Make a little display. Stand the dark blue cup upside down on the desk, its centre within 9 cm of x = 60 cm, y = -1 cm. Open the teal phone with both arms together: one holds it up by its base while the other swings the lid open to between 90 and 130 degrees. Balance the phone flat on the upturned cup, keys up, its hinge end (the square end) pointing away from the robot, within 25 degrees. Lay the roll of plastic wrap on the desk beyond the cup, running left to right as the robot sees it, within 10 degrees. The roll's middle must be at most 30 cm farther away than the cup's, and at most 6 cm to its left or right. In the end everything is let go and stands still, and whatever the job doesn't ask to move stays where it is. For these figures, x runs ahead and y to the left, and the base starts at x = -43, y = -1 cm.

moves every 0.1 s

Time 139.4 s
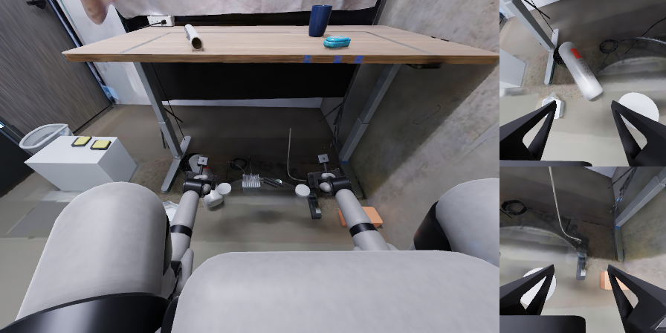C546 R588653384514565575597476502089e578600266 L445655381486568572598522498089e457600265

R499477498500500501500 L501477498500500499500 B500500498
R501456494499501503500 L502455496499499497500
R501443496500500503500 L503443497500500496500
R504446493499501502500 L500446495500499497500
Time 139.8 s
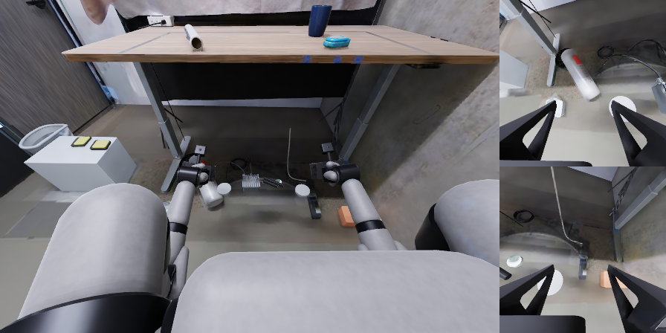C546 R586635382512566574598480502089e580599265 L446637380488568572598519498089e454600264

R503448492498500502500 L501448494499499497500
R500446494499500503500 L502447495499500496500
R502444496500500503500e502494511 L501442498500500496500
R500444496500500503500 L501442498500500497500
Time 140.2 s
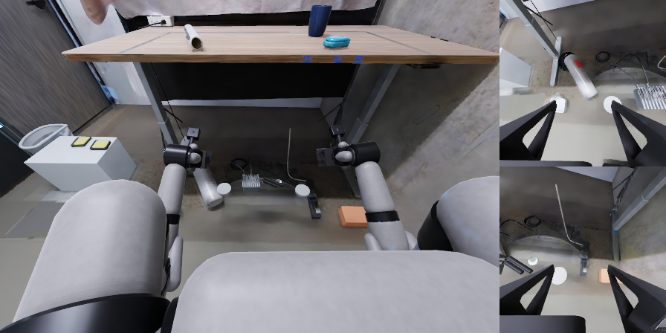C546 R586613379509568572599484503089e583597268 L447615377490570571599515499089e452597267

R499445496499501503500 L503443498500500496500
R498443496500501504500 L504443498501500496500
R499441497500500504500 L504441498501500496500
R499442496500500504500 L506441498500500496500
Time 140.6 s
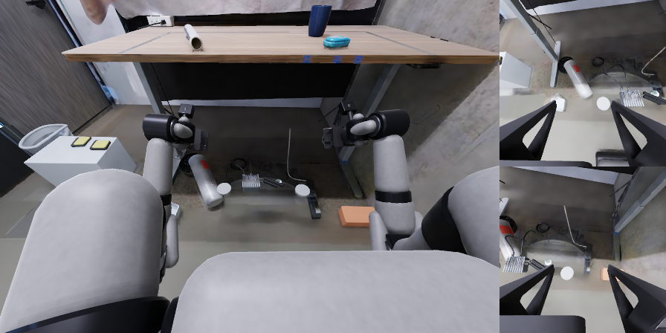C546 R583590378504569572600491503089e584591276 L449592376494570571600510498089e449591274

R505443497503499501500 L499441500503501498500
R507466497499502500500 L497464498499499499500
R504466497500499501500 L498463498501501498500
R501475496499500501500 L501473498499500498500
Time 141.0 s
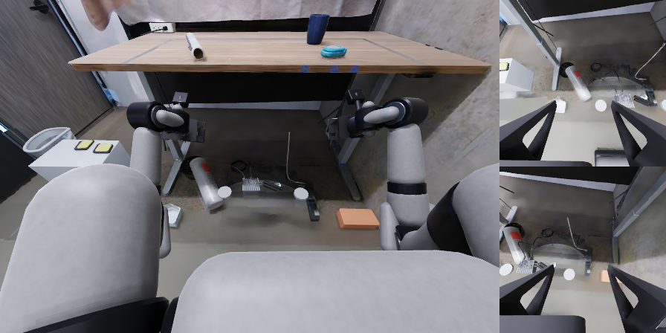C546 R579586378500568573600493506089e585590279 L445587375495569573600508499089e444591275

R503487496496503500500 L501485497497498499500
R504474496499501500500 L501473497500500499500
R501475496498501501500 L504478496497499498500
R503465497501499501500 L502465498501502497500
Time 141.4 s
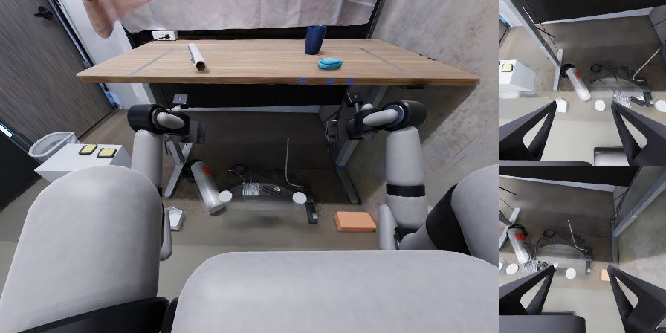C546 R582588376503568573600494502089e584591277 L448588377498569573600508496089e444591278

R504473497500501501500 L501474498499500498500
R502485496497503500500 L501485497496498499500
R502475496499501501500 L501473497499500498500
R500476496497501502500 L503477496497499498500
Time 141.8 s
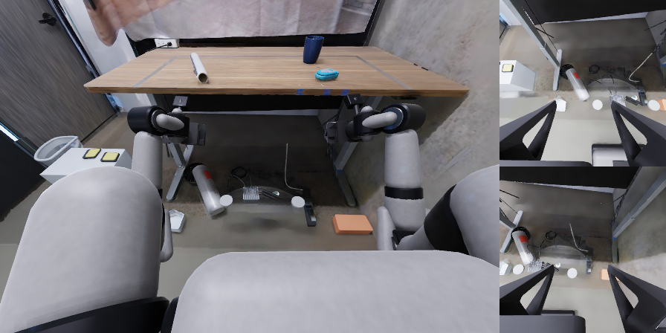C546 R576593377500569573600496503089e579596278 L443594377498569572600506497089e440596278

R503465497500499501500 L501464498501501498500
R505473497499501500500 L500473498499500499500
R505485496496504499500 L500485497496497499500
R504473497499501500500 L500473497499499499500
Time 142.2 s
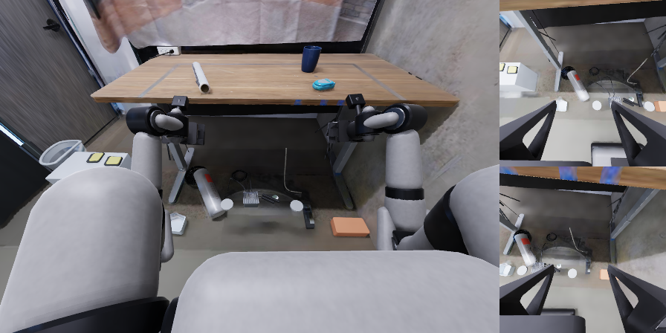C546 R581589377500569573600497504089e585592278 L447590375497569572600505499089e447592276

R500476495497501501500 L504478496497499498500
R503465496501499501500 L502464498501502498500
R505472497499501500500 L500472498499500499500
R503484497496503500500 L500484497496498499500
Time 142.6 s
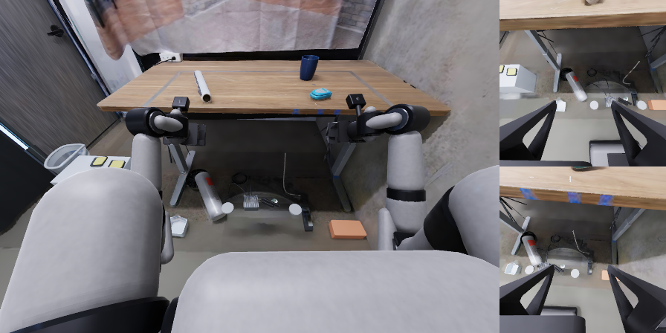C545 R578589378497568573600498505089e583593279 L446590376499569572600503498089e444593277

R504473497499501501500 L500472498499500499500
R501477496497502501500 L502477497497499498500
R504466497501500500500 L502464498501501498500
R504473497499501500500 L501472497497498499500
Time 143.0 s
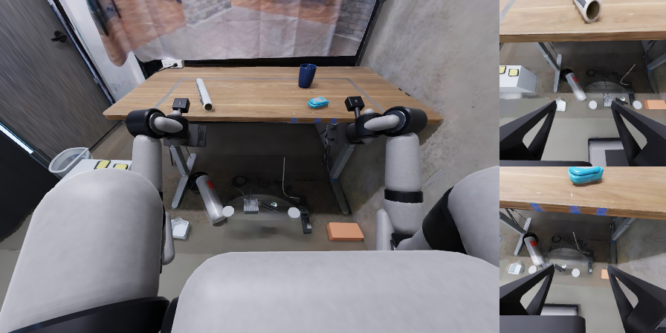C546 R580588381497569573600499504089e584591282 L449588380500569572600502497089e447591280

R502485496496502500500 L500485498497498499500
R504474497499501500500 L499474498499500499500
R502478496497501501500 L502477497497500499500
R502466498500499501500 L503464499501502499500
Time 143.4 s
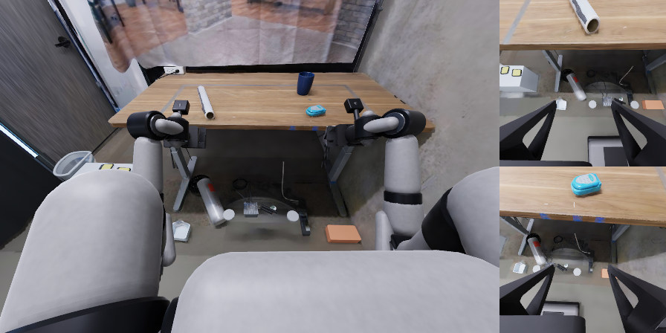C545 R580591377496570572600501505089e585593278 L449592374500570571600502499089e448593275

R503472497498502500500 L501472498498499499500
R506463498501500499500 L500462499501501499500
R505471498499501499500 L501471498498499499500
R504484497497502499500 L500484498497498499500
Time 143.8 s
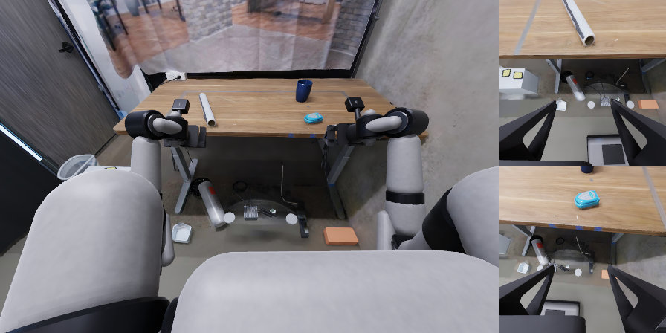C546 R577591374497569572600500504089e580594275 L446592374502569572600501497089e443594275

R505472498499501500500 L499471499499500499500
R502476497498501501500 L502476498498500499500
R503466499500499500500 L500465499501501500500
R504473498498502499500 L499472499499499500500
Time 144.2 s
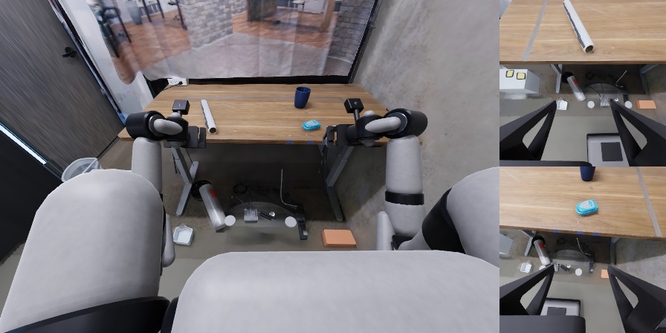C546 R576591375495569572600501506089e581594276 L446592374501570572600501497089e444594275

R505463499501500499500 L500463500501501499500
R504471498498502499500 L500472499498499499500
R505463500500500500500 L499461501499500500500
R505472500499501500500 L499470501
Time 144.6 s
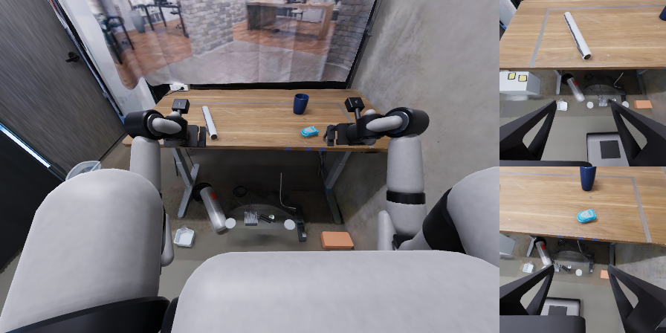C546 R579592375495569572600501506089e584594277 L449592375503569572600500496089e446595276

R505461502499500499500 L499460503500500500500
R509459513505497499500 L496458514505503499500
R511458523510494500500 L493456525510507498500
R511476521510495501500 L492472523510506498500
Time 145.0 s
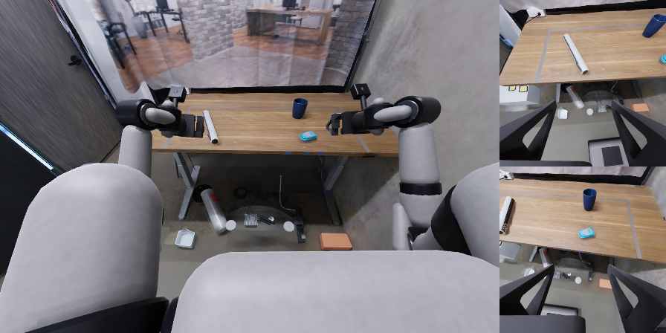C546 R580580385490561579599501512089e591587281 L447581383507563578600500491089e440587279

R510493513506497500500e513491495 L492491514506504500500
R508502508503498500500e506497495 L496499510504503499500
R507502507503498500500 L497501508503502499500e498500497
R506501506 L499501507503502499500e501501498
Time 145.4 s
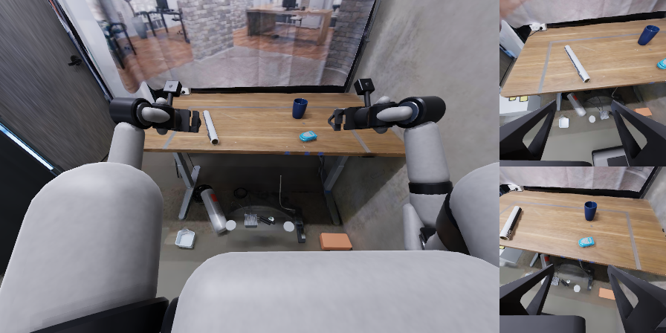C546 R582578389486556582599501516089e595585280 L445578387510557582599501487089e435584278

R506502505502499500500 L500501506503502499500
R505501506503498500500 L499501507503502499500
R507500506503498499500 L498503507502502499500
R506504503 L498504504
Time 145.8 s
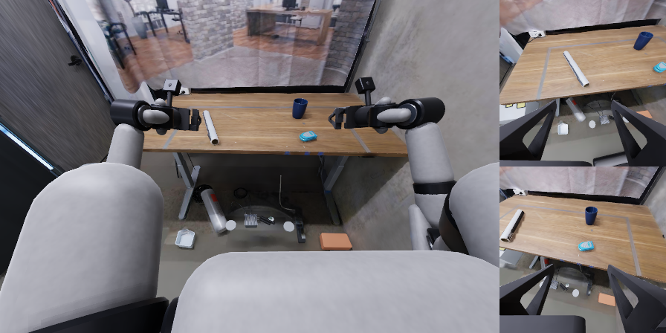C546 R583577391484552584598500519089e597583279 L445578390513553584599501484089e433583277

R504504500 L499503501
R503503499
R503503500
R504503500 L501502500
R504503499
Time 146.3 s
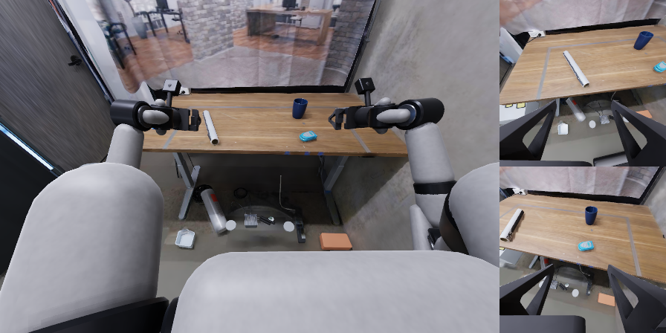C546 R583577392484552584598500519089e598583279 L444578390513553584599501484089e433583277

R503502499
hold
hold
hold
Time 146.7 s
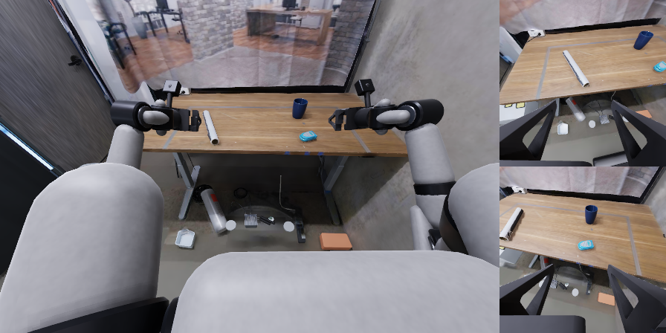C546 R583578391484552584598500519089e598583278 L445578390513553584599500484089e433583277

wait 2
B505499500
B510498500
B515498500
B518497500
B519496500
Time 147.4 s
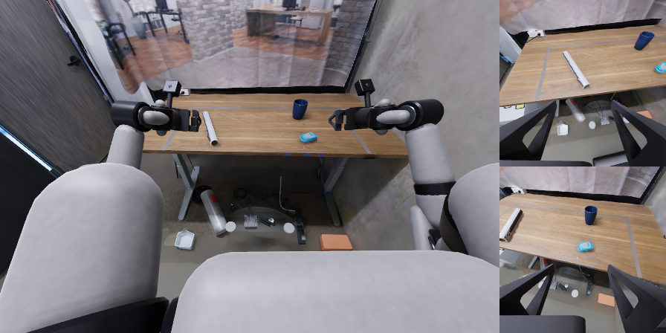C545 R582580391484552584598500519089e597585278 L444581390514553583599500483089e432585277

B519496500
B519495500
B519495500
B519495500
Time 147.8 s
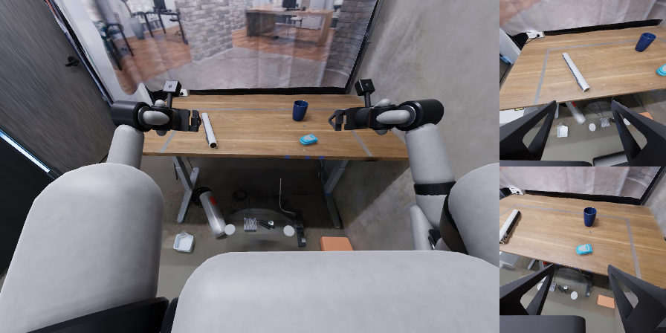C546 R582580388484552584598500518089e596585275 L444580388514553583599500483089e432585275

B519496500
B519496500
B519496500
B519496500
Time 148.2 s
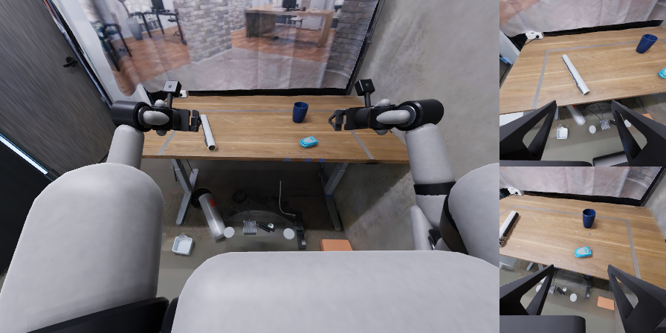C545 R582580392484552584598500519089e597585279 L444580392514553583599500483089e432585279

B519496500
B519495500
B519495500
B519495500
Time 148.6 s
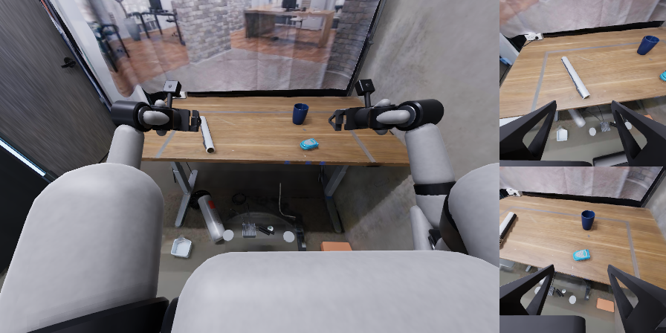C546 R583580388484552584598500518089e597585274 L445581387514553583599500483089e433585274

B519496500
B519496500
B519496500
B519496500
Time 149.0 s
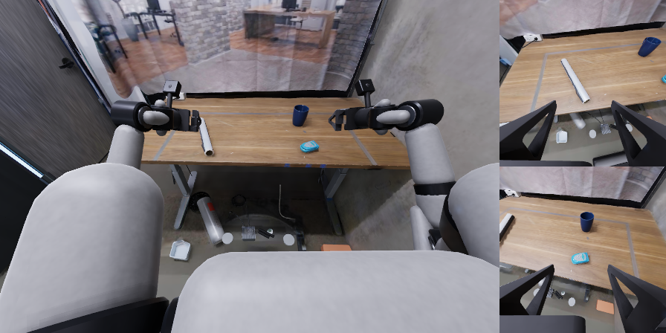C545 R579578387485552584598500518089e593583274 L440578387514553583599500483089e428583274

B519495500
B519495500
B519495500
B519496500
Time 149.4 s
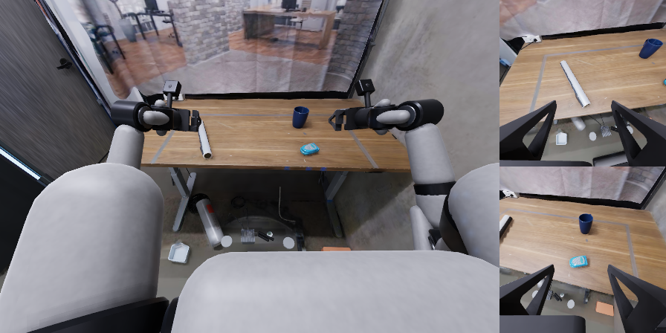C546 R583580389484552584598500519089e598584276 L444580387513553583599500484089e433584274

B519496500
B519496500
B519496500
B519495500
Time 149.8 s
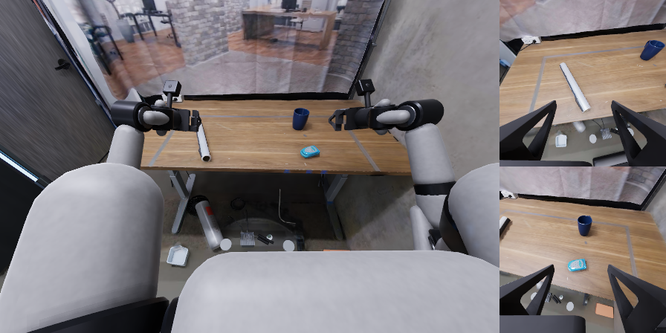C546 R584581390485552584598500518089e597586277 L445581390515553583598500482089e433586278

B519495500
B519495500
B519496500
B519496500
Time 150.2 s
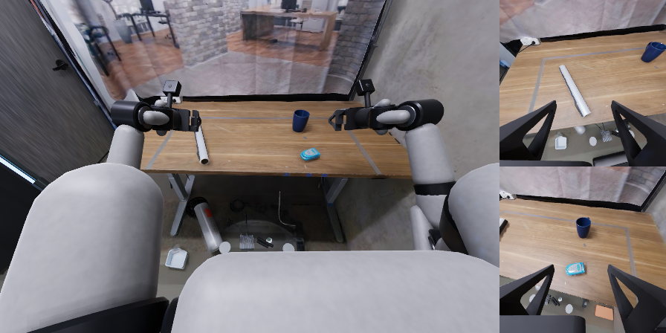C546 R581582389485552584598500518089e595587276 L442582388514553583599500483089e430587276

B519496500
B519496500
B519496500
B519495500
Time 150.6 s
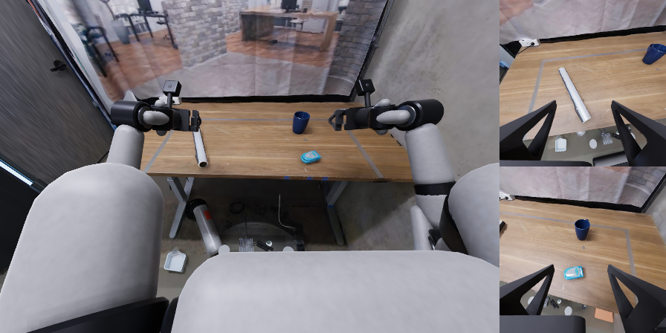C545 R584579389485552584598500518089e597584275 L445579389515553583598500482089e433584276

B519495500
B519495500
B519496500
B519496500
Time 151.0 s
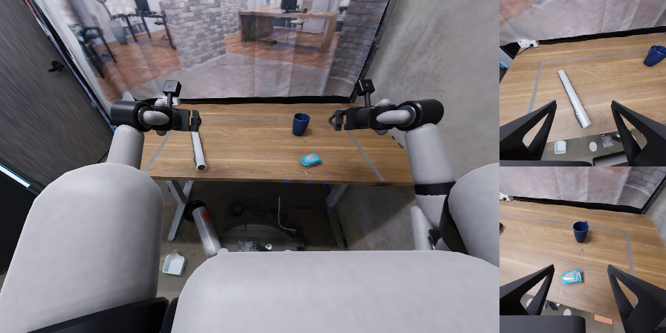C546 R583579389485552584598500518089e597584276 L445580389515553583598500482089e432584276

B519496500
B519496500
B519495500
B519495500
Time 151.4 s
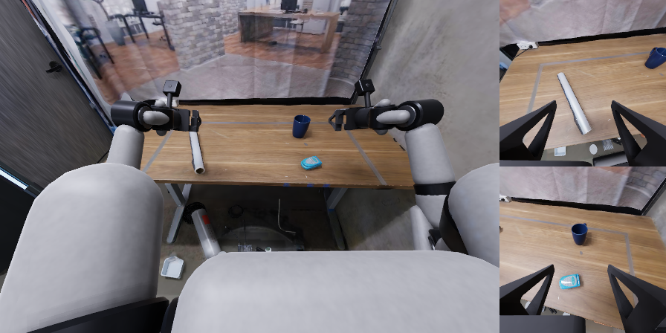C546 R584580389484552584598500519089e599585276 L445581387513553583599500484089e434585274

B519495500
B519496500
B519496500
B519496500
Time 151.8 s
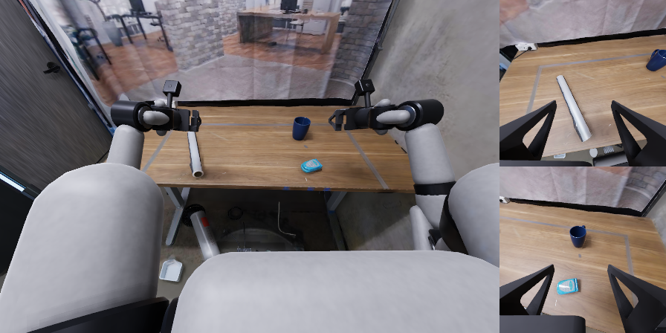C546 R582580389485552584598500518089e596585276 L444580389514553583598500483089e431585276

B519496500
B519495500
B519495500
B519495500
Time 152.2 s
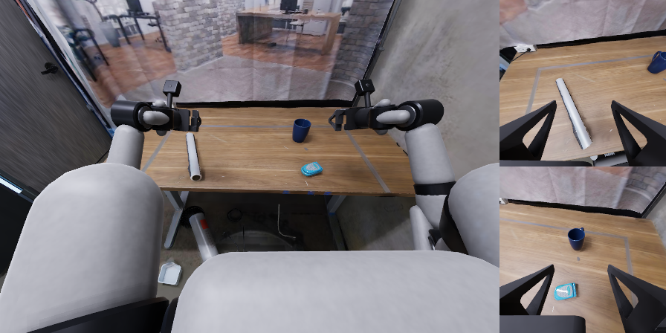C546 R581579387485552584598500518089e595584274 L442580386514553583599500483089e430584274

B519496500
B519496500
B519496500
B519496500
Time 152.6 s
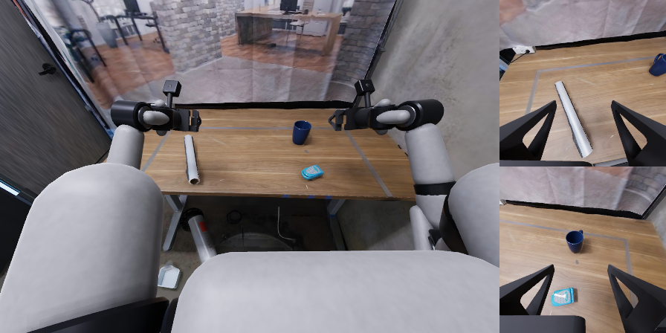C546 R587578391485552584598500518089e600583278 L448578392515553583598500482089e435583279

B519495500
B519495500
B519495500
B519496500
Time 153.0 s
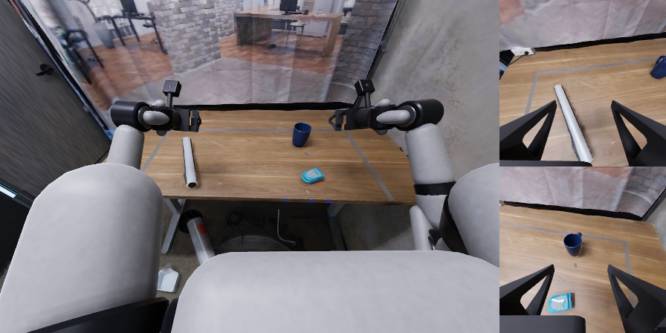C546 R581576387485552584598500517089e594580274 L443576388515553583598500482089e429580275

B519496500
B519496500
B519496500
B519495500
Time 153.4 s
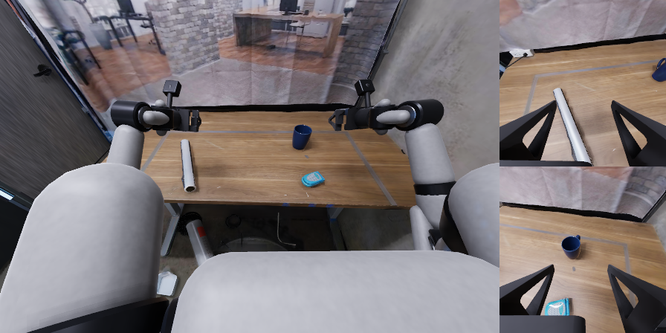C547 R582584386485552584598500518089e595589273 L443584386515553583598500483089e431589273

B519495500
B519495500
B519496500
B519496500
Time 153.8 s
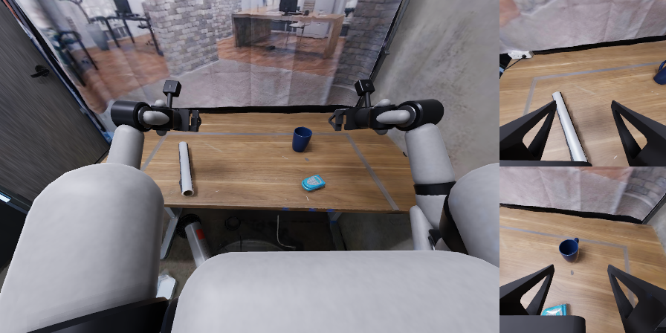C546 R582576388485552584598500517089e595581275 L444576389515553583598500482089e431581276

B519496500
B519496500
B519495500
B519495500
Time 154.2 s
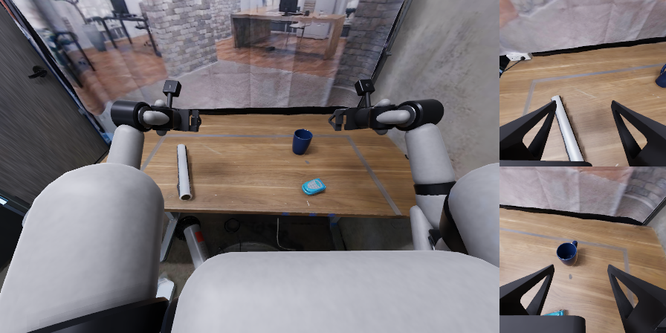C546 R582580388484552584598500519089e597584275 L444580387514553583599500483089e432584274

B519495500
B519496500
B519496500
B519496500
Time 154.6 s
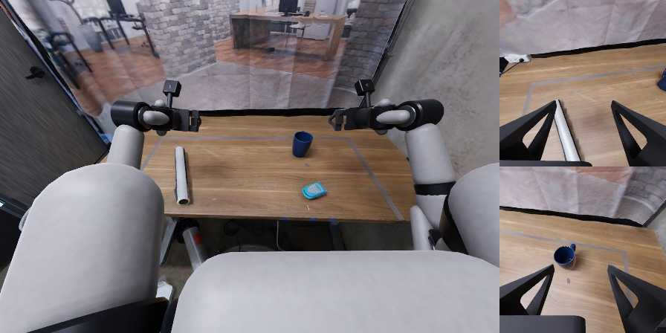C546 R584583391484552584598500519089e599588278 L446583390514553583599500483089e434588277

B519496500
B519495500
B519495500
B519495500
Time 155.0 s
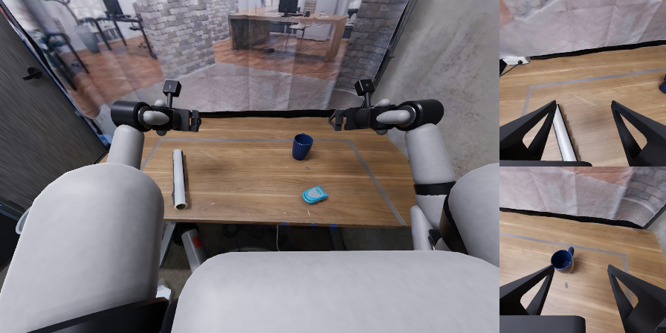C546 R584578388484552584598500518089e598583275 L446579387514553583599500483089e434583274

B519496500
B519496500
B519496500
B519496500
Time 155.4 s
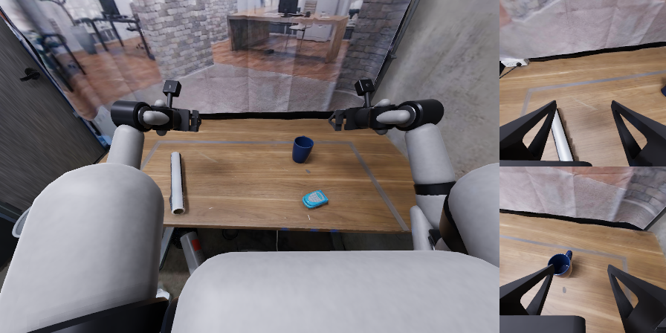C546 R582580392484552584598500518089e597584279 L444580391514553583599500483089e432585278

B519495500
B519495500
B519495500
B519496500
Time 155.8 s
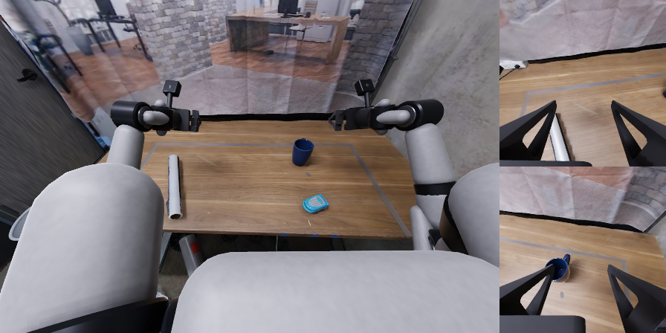C546 R584582390485552584598500518089e598587277 L446582390514553583599500483089e433587277

B519496500
B519496500
B519496500
B519495500
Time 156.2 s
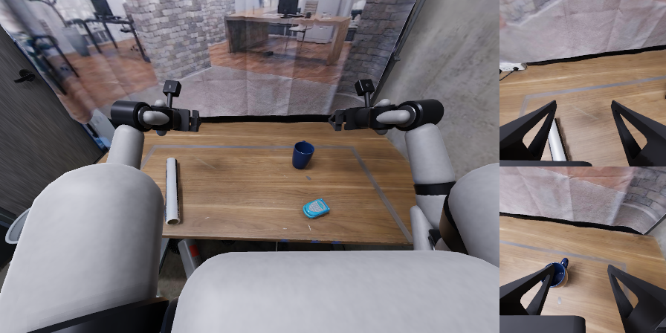C546 R581581389484552584598500519089e596586276 L443582387513553583599500484089e431586274

B519495500
B519495500
B519496500
B519496500
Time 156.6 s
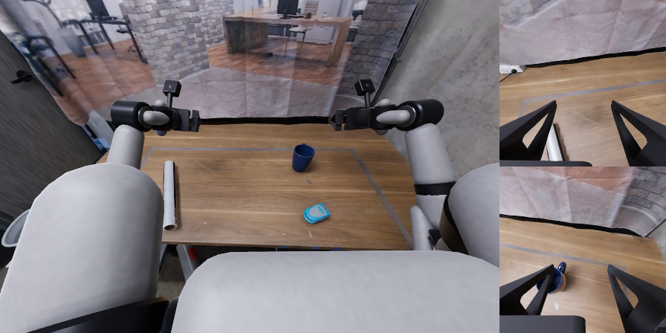C546 R583580392482552583598500521089e600585279 L445581388512553584599500485089e435585275

B519496500
B519496500
B519496500
B519495500
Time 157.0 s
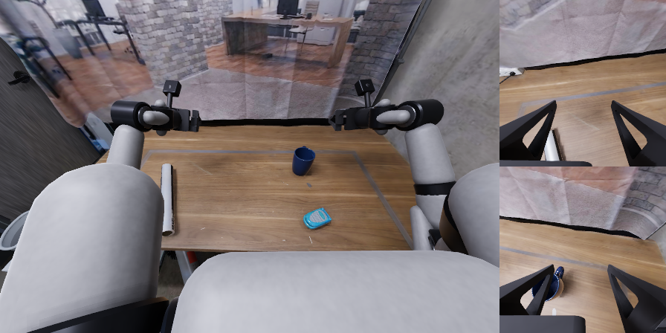C546 R584582388485552584598500517089e597587275 L445582389515553583598500482089e432587276

B519495500
B514496500
B509497500
hold
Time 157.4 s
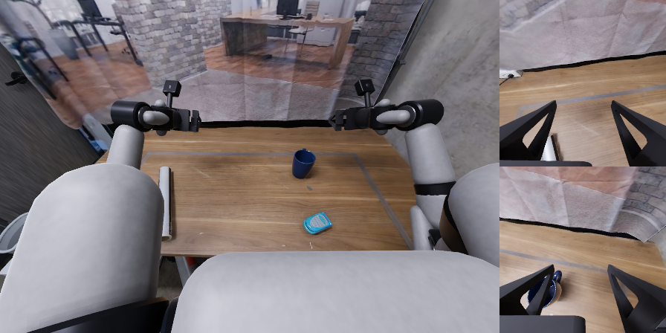C546 R580579390483552584598500519089e596583277 L442579388513553584599500484089e431583274

hold
hold
hold
R497502497499499500500 L497503495501507504482
R495505495 L494507490501514508482
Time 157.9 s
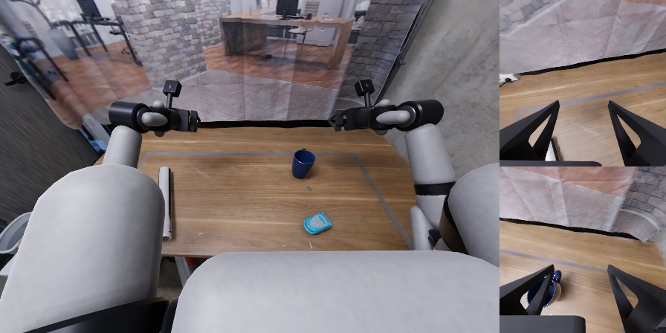C546 R580579389483553583598500519089e596584276 L442579387518552583597503477075e428581272

R494507493499497500500 L488512486500516510492
R493507493499497500500 L488513486500516510500
R493507493499497500500 L487510487501516511500
R492505493499497500500 L489510487501516511500
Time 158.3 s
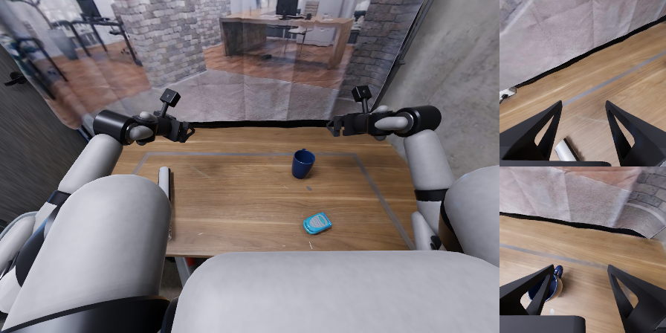C546 R579583387482554582598500522089e596585274 L440583383530554579589514457071e417574263

R492505493499496500500 L489511486501516510500
R492506493499496500500 L489512486500516510500
R492506493499497500500 L489514486500515510500
R492506493499497500500 L489512487500516510500
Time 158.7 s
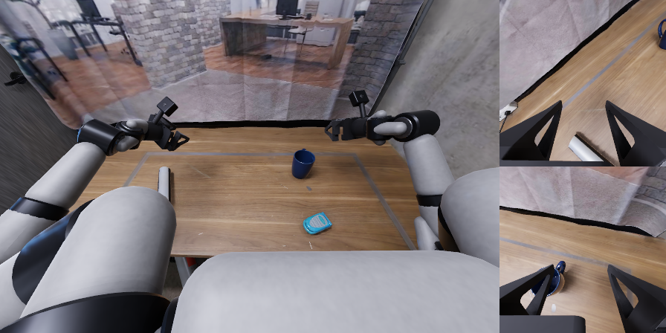C546 R577586384479556580597500525089e597586272 L436587377542558570571527435071e411566255

R492506493500496500500 L489512487500516510500
R491506492499496500500 L489512487500515510500
R492507492499497500500 L490511487501516509500
R491506493499497500500 L490512487500516509500
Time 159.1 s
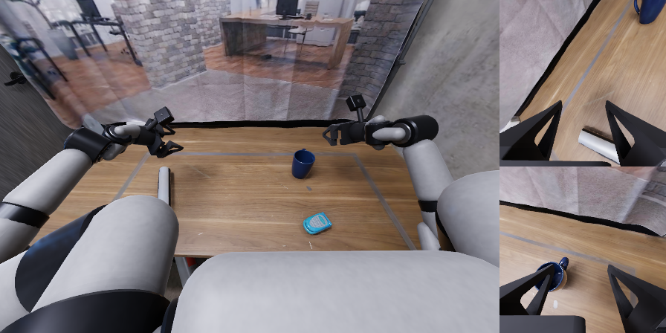C546 R575588382476557579596500529089e599586269 L433591372550563560550536421071e408562252

R491507492499496500500 L489511487500516510500
R491506493499496500500e508495493 L490509487501516510500
R492506493499496500500e508495493 L489509488501516509500
R494507493499497499500 L489510488501516509500
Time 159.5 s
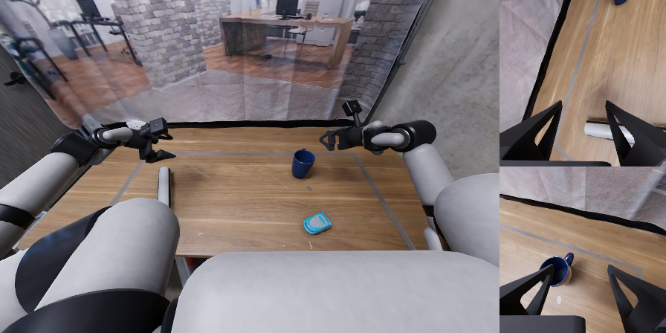C546 R572592379472558577594500534089e601585266 L429595367554569549524543413071e407560252

R493507493 L491511487501516509500
R492506493499497499500 L492507489501516509500
R492506493499497500500 L491505490501516510500
R493505493499497500500 L490504490502517510500
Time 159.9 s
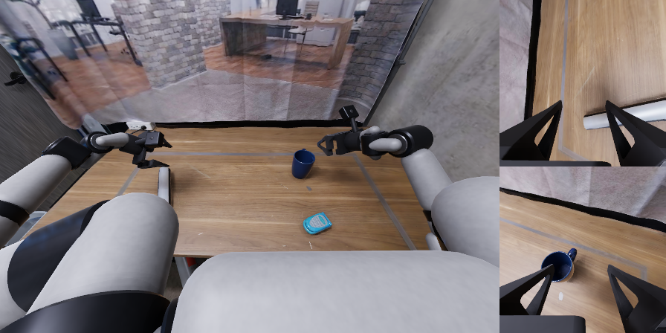C546 R570595376471559575593500536089e601586264 L426601361555576536497545411071e407557254

R492506493499496500500e507495494 L490504490502517509500
R492506493500496499500e508494494 L490505491502516509500
R492507492499497499500 L492504492502516508500
R492508492499497500500 L492504491502516508500
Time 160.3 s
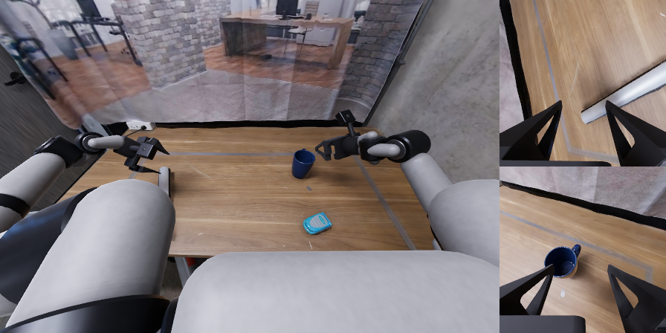C546 R568598374468560573592500540089e603585262 L421604356552582524470544415071e408556259

R492507493499497500500 L492504492502516509500
R492506493499497500500 L493505492502516509500
R491506492499496500500 L493505492502516508500
R491506492499496500500e508492495 L493505491502516508500
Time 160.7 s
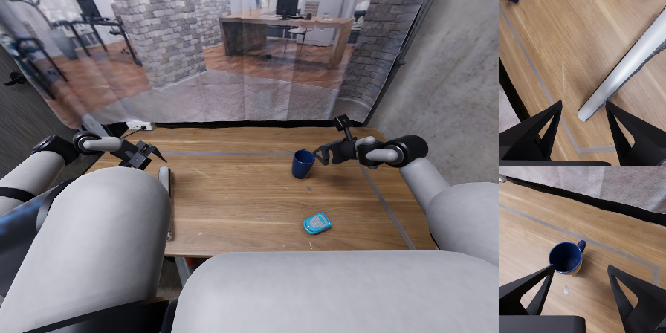C546 R565601371465561571590500543089e604585260 L417608351545588514445539426071e410556264

R492507493499497499500e508492496 L493505491502517508500e504488516
R493506493499497499500 L493505492502517508500e504485517
R493506493 L491502494503516508500
R493506493499497500500 L492500495504516508500
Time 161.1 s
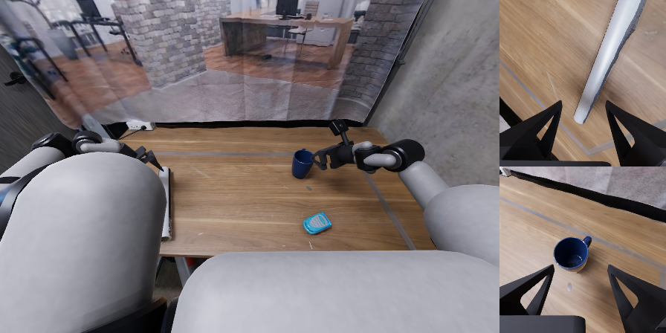C546 R563604368464562569589501546089e606583258 L413611346536593505425532443071e411553270

R493506493499497500500 L494504493502515508500
R494504494499497499500 L496506493501513506500e503492509
R493503495e506492498 L497504496501510505500e502491507
R495502497e506492499 L498497501502505502500
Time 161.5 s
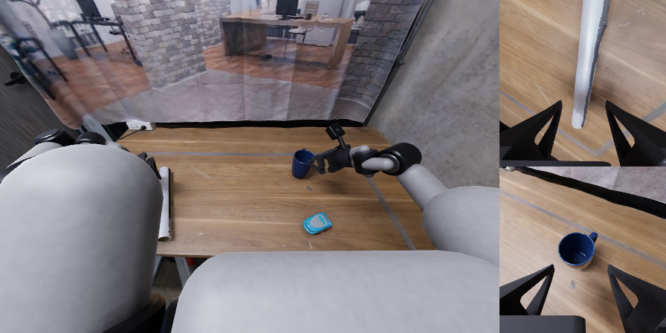C546 R561606366462564567587501549089e607582257 L411615342528596500414525456071e413551273

R498500498500499500500 L500497501502505502500
R498500498 L498501497501506503500
R496502497500498500500 L498500497501508503500
R496502496 L494499497501508504500
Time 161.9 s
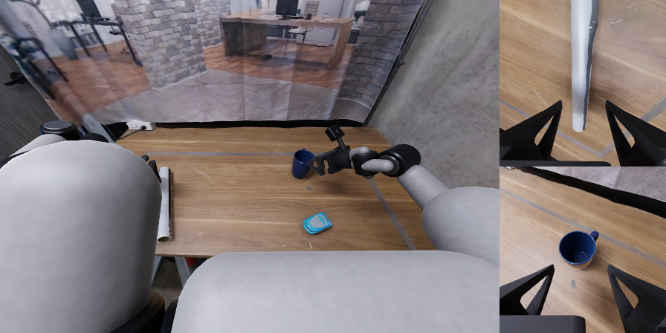C546 R561607366462564567587500550089e608581257 L410617341524597499409522464071e412549273

R496502496 L496496499502506503500
R496500498e504493500 L499496500502503501500
R498499499e504493501 L500498499
hold
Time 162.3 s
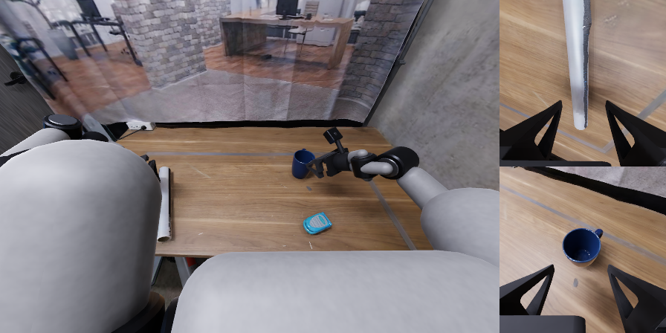C546 R559608364460564566586501551089e609580256 L410616341522598499407520469071e412547273

R500497501
R499497501
R500497501
R500497501
R500498501
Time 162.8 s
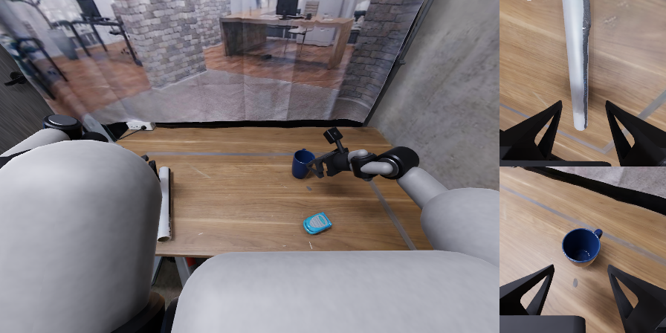C546 R559608364460564566586501551089e609579257 L410616340522598499407520469071e412547273

R500498501
hold
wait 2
R495507508 L506512505499499500500
R490514516 L511524509
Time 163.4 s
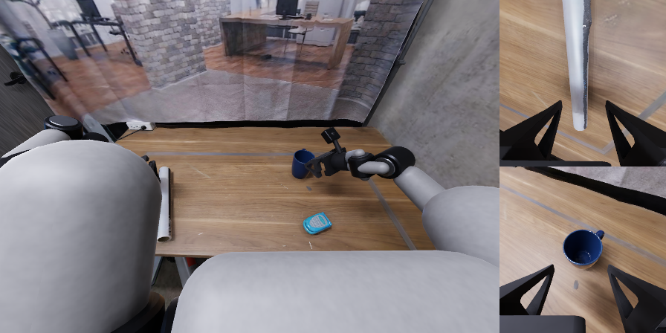C546 R557610366460564565586501552089e609579258 L410618341522598499407520468071e412548273

R495510513 L511521507
R494506514 L511519505
R493510516 L505520503e504505503
R491511513e494500513 L506519501e503501503
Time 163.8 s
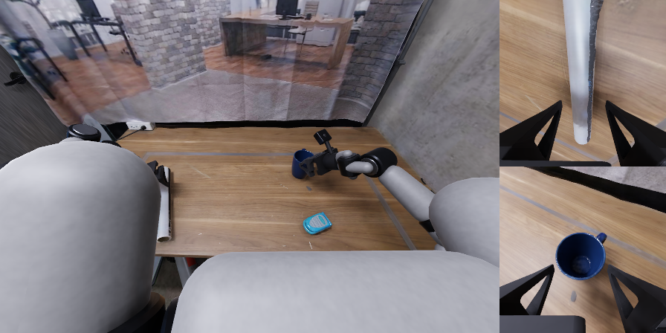C546 R555615371461564566586500551089e606581263 L413627343522598498407520468071e415554276

R493508511500499501500e495499511 L507515500
R495505511 L504509503
R495505509 L504509503
R493505506 L504511500e502497502
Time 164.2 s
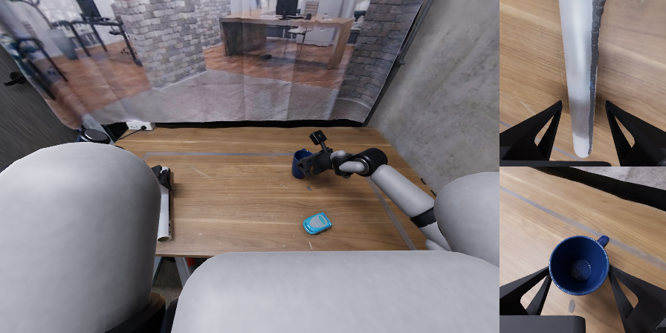C546 R554618375461564566586500551089e604581266 L414630343521598498407520468071e416556276

R494504505 L504509500e501493503
R495504505 L501505500
R495503504 L496500504
R495503503 L499502503
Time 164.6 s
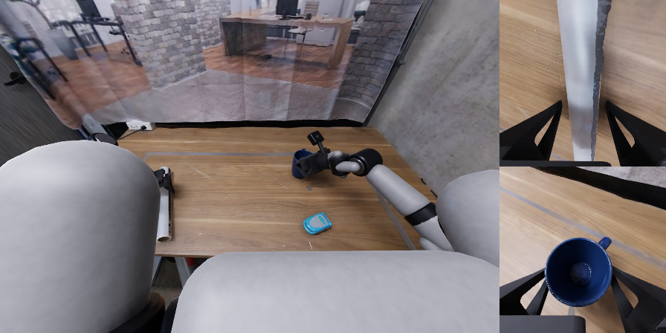C546 R552620377461564566586500551089e603581268 L416634342522597498407520469071e416555277

R495503504 L500504503
R496502503 L502502503e501493503
R497501501 L502502501e500492503
R497500500500499500460 L499499501500499501463
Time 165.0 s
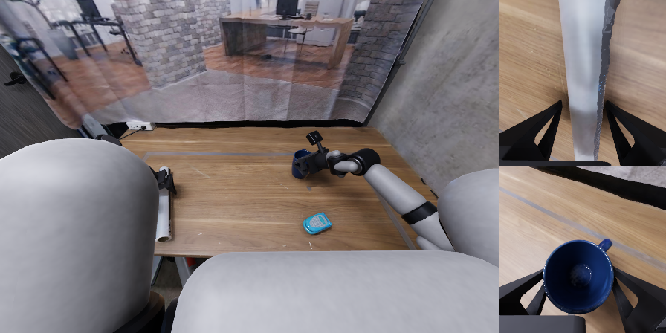C546 R552620378461564566586500551089e602582269 L417636343523597497407521469071e416555277

R497501499499499500460 L497497502500499501463
R499501500499500500460 L498498501500500501477
R499500500500500500460 L499499501500500501490
R499500499500500500460 L499499501500500501490
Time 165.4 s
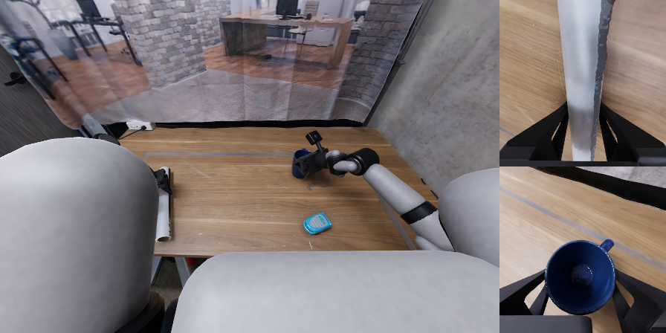C546 R551620378460564566586500551083e602582269 L416635343523597499408521467045e416554277

L501498501500500500490
L500498501
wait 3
R500478500502500502490 L503478503500499500490
R500455500504500503490 L506457505500497500490
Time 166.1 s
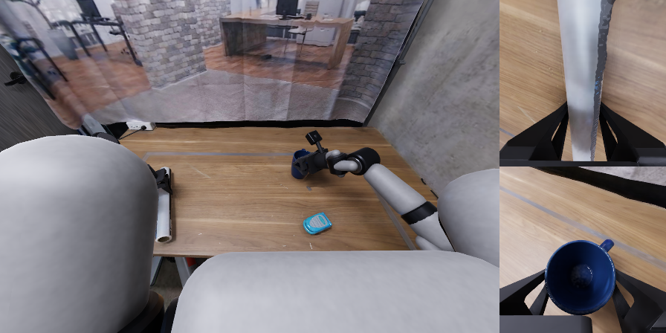C546 R550618376458564565585503552083e602582268 L418632342523597496408521466045e416550277

R498449501506499505490 L512456516502492501490
R501452506507500505490 L515467525503488502490
R500470503504500505490 L516482517501491501490
R498477501503499506490 L522493515500491500490
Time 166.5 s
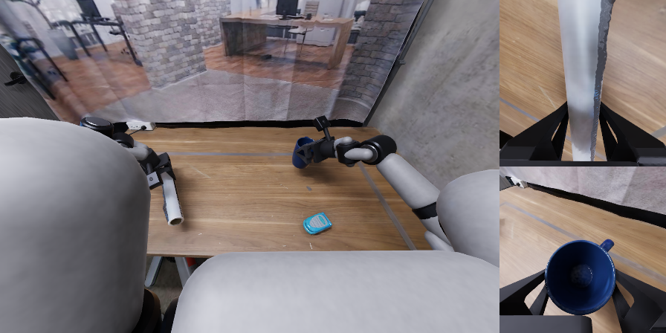C546 R550603377454557568585506552083e604580268 L423621349521598501414519454045e415539277

R497479501503499508490 L527498520500488500490
R497482501503499507490 L524497517501491499490
R496485502504498506490 L525496518501491499490
R495486501503498507490 L527499520500488500490
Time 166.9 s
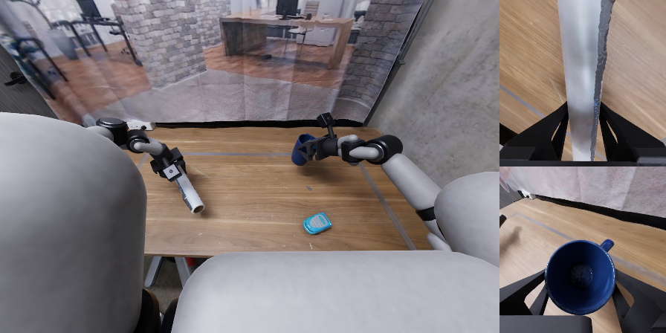C546 R550600377449553568584511554083e604581267 L431621356521598505421520442045e416538278

R497488501503499506490 L523498516500491500490
R497488502503499505490 L527497517501492499490
R495488502503498506490 L528499520501488499490
R496488502503499506490 L525499516500491499490
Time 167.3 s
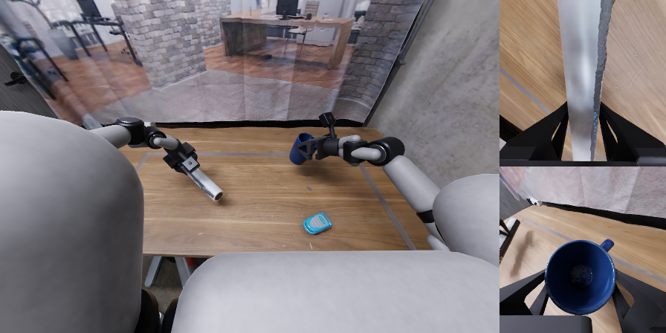C546 R548599377445548568582516555083e604582266 L440621364519598509432520430045e418538281

R498490503502500506490 L528498515500492499490
R498491502502499507490e502498499 L529498519500488499490
R498490502502499506490e503497499 L526498516500491499490
R499491502502499505490 L528498516500492499490
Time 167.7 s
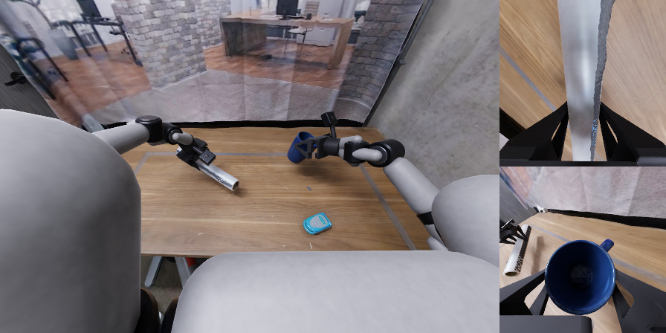C546 R547597377440543568580522556083e604583265 L449621371518598512442520421045e421540284

R499492502502499506490 L529500519500488499490
R499491502502499505490 L526499515500491499490
R499491502502499505490 L530498515500492498490
R498489502503499507490 L530498519500488499490
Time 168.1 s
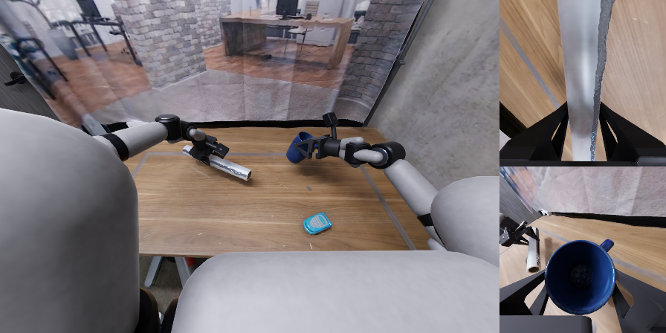C546 R547597377437540567578526557083e604583264 L458621377516598514455520413045e425543288

R498490502503500506490 L526498515500491499490
R498491502502500506490 L528497516500491499490
R498489502502499507490 L529499520500488500490
R498489502503499505490 L525499516500491499490
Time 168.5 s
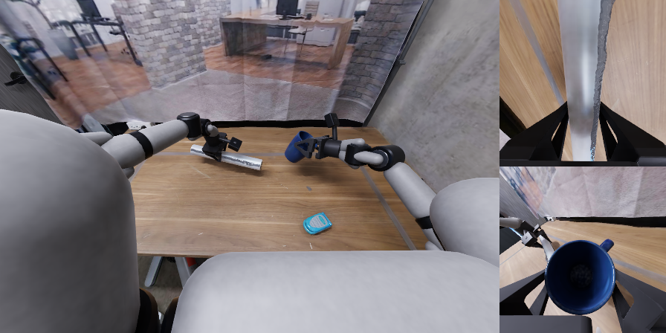C546 R546596377434534566575532558083e603585263 L469622385513598516472519406045e432547295

R498490502503499505490 L529497516501492499490
R498490502503499507490 L528496521501488500490
R499490502502500506490 L524496518501490499490
R499489502502500506490 L529497518501491499490
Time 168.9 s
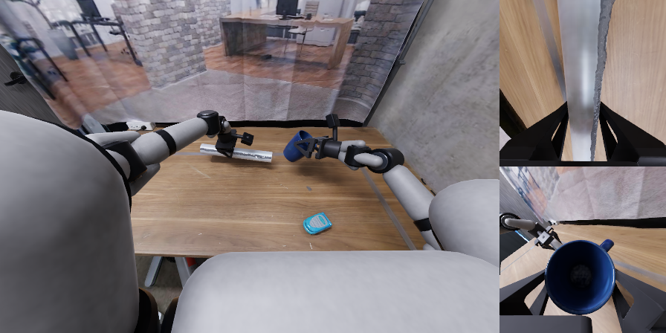C546 R545595376431530566572536559083e602586262 L478622392511598518486520403045e441550300

R498489502503499507490 L528501522501488500490
R499490502503499506490 L525501517501491499490
R499491502502499505490 L523512510501496498490
R498488502502499506490 L513526508500496499490
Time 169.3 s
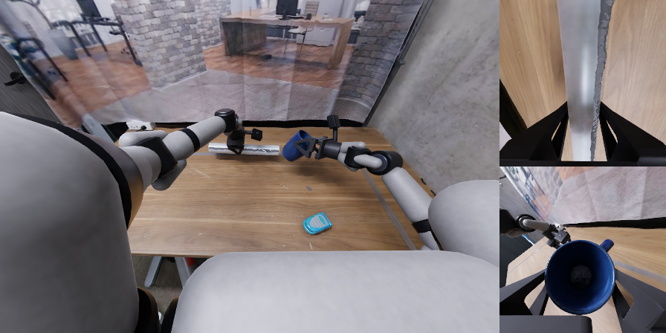C546 R544595376429526565569539560083e601587262 L485624398509597521496521402045e452552305

R499488502503500506490 L508530504500496500490
R499488502503500507490 L508526498
R498489502502499508490 L509517500
R498488502503498509490 L505506503501501498524
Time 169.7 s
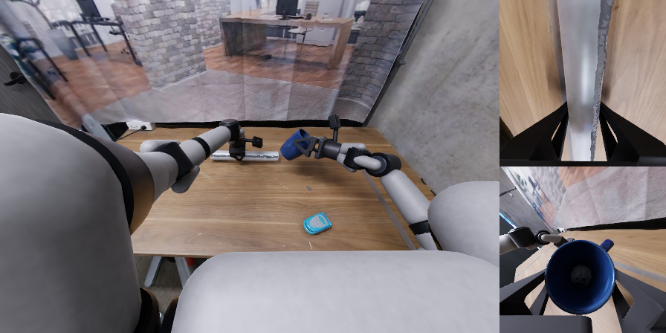C546 R543594377426518564565545562083e599589261 L486634399507598520500520402048e458556306

R498487502503499509490 L503502501500501499524
R498489502503499507490 L503487499500500499516
R498489502503499506490 L503472498
R499489501502499506490 L501463500
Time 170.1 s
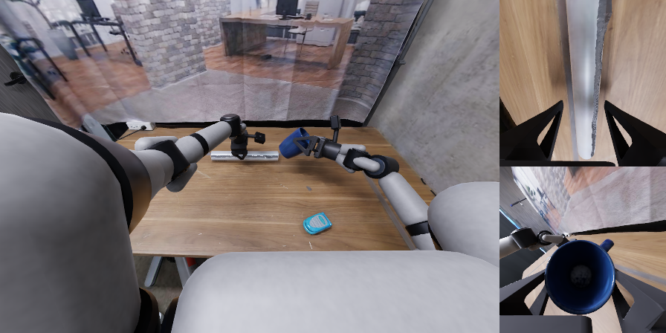C546 R542592377424512564560549563083e598590261 L489627399510597521499521402067e456554306

R499490501502500505490 L495477501
R499490501502500505490 L497480496498498496523
R499490502503499506490 L502476491496498492523
R499490501503499506490 L500474493497498493512
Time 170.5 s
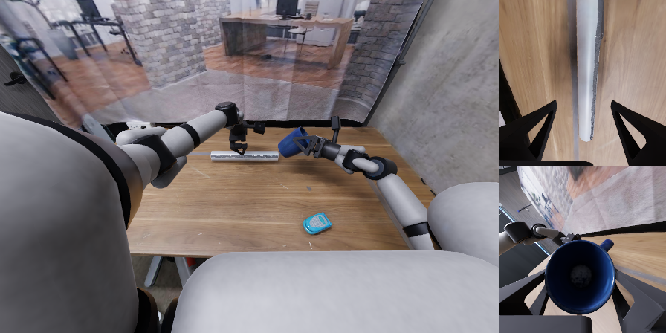C546 R541592377423507563557552564083e597591261 L489617398515597519501519402088e451551305

R498490501502499507490 L501479494497496490500
R497488500502499509490 L505485492495495484500
R497488501503499509490 L505492489494494482500
R497489501503499509490 L504500485492494483500
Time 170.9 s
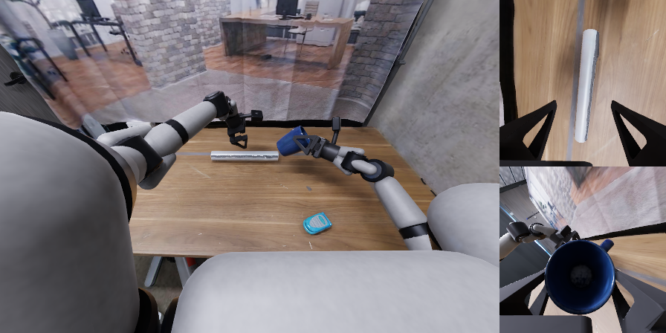C546 R541590377422500562551556565083e595593261 L492608396535592516511513401089e445551303

R497489501503499509490 L505502485492495483500
R497488500503498509490 L506499487493495482500
R497488500503498508490 L506498487494494482500
R498489501502499508490 L505500487493494483500
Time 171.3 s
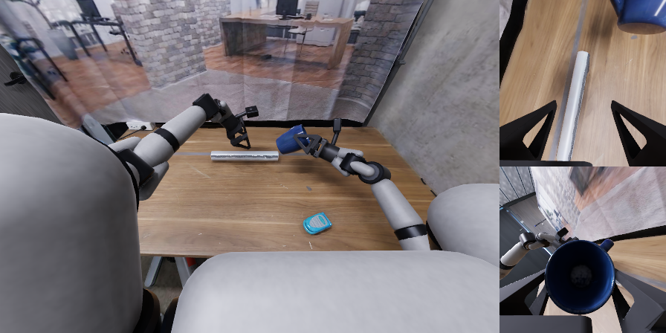C546 R540589377421492561545560566083e593594261 L496605391557582512519501402089e441556299

R497488500502499509490 L505500488493494483500
R497489500503499509490 L505498488493495482500
R497489500503498509490 L506498488494495482500
R498489500503498509490 L505500488494494483500
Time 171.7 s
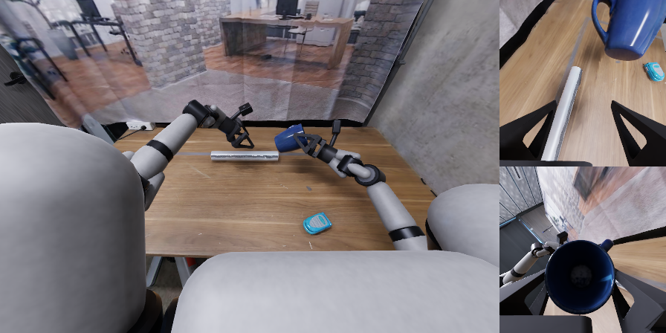C546 R539588377421484559538563568083e591596261 L499602388573568510523490403089e438562296

R498488501503499509490 L506500488493494483500
R498488501503499509490 L505499488493494482500
R497489500502499509490 L505498488493494482500
R498489500502499509490 L505499488493495483500
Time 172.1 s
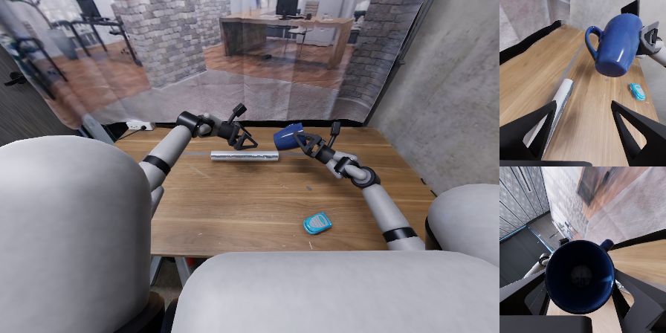C546 R537586377422475558530566569083e588597261 L502599383588545512526474407089e436571290

R498488500503499509490 L506499488493495483500
R499488500503499509490 L507497489494494482500
R499488500503499509490 L507498488493494482500
R498489500503499509490 L508499487493495482500
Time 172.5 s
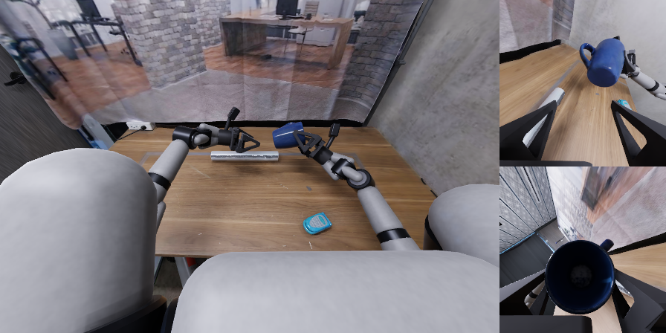C546 R536585377424466556522568570083e586599262 L504596379596523516524461411089e437580284

R498489500503498509490 L508497488493495482500
R499489500503498509490 L508496489493495482500
R499488501503499509490 L508496489493495482500
R499486501503499509490 L508496489494494481500
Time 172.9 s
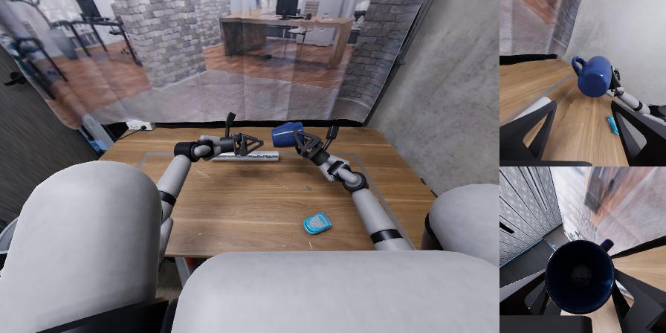C546 R535584377427458554514569571083e583600262 L508593375598500522518449416089e441589278

R498486500503499509490 L507497489493494481500
R499487501503499509490 L507497489493495482500e513520479
R499487500503499508490 L506496490494495483500
R500489501503499507490 L504496492495495486500
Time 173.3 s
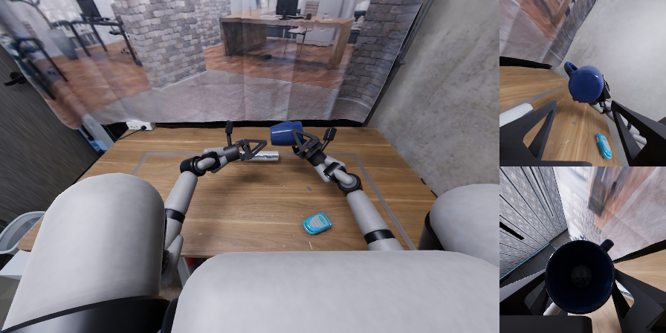C546 R534583376430451552506569572083e581601263 L511591371594479528510439422089e446596271

R501488501503500507490 L503497494496496488500
R501489501502500504490 L501499497498497493500
R501488500502500504490 L500498497498497494500
R501489500502500505490 L500497496497497492500
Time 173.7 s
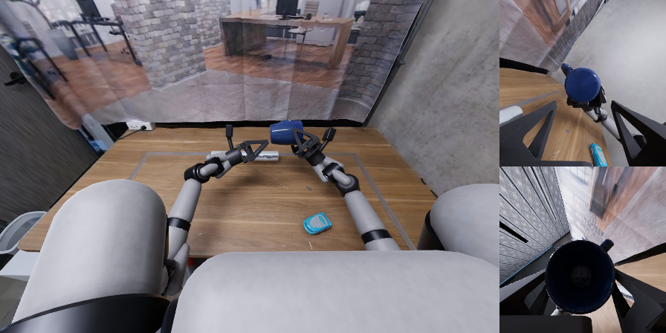C546 R534582377432448552503569572083e579601263 L512589369590470532505436424089e450600267

R500489500503499506490 L502497495497497490500
R500491499503499506490 L502499495497496490500
R502491500502500503490 L500499497498497494500
R503489501502501502490
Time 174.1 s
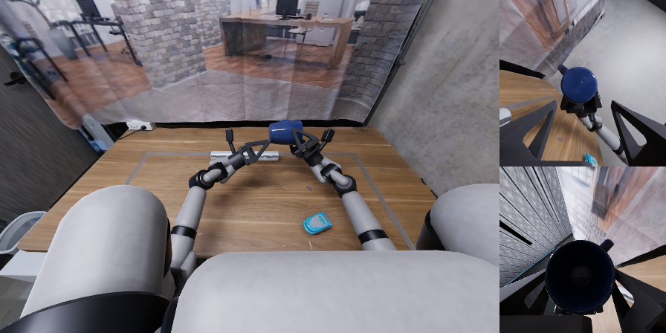C546 R533582377434445551499569573083e578602263 L513588368586462535501433425089e453602264

R502490500
R502490500
R501493500
R501496501
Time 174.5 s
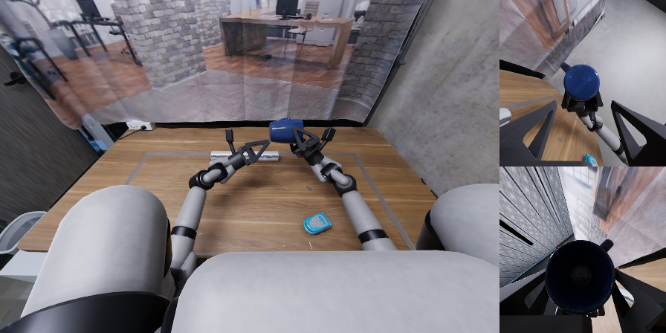C546 R533581376434444551499568573083e578602263 L513588368585462535501433426089e453603264

R501497501
R500498500
hold
hold
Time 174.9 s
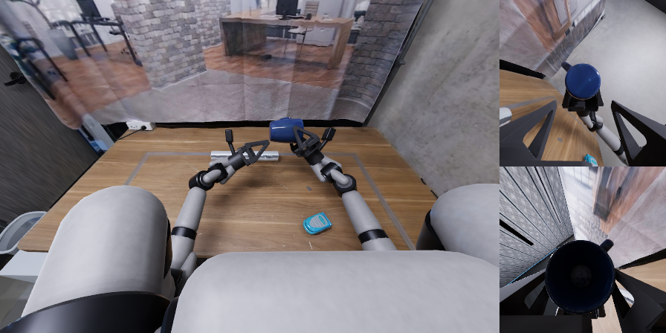C546 R533580376435444551499568574083e578602263 L513589368585462536501433426089e454603264

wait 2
L511493507
L519487512
L522485513
L516488508
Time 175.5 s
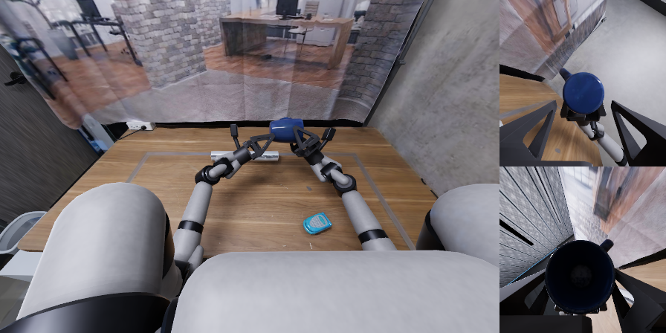C546 R533580376435444551499568574083e578602263 L518584372584460537501433426089e457602268

L514494506
L515496505
L515494504
L512494504
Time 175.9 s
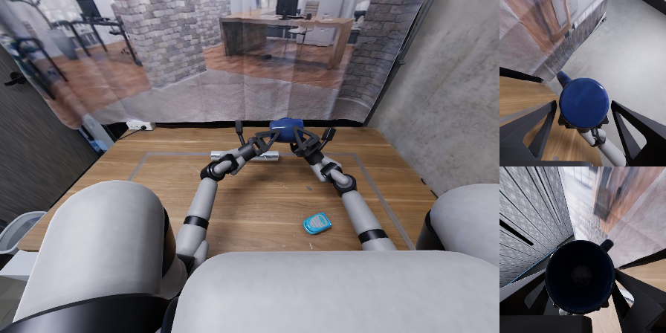C546 R533580376435444551499568574083e578602263 L522582374584461537501433426089e459602270

L510496503
L511497502
L510497502
L508497501
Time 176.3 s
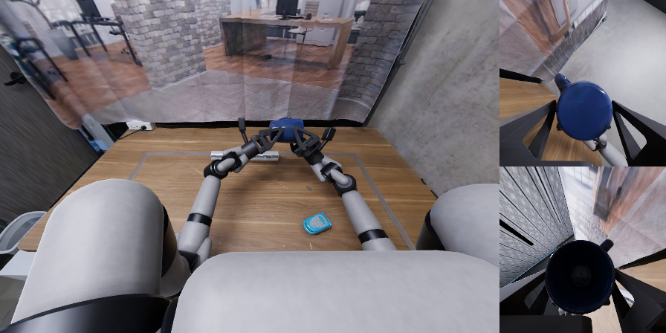C546 R533580376435444551499568574083e578602263 L524581375584460537501433426089e461601272

L507498501
L508498502
L508499501
L505499500
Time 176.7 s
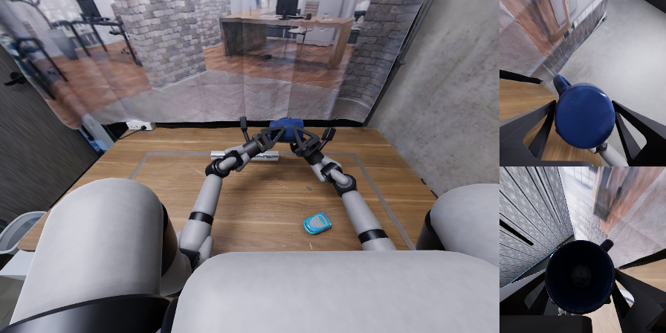C546 R533580376435444551499568574083e578602263 L526581376584460537501433426089e461601272

L504500499500501501460
L504500499500501501460
L504500499500501501460
L504500499500501501460
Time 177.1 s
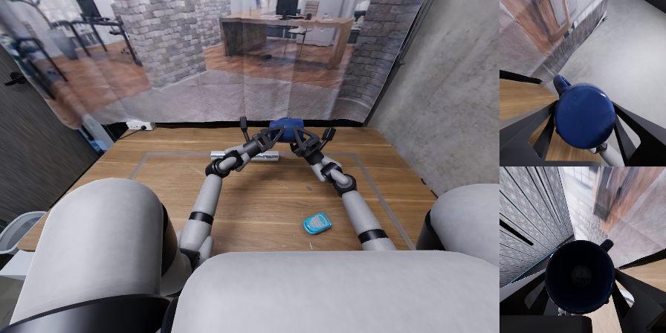C546 R533580376435444551499568574083e578602263 L526581376584460537501433426080e461601272

L504500499500501501460
L503501499
L502501499
L502501499
L502500499
hold
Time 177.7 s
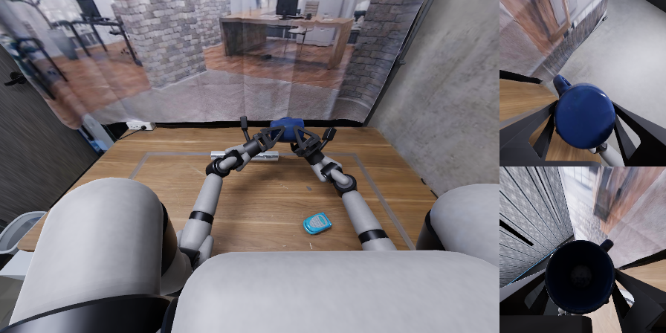C546 R534580377435443551499568574083e578602263 L526580376584461537501433426080e461601273

R500499500500499500514
R500499500500499500509
R500499500500500500508
R500500500 L497497501
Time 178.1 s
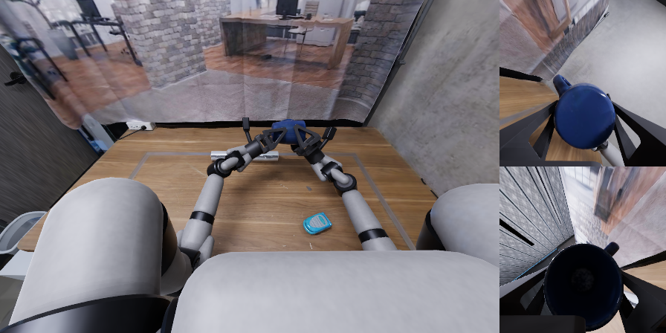C546 R534579377435443550499567574089e578602264 L528582375585462536501433426080e461601273

L496497501
R500502500 L498497501
L498497501
R510510492 L498497500
R520518485 L498497500
R525525479 L498498501
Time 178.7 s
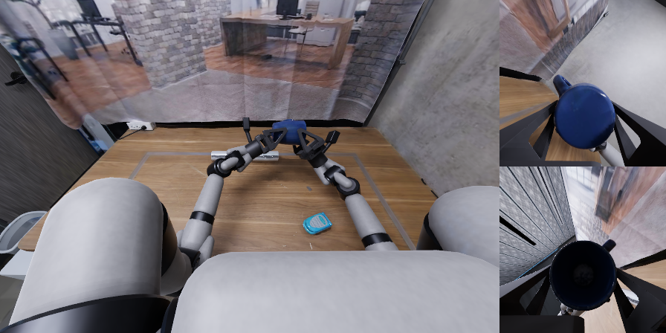C546 R536581374435442550498566575090e579602261 L528582375585462535500432426080e461601273

R516519487 L497498502
R518505489500499498486 L499499501
R527495487501498498486
R534492486502499497493
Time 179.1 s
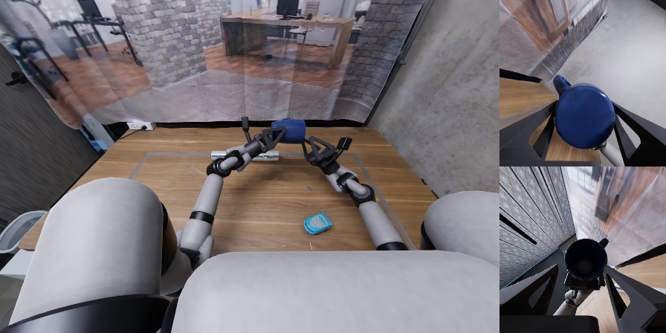C546 R546584369434443549498567575076e584601256 L527581375585461536501433426080e461601273

R516500481505495492500 L495505499500500508490
R502511477506492487500 L491507497501501516490
R497515477507491485500 L487507497502502520490
R496515478508491485500 L487505498502502520490
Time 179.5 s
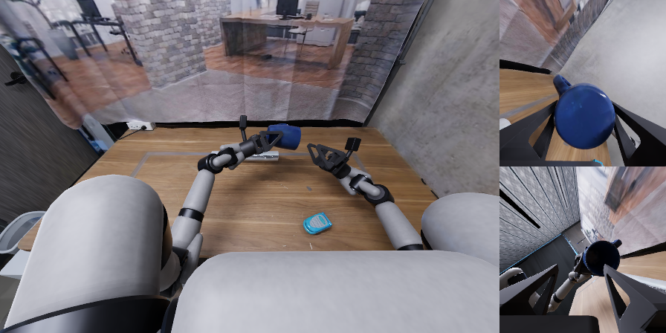C546 R549586360421449535499558582076e592597254 L523585375591480536514434426080e454598273

R496514479509492485500 L488505498502502519490
R496514480509492484500 L488504498502502519490
R495514479509491485500 L487505498502501520490
R495514478509491485500 L486505498503501520490
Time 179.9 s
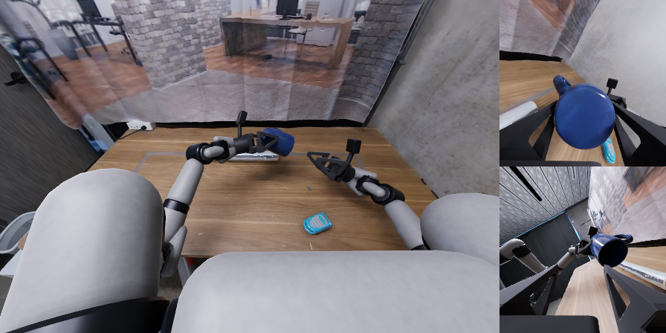C546 R548590352410461521500547588076e597594253 L519589374594502534528440425080e446594275

R497514479509491485500 L486506498502502520490
R498515479509491485500 L487506498502502520490
R500517480508491484500 L488505498502502520490
R502516481508491485500 L490506496502502519490
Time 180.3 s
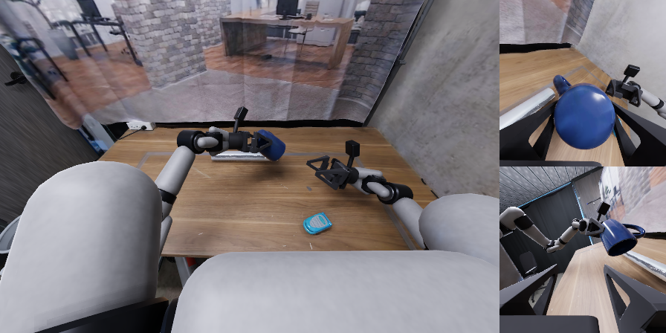C546 R547595344402479504497535594076e601590252 L513591373591526533542451423080e439587278

R505518482509491485500 L488506497502502519490
R507519483509491485500e517480502 L487507497502502520490
R510519484509491485500e519476503 L486506498502501520490
R513520485509491484500 L486505498502501520490
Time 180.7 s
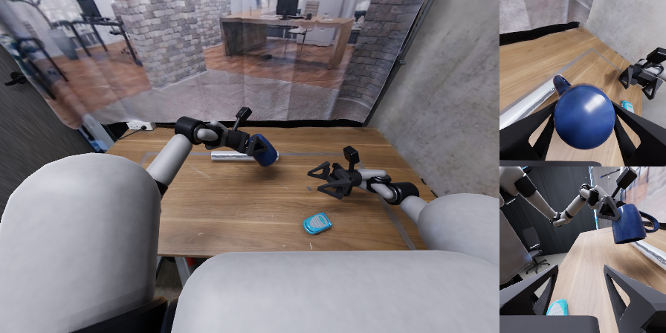C546 R549604336401501488489521597076e608583253 L507596371580552531552466422080e433579281

R517520488509491484500 L486506498502501520490
R518521488508491484500 L486505499502502520490
R520521489509492484500e515474507 L485505500502501520490
R521521489509491485500e516471508 L484505500502501520490
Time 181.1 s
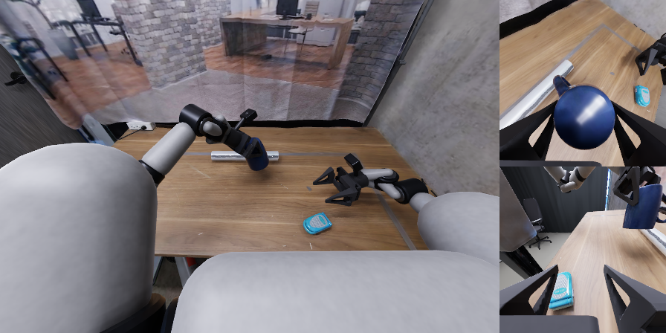C546 R555612331406524477479511597076e612577254 L502599370564571530557482420080e430571285

R523521491508492484500 L484508500502501519490
R523521491509492484500 L485510499502501519490
R520520489508492486500 L485520501502500516490
R518518490507493488500e510476507 L488524502502500511490
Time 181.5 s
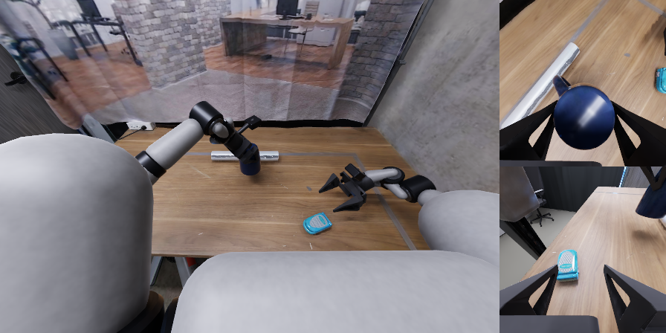C546 R562620327415544471469503595076e615571256 L498606368548583529558496419080e429565287

R516514492505495490500e510473508 L490523502501499508490
R515510496504496491500 L494518502501499505490
R512506501505497493500 L497515502
R509506499504498495500e504486505 L499513502
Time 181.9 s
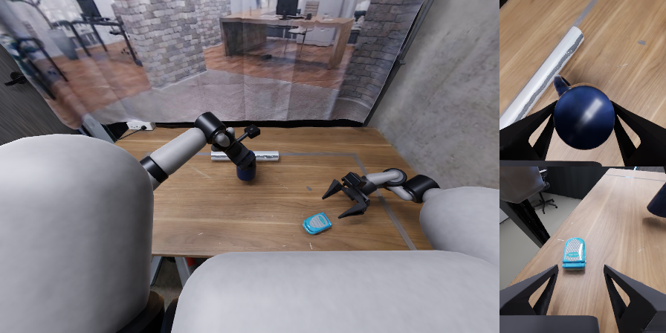C546 R565624324422554469463501593076e617565257 L496614369543585530559499419080e430566286

R509506499503499496500e504483506 L499512501
R510504499502499495500 L500510500
R508503501502499496500 L500508501
R506503500502499496500 L500507501
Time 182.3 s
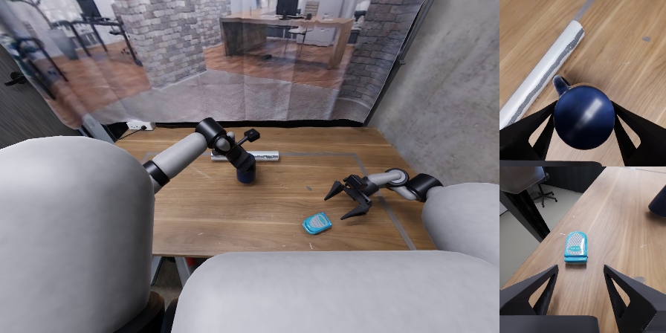C546 R568626324425558469462500592076e618561259 L496617369543585530559499419080e430567286

R506503499502499497500 L500508501
R506503499502499497500e502488504 L499508500
R504503499e502489504 L499505500
R505501501 L500502501
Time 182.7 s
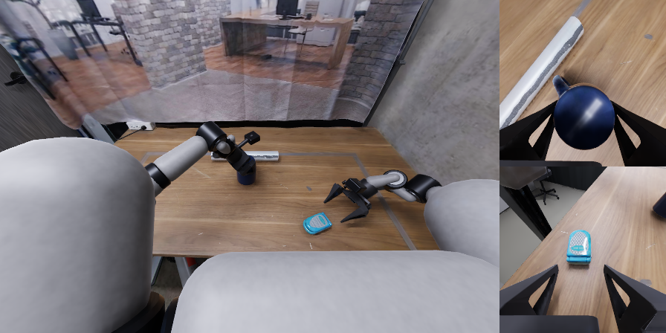C546 R567627322426559467460500592076e618560260 L496620368543585530559499419080e430568286

R506499503 L499501502
R505499502
R504500502
R504500502
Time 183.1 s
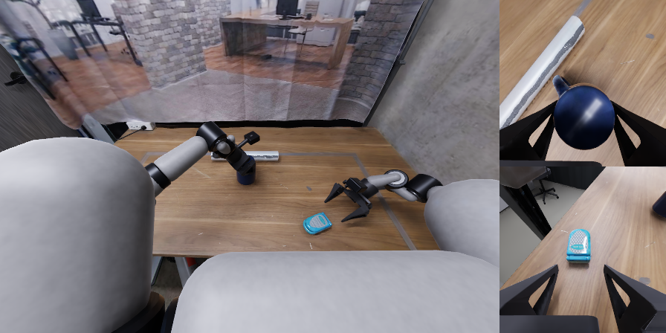C546 R568627323427560468460500592076e618559260 L495620369542585530559499419080e430568286

R503500501
R502499501
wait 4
L500501500
L500504500
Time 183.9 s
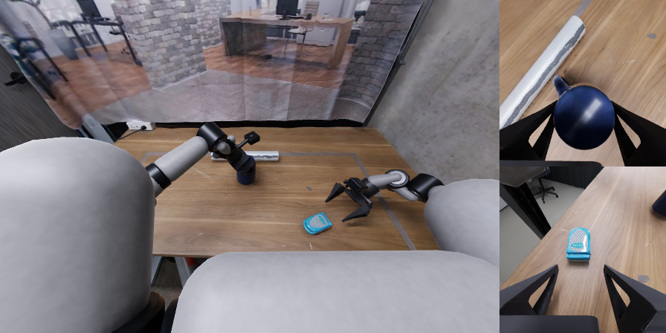C546 R569627323427561468460500592076e618559260 L495620369542585531559500419080e430568286

L500505499
L500505499
L500504499
L500503500
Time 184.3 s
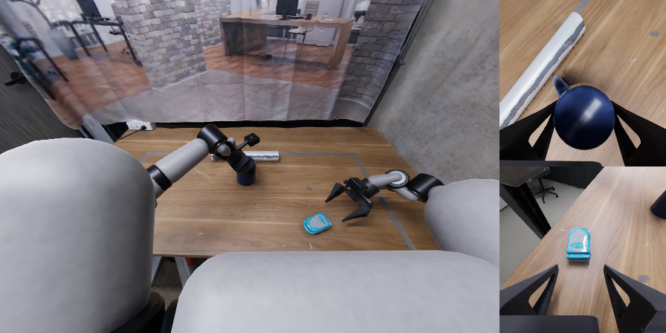C546 R569627323427561468460500592076e618559260 L495622369542585531559500419080e431569285

L500504499
L500504499
L500505499
L500505499
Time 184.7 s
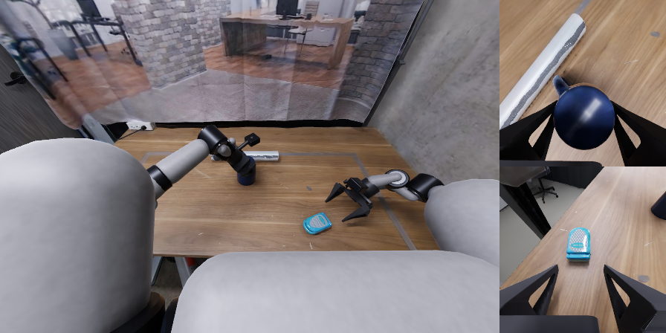C546 R569627323427561468460500592076e618559260 L496622370542585532559501419080e431569285

L500506498
L500500500500500500490
L500500500
hold
hold
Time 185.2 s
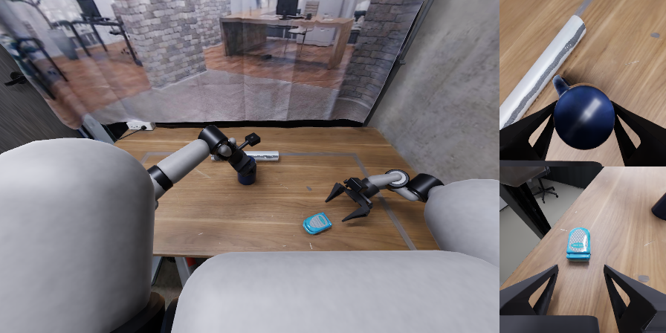C546 R569627323427561468460500592076e618559260 L496622370543585532558501419080e431569286

L499502499500500500514
L499502498499500500511
L499501499499500500510
L499501498
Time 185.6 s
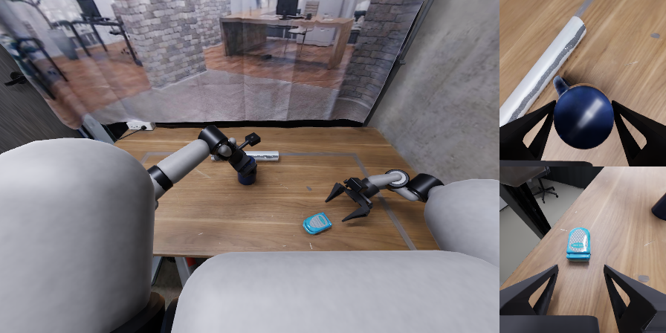C546 R569627323427561468460500592076e618559260 L496622370543584532558501419089e431569286

L499501498
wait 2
L491482493
L482465487
L475455486
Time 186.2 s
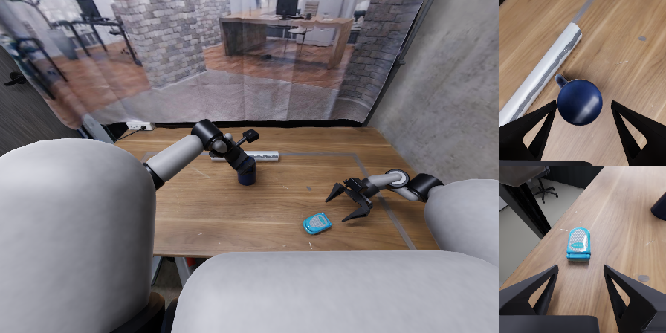C546 R569627323427561468460500592076e618559260 L495616367544584531557500418089e428567284

L472456486
L474457485
L475457485
L484474491
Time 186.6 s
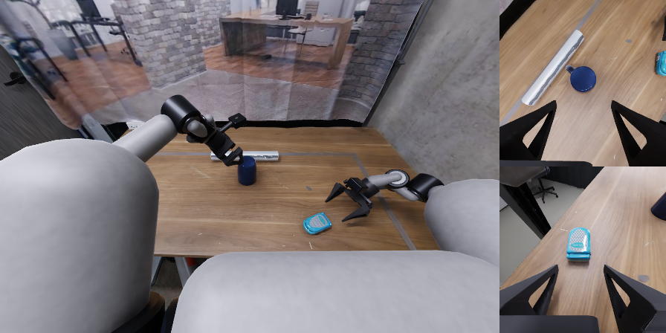C546 R569627323427561468460500592076e618559260 L485598361544584532558500419089e419558279

L494492496
L499501497
L500502497
L501501498
L501501498
L501501498
hold
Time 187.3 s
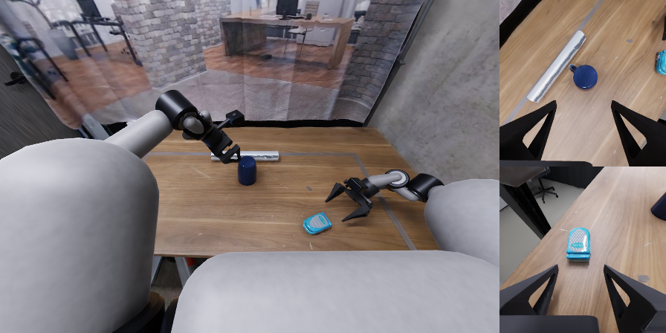C546 R569627323427561468460500592076e618559260 L483595361543584533558502419089e418556278

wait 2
R491506493
R483511488500501500500
R480512485
R488510487
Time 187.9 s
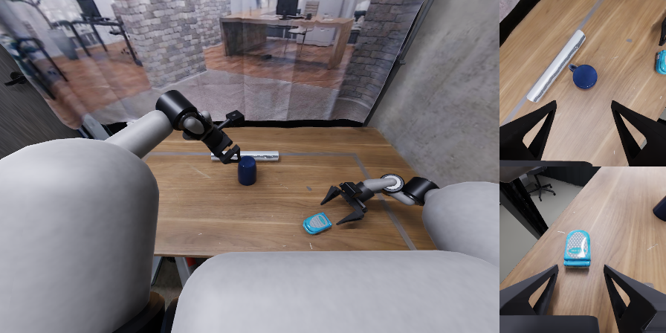C546 R565629322427562471462498592076e619559259 L483596361543585532558502419089e418556278

R490509491
R490508494
R487508493
R488507494
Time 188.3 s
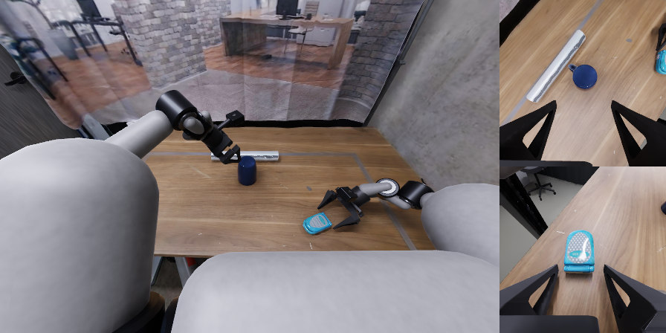C546 R562633319428562471462499592076e619560258 L483596361543585532558502419089e418556278

R490506495
R491505495
R490504495
R491504495
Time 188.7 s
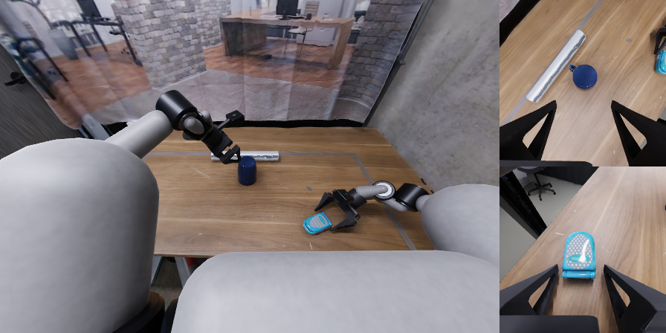C546 R560634318428562471461499592076e618561258 L483596361543585532558502419089e418556278

R491505495
R493503496
R494501497
R496500498499501501460
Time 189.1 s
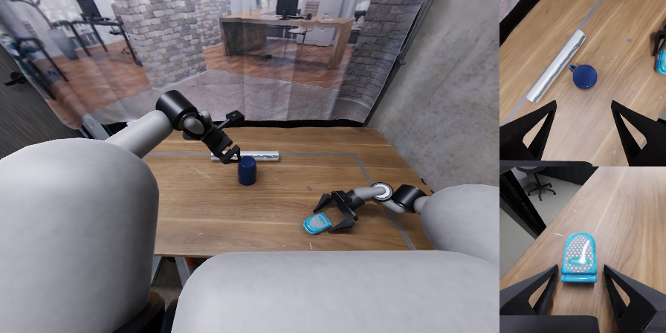C546 R559635318427562471462499592069e618562258 L483596361543585532558502419089e418556278

R496500498499501501460
R496500497499500501460
R496501497499500501460
R498501497499500500460
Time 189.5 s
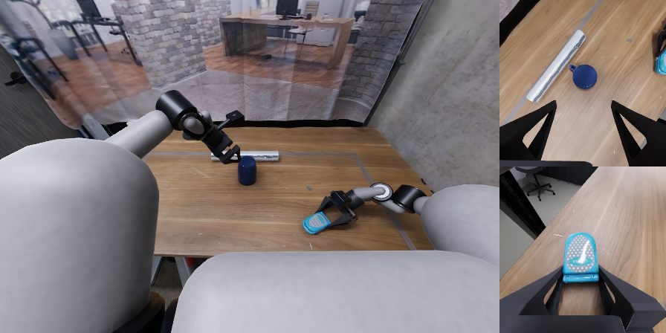C546 R558635318427562471462499593052e618562257 L483596361543585532558502419089e418556278

R498500497499500500460
R498500498
hold
hold
hold
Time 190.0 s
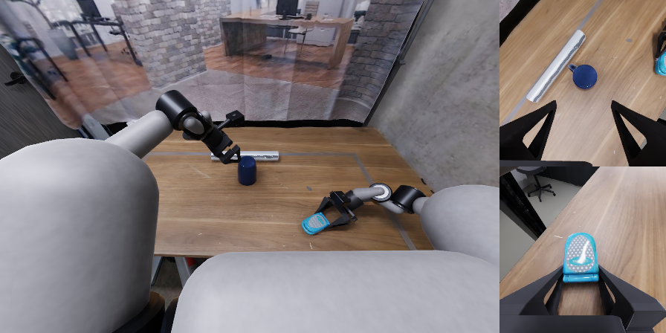C546 R558635318427562471462499592052e618561257 L483596361543585532558502419089e417556277

R500485500 L501497498502502494489
R499470500 L503495496503504489489
R502466502 L501496497504503489494
R501465508 L502496496503503489500
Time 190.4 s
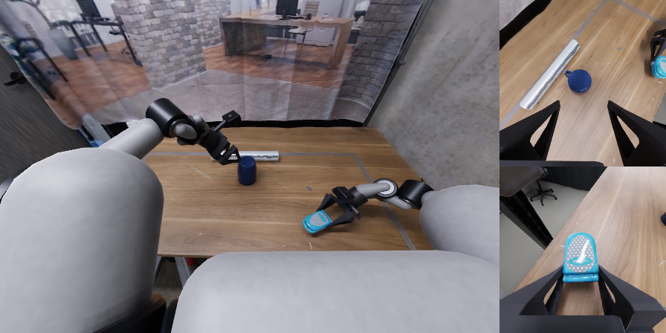C546 R557627316426560469462501593052e620553258 L485595359555577532554496416078e415558272

R497463509501501498490 L504495495503504487500
R495465509 L501496497503503489500e491495485
R494467512502501497490 L502496496503503489500e491494486
R489468515501502496490 L501494498504504488500
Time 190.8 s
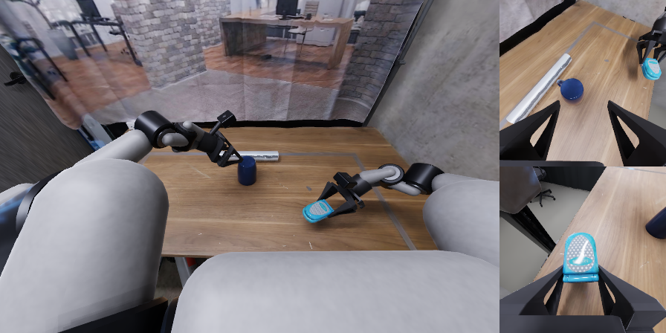C546 R554615319428562471465503594052e622543260 L487593357570564531548491413078e412559266

R487468515502502497490 L500496498504503490500
R485471516502502497490 L500497497503503489500
R483472518501503496490 L502494496504504487500
R481473518501502497490 L501495497503503489500
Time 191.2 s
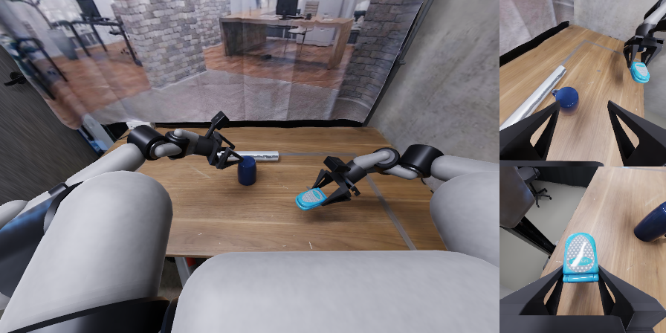C546 R549607323430566473469506595052e621540261 L489591355581551530541488410078e411561262

R478473520502502497490 L501497497503503489500e498502491
R476475521501502496490 L502493497504504487500e499503492
R477476518502501497490 L501495497503503489500
R477475519502501498490 L501495497503503489500
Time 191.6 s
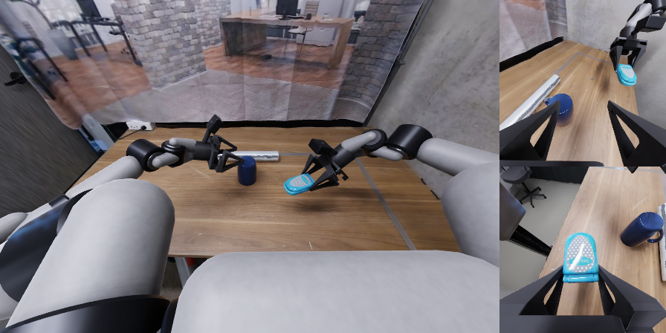C546 R540599330432569477474507596052e620546265 L490590353589536527534484407078e410564259

R476476520501502496490 L502492498505503487500
R476477518501502497490e489503523 L502493499504503488500
R476474519501502497490e488498525 L502494498503503488500
R478473524502503496490 L503491497505504487500
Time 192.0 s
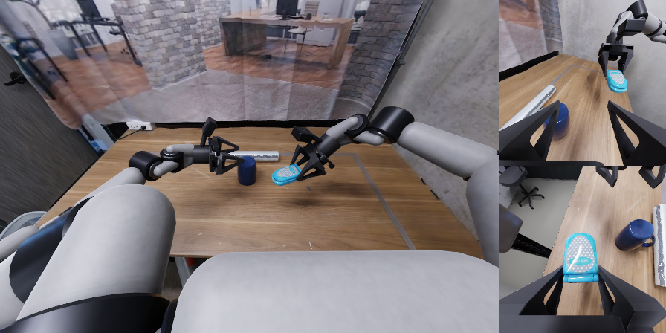C546 R530592337436573478480512597052e614549275 L491588351596517522525484405078e413570256

R479475523503502497490 L503492497504503488500
R477475520501502497490 L502493498503503488500
R477478518500503496490 L503492497504503487500
R478476518501502497490 L503494497504503488500
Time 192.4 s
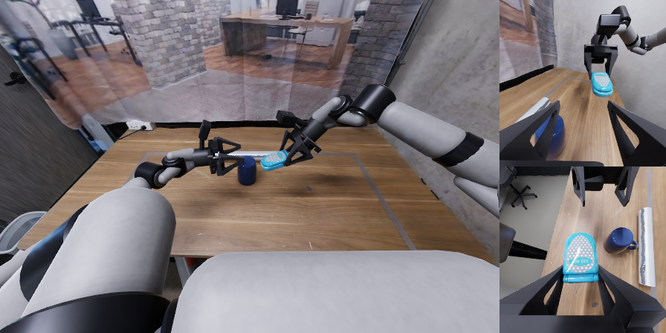C546 R521585344439577481485513598052e608550284 L492585350598500518517485403078e416576255

R486481512 L502496498502502493500
R490486510501500499490 L501496500502501495500
R490488509500501498490e491488512 L501494499503501494500
R489487509501501498490e491487512 L501495499502501494500
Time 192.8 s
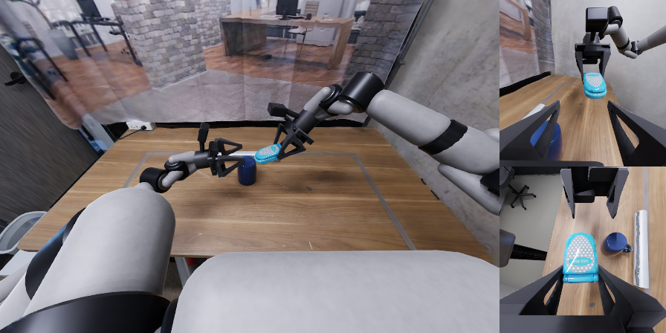C546 R518583347441578481487514598052e604548289 L493584349599492515514486402078e418579255

R491484509 L501496499501501495500
R493488509502501499490 L500497500502501496500
R494490508 L500496500502501496500
R494491506501501499490 L501497500502501496500
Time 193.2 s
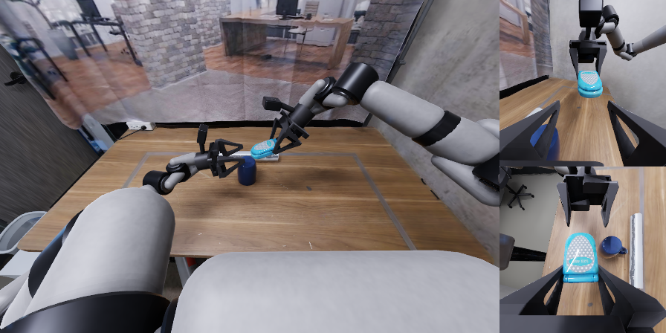C546 R514580349442579482488514598052e601546293 L494584349598486513511486402078e420582255

R494490506 L501496500502500497500
R495491507 L501496500502500497500
R496492506 L500496500
R498493504 L499498500
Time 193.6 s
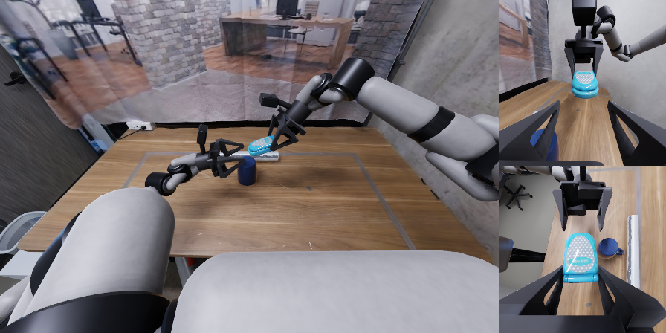C546 R513578351442580483489513599052e599545294 L494583348598483512510487401078e421583255

R499494502e499492502 L499498501
R500495502 L499498501
R500494502 L500498501
R501494503 L500498501
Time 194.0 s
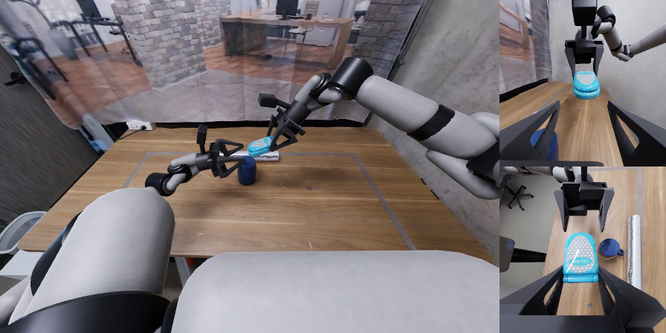C546 R512578350442580482489514598052e599544294 L494583348598483512510487401078e421583255

R501496502
R500498501
hold
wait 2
L510498499499499500500
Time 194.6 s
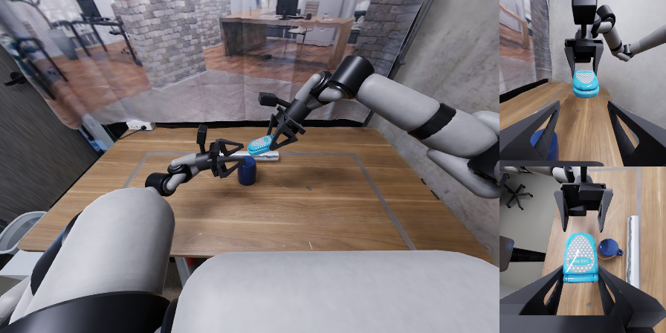C546 R512578351442580483489513598052e599544294 L494583349598482513511487401078e421583255

L519496499
L521495498499499501500
L512498500
L510497501
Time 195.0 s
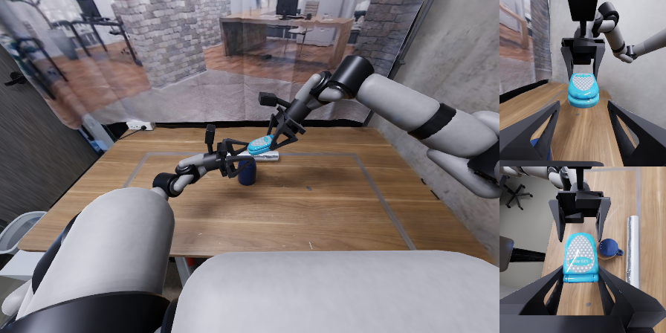C546 R512578351442580483489513598052e599544294 L500582348597482515512486402078e422584255

L511497502
L511496501
L509496502
L509498501
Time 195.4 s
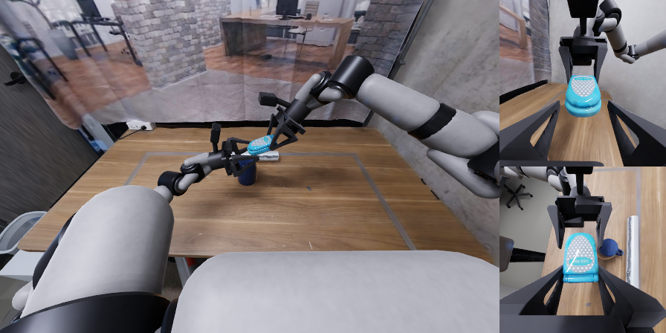C546 R512578351442580483489513598052e599544294 L504581349597482515512486402078e423585256

L508498501
L507498502
L507497502
L504498501500500501460
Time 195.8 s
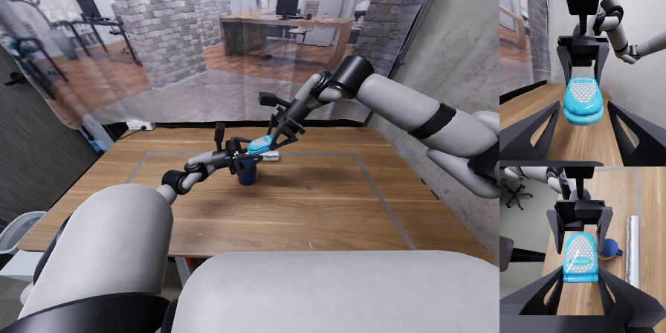C546 R512578351442580483489513598052e599544294 L506581349597482514512486402078e424586258

L501499501500500501460
L501500500500500501460
L501499500500500501460
L501500500500500501460
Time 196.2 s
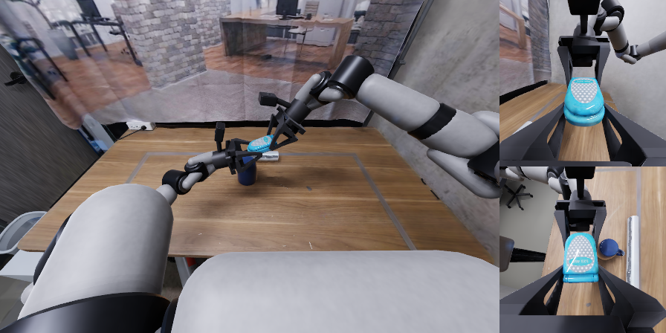C546 R512578350442580483489513598052e599544294 L506581349597482515512486402052e424586258

L501500500500500501460
hold
hold
hold
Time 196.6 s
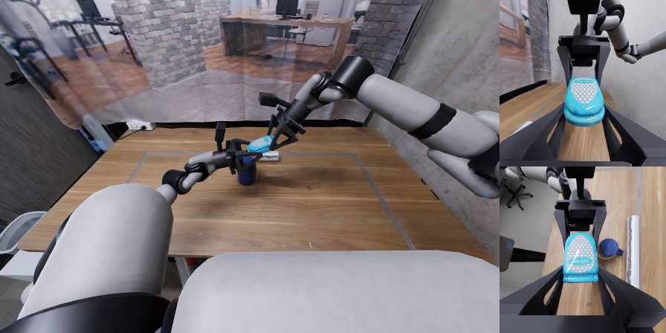C546 R512578350442580483489514598052e599544294 L507581349597482515512486402052e424586258

hold
R500499500500500499518
R500499500500500499518
R500498501500500500515
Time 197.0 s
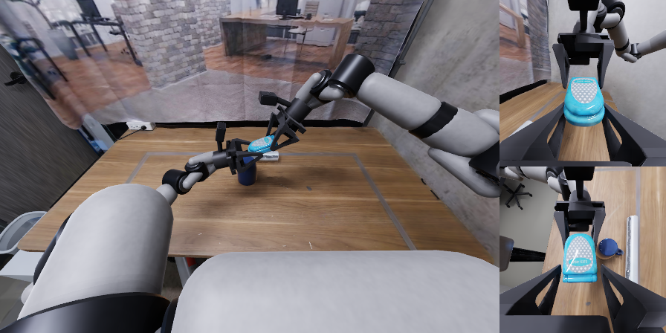C546 R512577351443580483489513599066e599543295 L507581349597483515512486402052e424586258

hold
hold
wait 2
R495498499500499495500
R491497499500499492500
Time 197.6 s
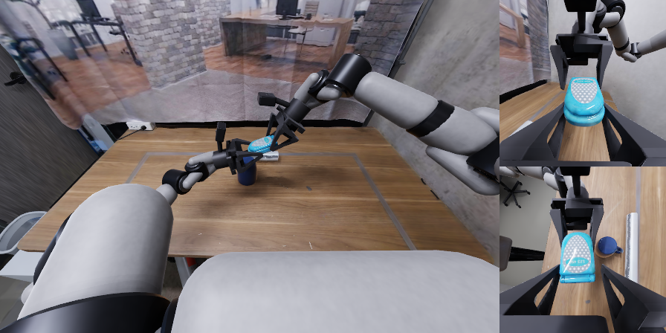C546 R512578351446583483490513599067e598542296 L507581349597483515512486402052e424586258

R488493497501497492500
R492493499501498496500
R495497499500499496500
R496499499499499495500
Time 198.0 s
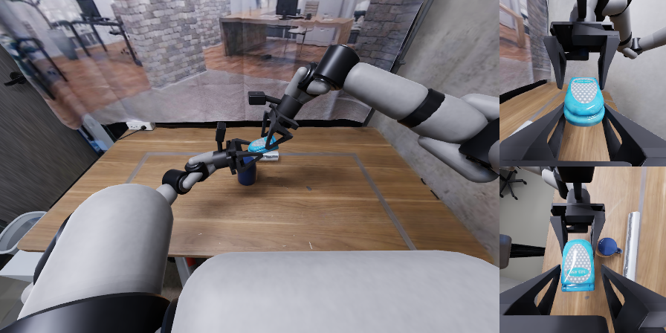C546 R509577351453587483489513599067e593538299 L507581349597483515512486402052e424586258

R493497497499498494500
R492494499501498494500e489480506
R493495499501498495500e490480505
R496496500
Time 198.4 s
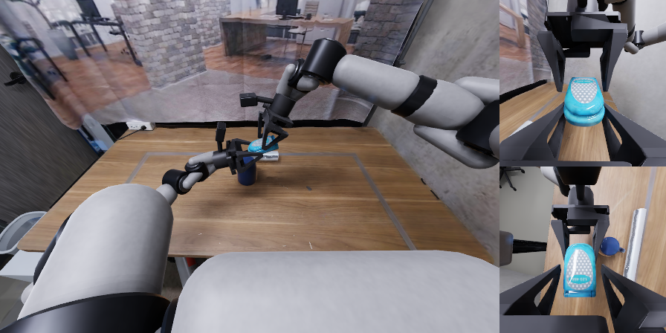C546 R507576350460590482487514598067e590532301 L507581349597483515512486402052e424586258

R498497500
hold
hold
R500502497
R500505494499498500500
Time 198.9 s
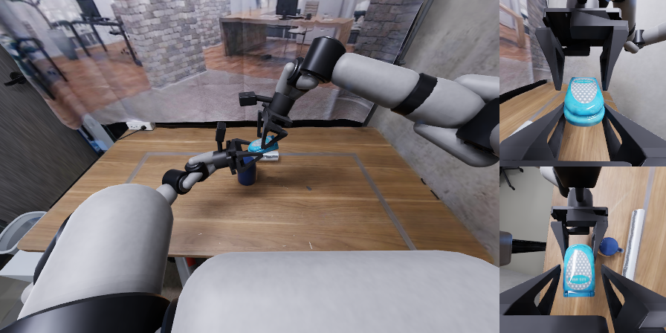C546 R506576350460590483487513598067e589532301 L507581349597483515512486402052e424586258

R501504496499499500495
R500502497499499500495
R501501498499500500492
R501501498499500500492
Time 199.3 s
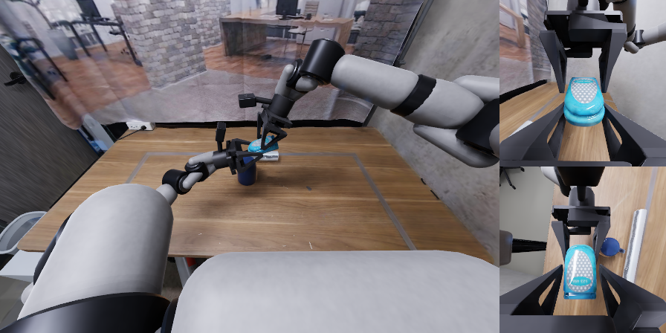C546 R506576350461590482487514598060e589532301 L507581349597483515512486402052e424586258

R501500498500500500492
R501500498500500500492
R501500499500500500492
R500500499500500500492
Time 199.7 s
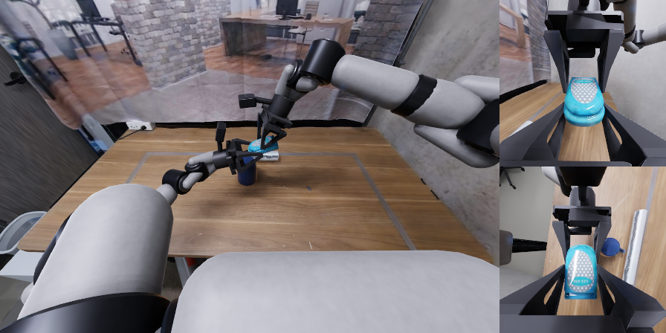C546 R506576350460590482486514598052e590532301 L507581349597483515512486402052e424586258

R500500499499500500495
R500500499500500500495
R500498500499500505506
R499497500498501510500
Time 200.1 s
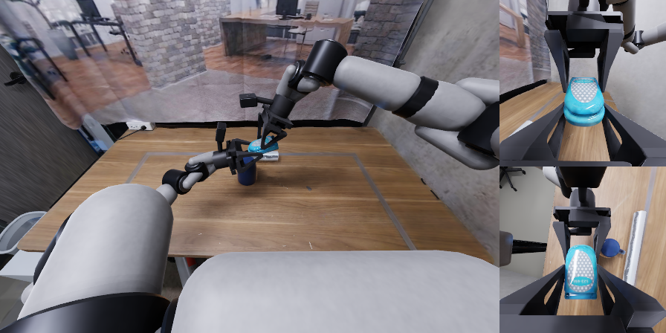C546 R506576349459589482486513598052e590533300 L507581349597483515512486402052e424586258

R499497499497502516500
R500495499497503519500
R500495498497502519500
R500495499497502519500
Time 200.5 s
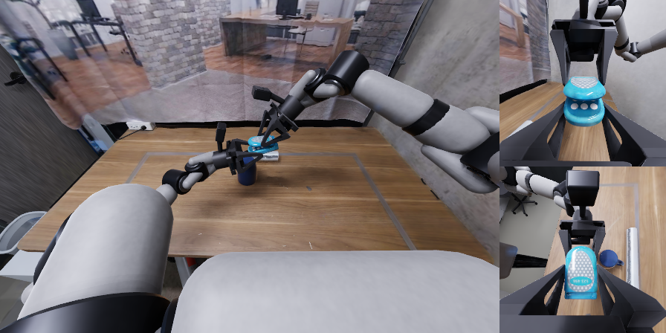C546 R506574350435573481486514598052e597544296 L507581349598483514512486402052e424586258

R500494499497502520500
R500494499497502520500
R501495499497502519500e509523486
R501494499497503519500e507523485
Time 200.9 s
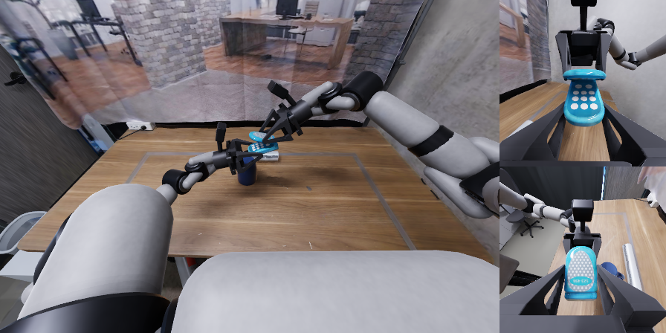C546 R506571350418554481486514598052e601554291 L507581349597483515512486402052e424586258

R502493500497503520500
R502494500497502520500
R502495500497502520500
R503494500497503520500
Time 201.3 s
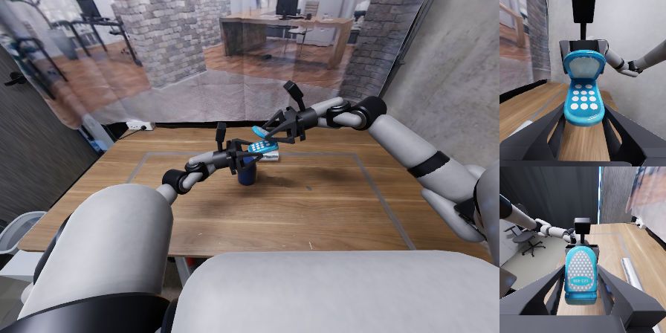C546 R507568351406528483486514598052e603564285 L507581349597483514512486402052e424586258

R504496501497503520500
R504496501497502520500
R504495501497502520500
R504494502497503521500
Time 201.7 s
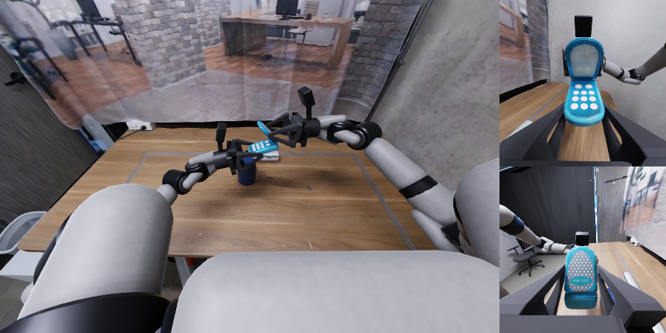C546 R510566351401497487487514598052e600576278 L507581349597483514512486402052e424586258

R504494501497503521500
R505494501497502521500
R506494501498502521500
R506494501498502521500
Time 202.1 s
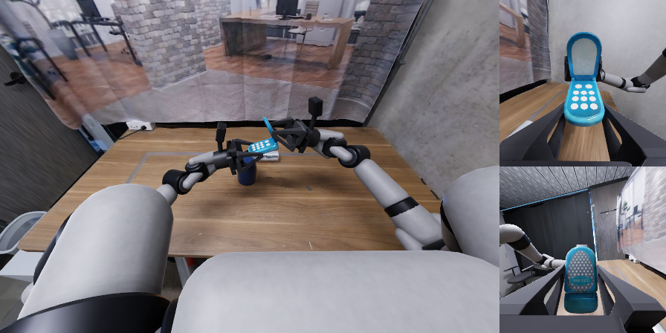C546 R512564352405468492487514598052e595587273 L507581349597483515512485402052e424586258

R506495500498502521500
R507495501498502521500
R507496501498503521500
R507496501498503521500
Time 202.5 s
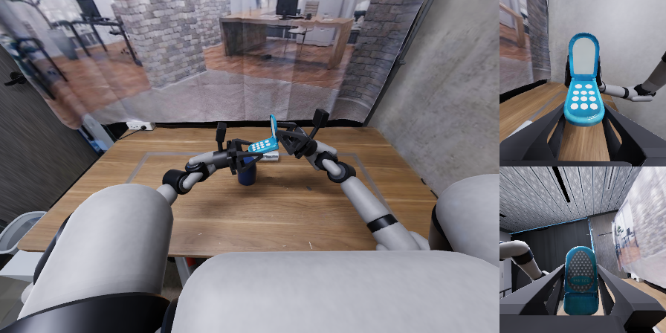C546 R515564352418443497486514598052e586595268 L507581349597483515512486402052e424586258

R508496502498503521500
R508497502498503521500
R505497502499502512500
R502497501500501504500
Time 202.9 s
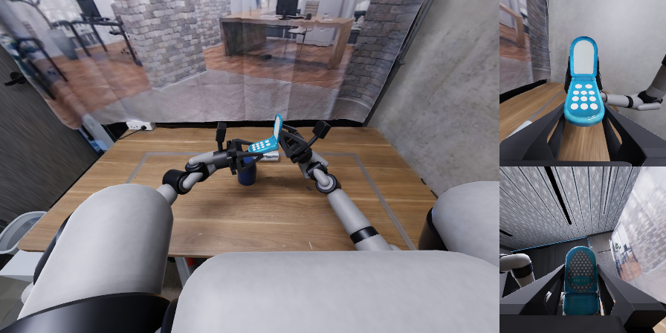C546 R517563353432427502486515598052e579601265 L507581349597483514512486402052e424586258

R501498501
R501498501
R500497501
R500498501
R501499501
R500498501
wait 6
R500499500500500500519
R500499500500500500519
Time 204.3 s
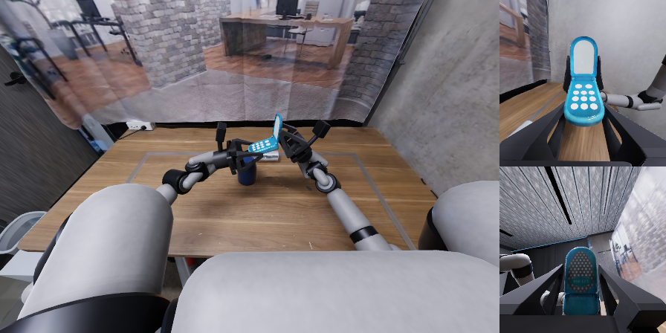C546 R517563353432427501486514598058e578601265 L507581349597483515512486402052e424586258

R500499500500500500512
hold
hold
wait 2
R511511499
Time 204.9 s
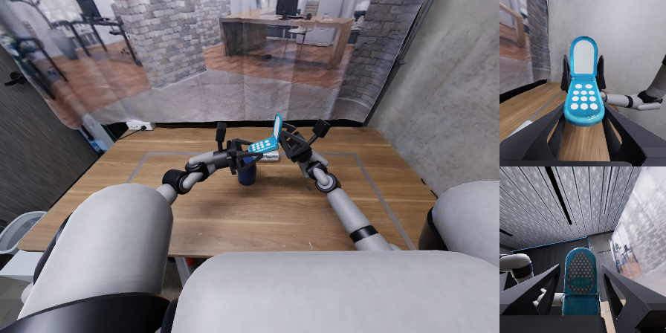C546 R517563353432426500486514598069e579601265 L507581349597483515512486402052e424586258

R521522499500501499500
R527528501
R528525501499504493500 L498502503500493502490
R529520502499506487500 L495506507499486504490
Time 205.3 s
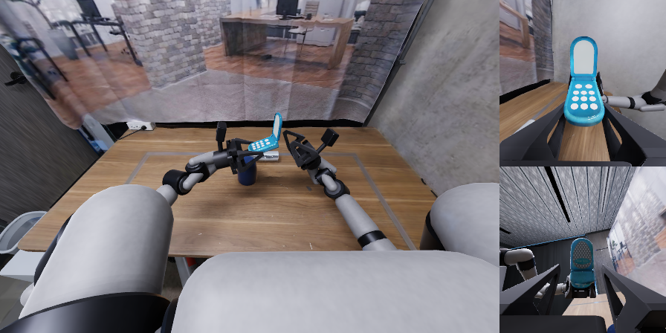C546 R528573354428431504490515598069e582600263 L507581350596484521519485403052e424586256

R527511503499508484500 L494509507499483505490
R519505503499508483500 L493510507499482505490
R516503503499508483500 L494509506499482505490
R517505504499509483500 L493509506499482505490
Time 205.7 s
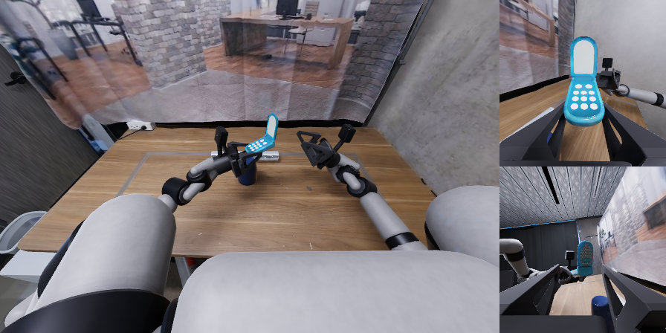C546 R537574356415448513506515599069e592595259 L504585354589491546544486411052e424587250

R517505504499509483500 L493509507499483505490
R516505503498508483500 L493509507498483505490e499499492
R517505504498508483500 L493508507498483505490e499499495
R517505504498508483500 L495508505499483505490
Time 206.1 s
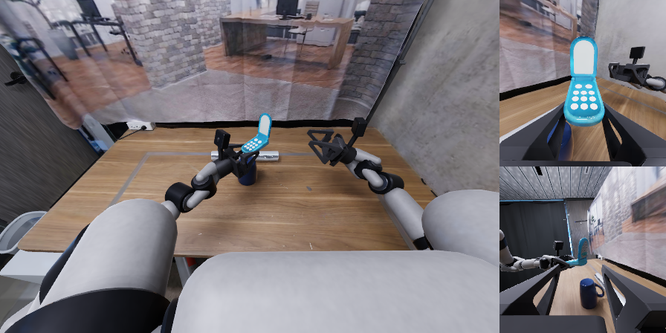C546 R543575358409466524520513597069e599591255 L501587357576496565564489424052e424588247

R517505503498508483500 L496510505498483505490
R517505503499508483500 L496510506498483504490
R517506504499508483500 L495506507499483504490e508506501
R517506504498508483500 L495506507499483504490e510507502
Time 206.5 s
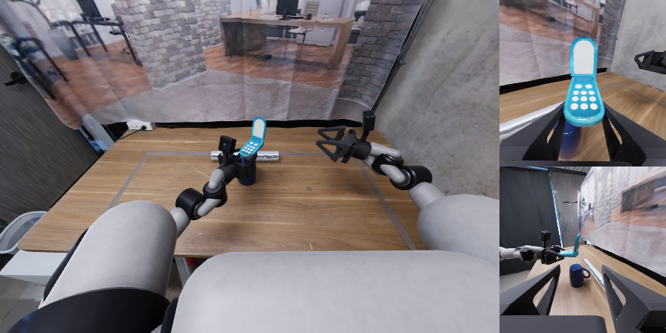C546 R551576360407491537536506593069e607584252 L498593360555505583583493445052e428591246

R517505503498509483500 L495505507499483505490
R517504503498509483500 L494501509501483504490
R509505501498504490500 L495505508501483504490
R502504500499501497500 L494511508500484504490e536524493
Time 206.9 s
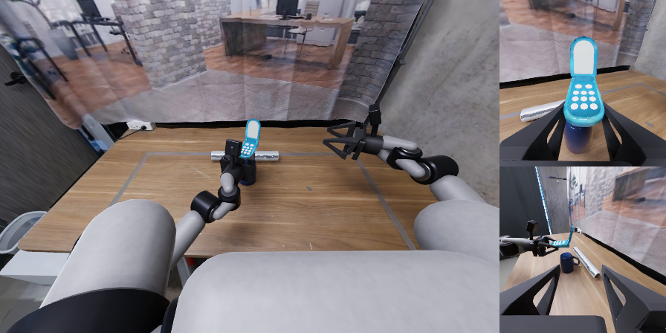C546 R557576362411507545545500589069e611580250 L496596363533508594594499467052e434596246

R499503499 L497514505499490502490e535522487
R500502499 L499515501499496499490
L499514501
L499509501e519509488
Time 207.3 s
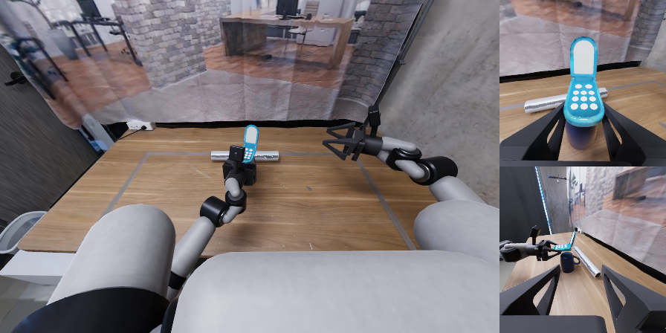C546 R557577361411507545545500589069e611580249 L495602363527510596596500473052e442601243

L500506500e524512486
L499506500500498499490
L499507500
L499507501e517506491
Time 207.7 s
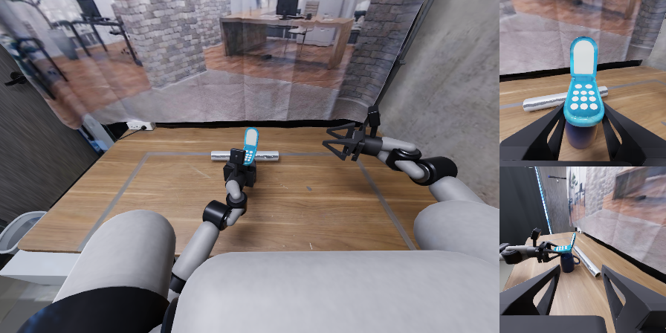C546 R557577361411508545546500589069e611580249 L495605364526509596596500473052e449605239

L499505500e521507489
L499504499
hold
hold
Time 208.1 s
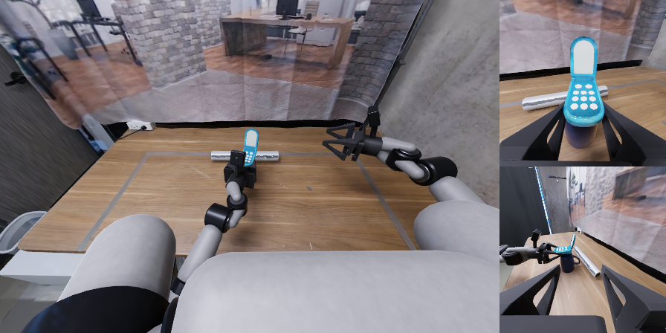C546 R557577361411508545546500589069e611580249 L495606363526509596597500474052e453606237

hold
hold
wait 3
L499505501500499500490
L499511501
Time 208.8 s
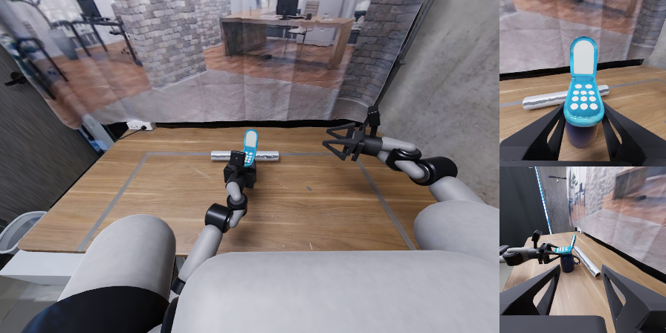C546 R557577361411508545546500589069e611580249 L495607364526509596597500474052e454607237

L499511501
L500506500e516504493
L500502501e518504492
L500503499
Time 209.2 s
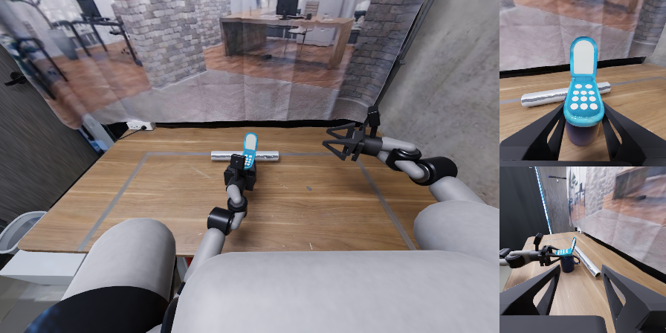C546 R557577361411508545546500589069e611580249 L495611364525509596597500475052e459608235

L500502499500499499525
L500502499500499500525
L501501499500500500522
L501500500500500500505
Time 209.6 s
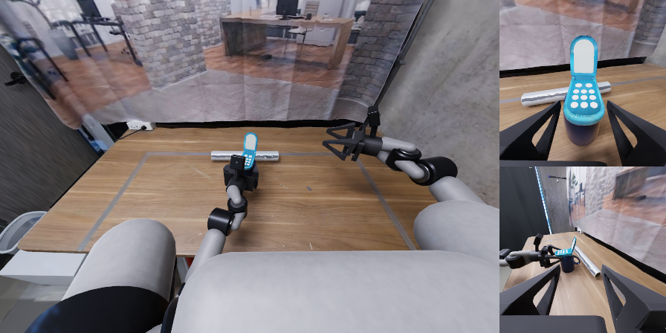C546 R557577361411508545546500589069e611580249 L495611364525509596597500475075e459608235

hold
hold
hold
L497492489502500499500
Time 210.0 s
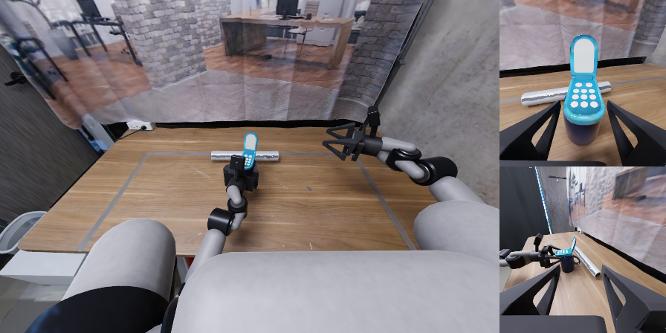C546 R557577361411508545546500589069e611580249 L495611364525509597597500475075e459608234

L494487481
L493489478502500499500
L495498487e504498484
L493489486506500498500e505498481
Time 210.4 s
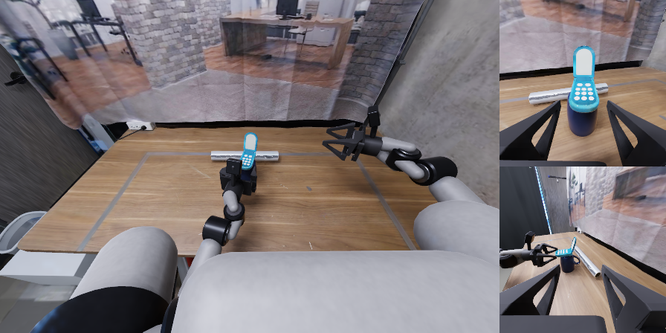C546 R557577361411508545546500589069e611580249 L493607358525506597597500475075e458607228

L489474481513500496500
L492481486510500498500
L499499494
L501503499
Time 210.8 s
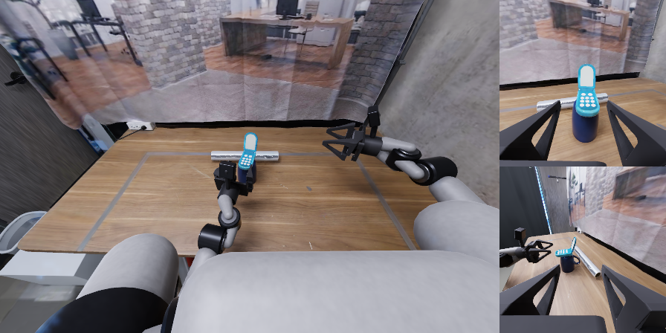C546 R557577361411508545546500589069e611580249 L490600353524492597597500476075e459606222

L501502500
L501502500
hold
hold
hold
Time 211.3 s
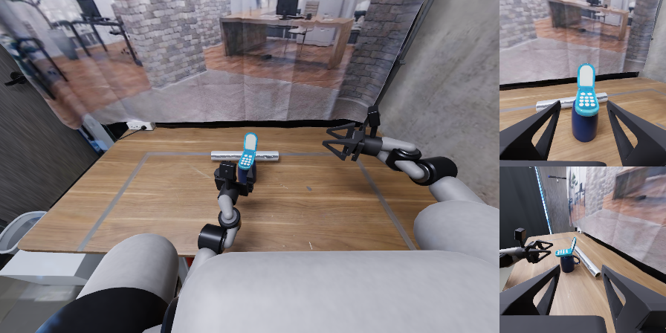C546 R557577361411508545546500589069e611580249 L490600353524492597597500476075e459606222

hold
hold
hold
hold
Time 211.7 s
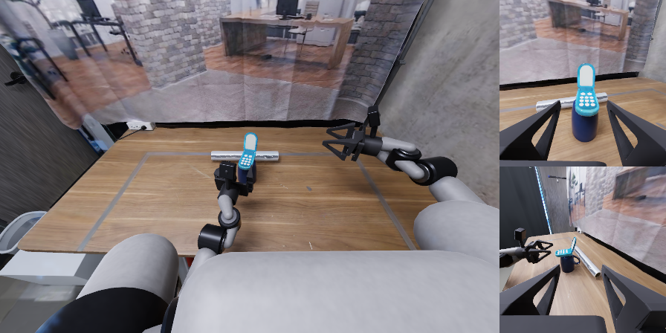C546 R557577361411508545546500589069e611580249 L490600353524492597597500476075e459606222

hold
hold
hold
hold
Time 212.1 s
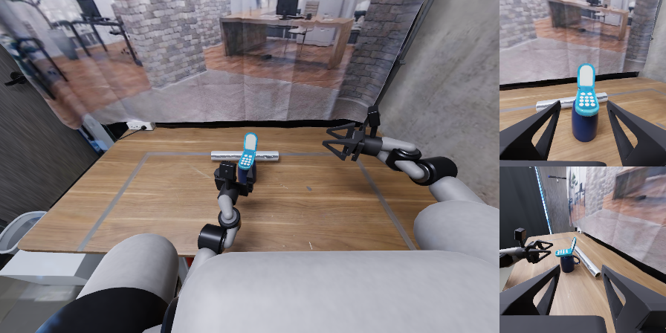C546 R557577361411508545546500589069e611580249 L490600353524492597597500476075e459606222

hold
hold
hold
hold
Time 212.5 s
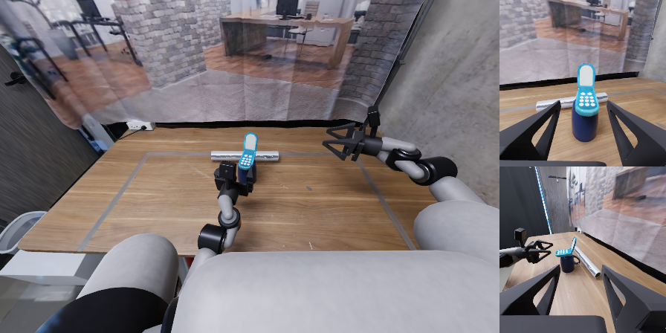C546 R557577361411508545546500589069e611580249 L490600353524492597597500476075e459606222

done
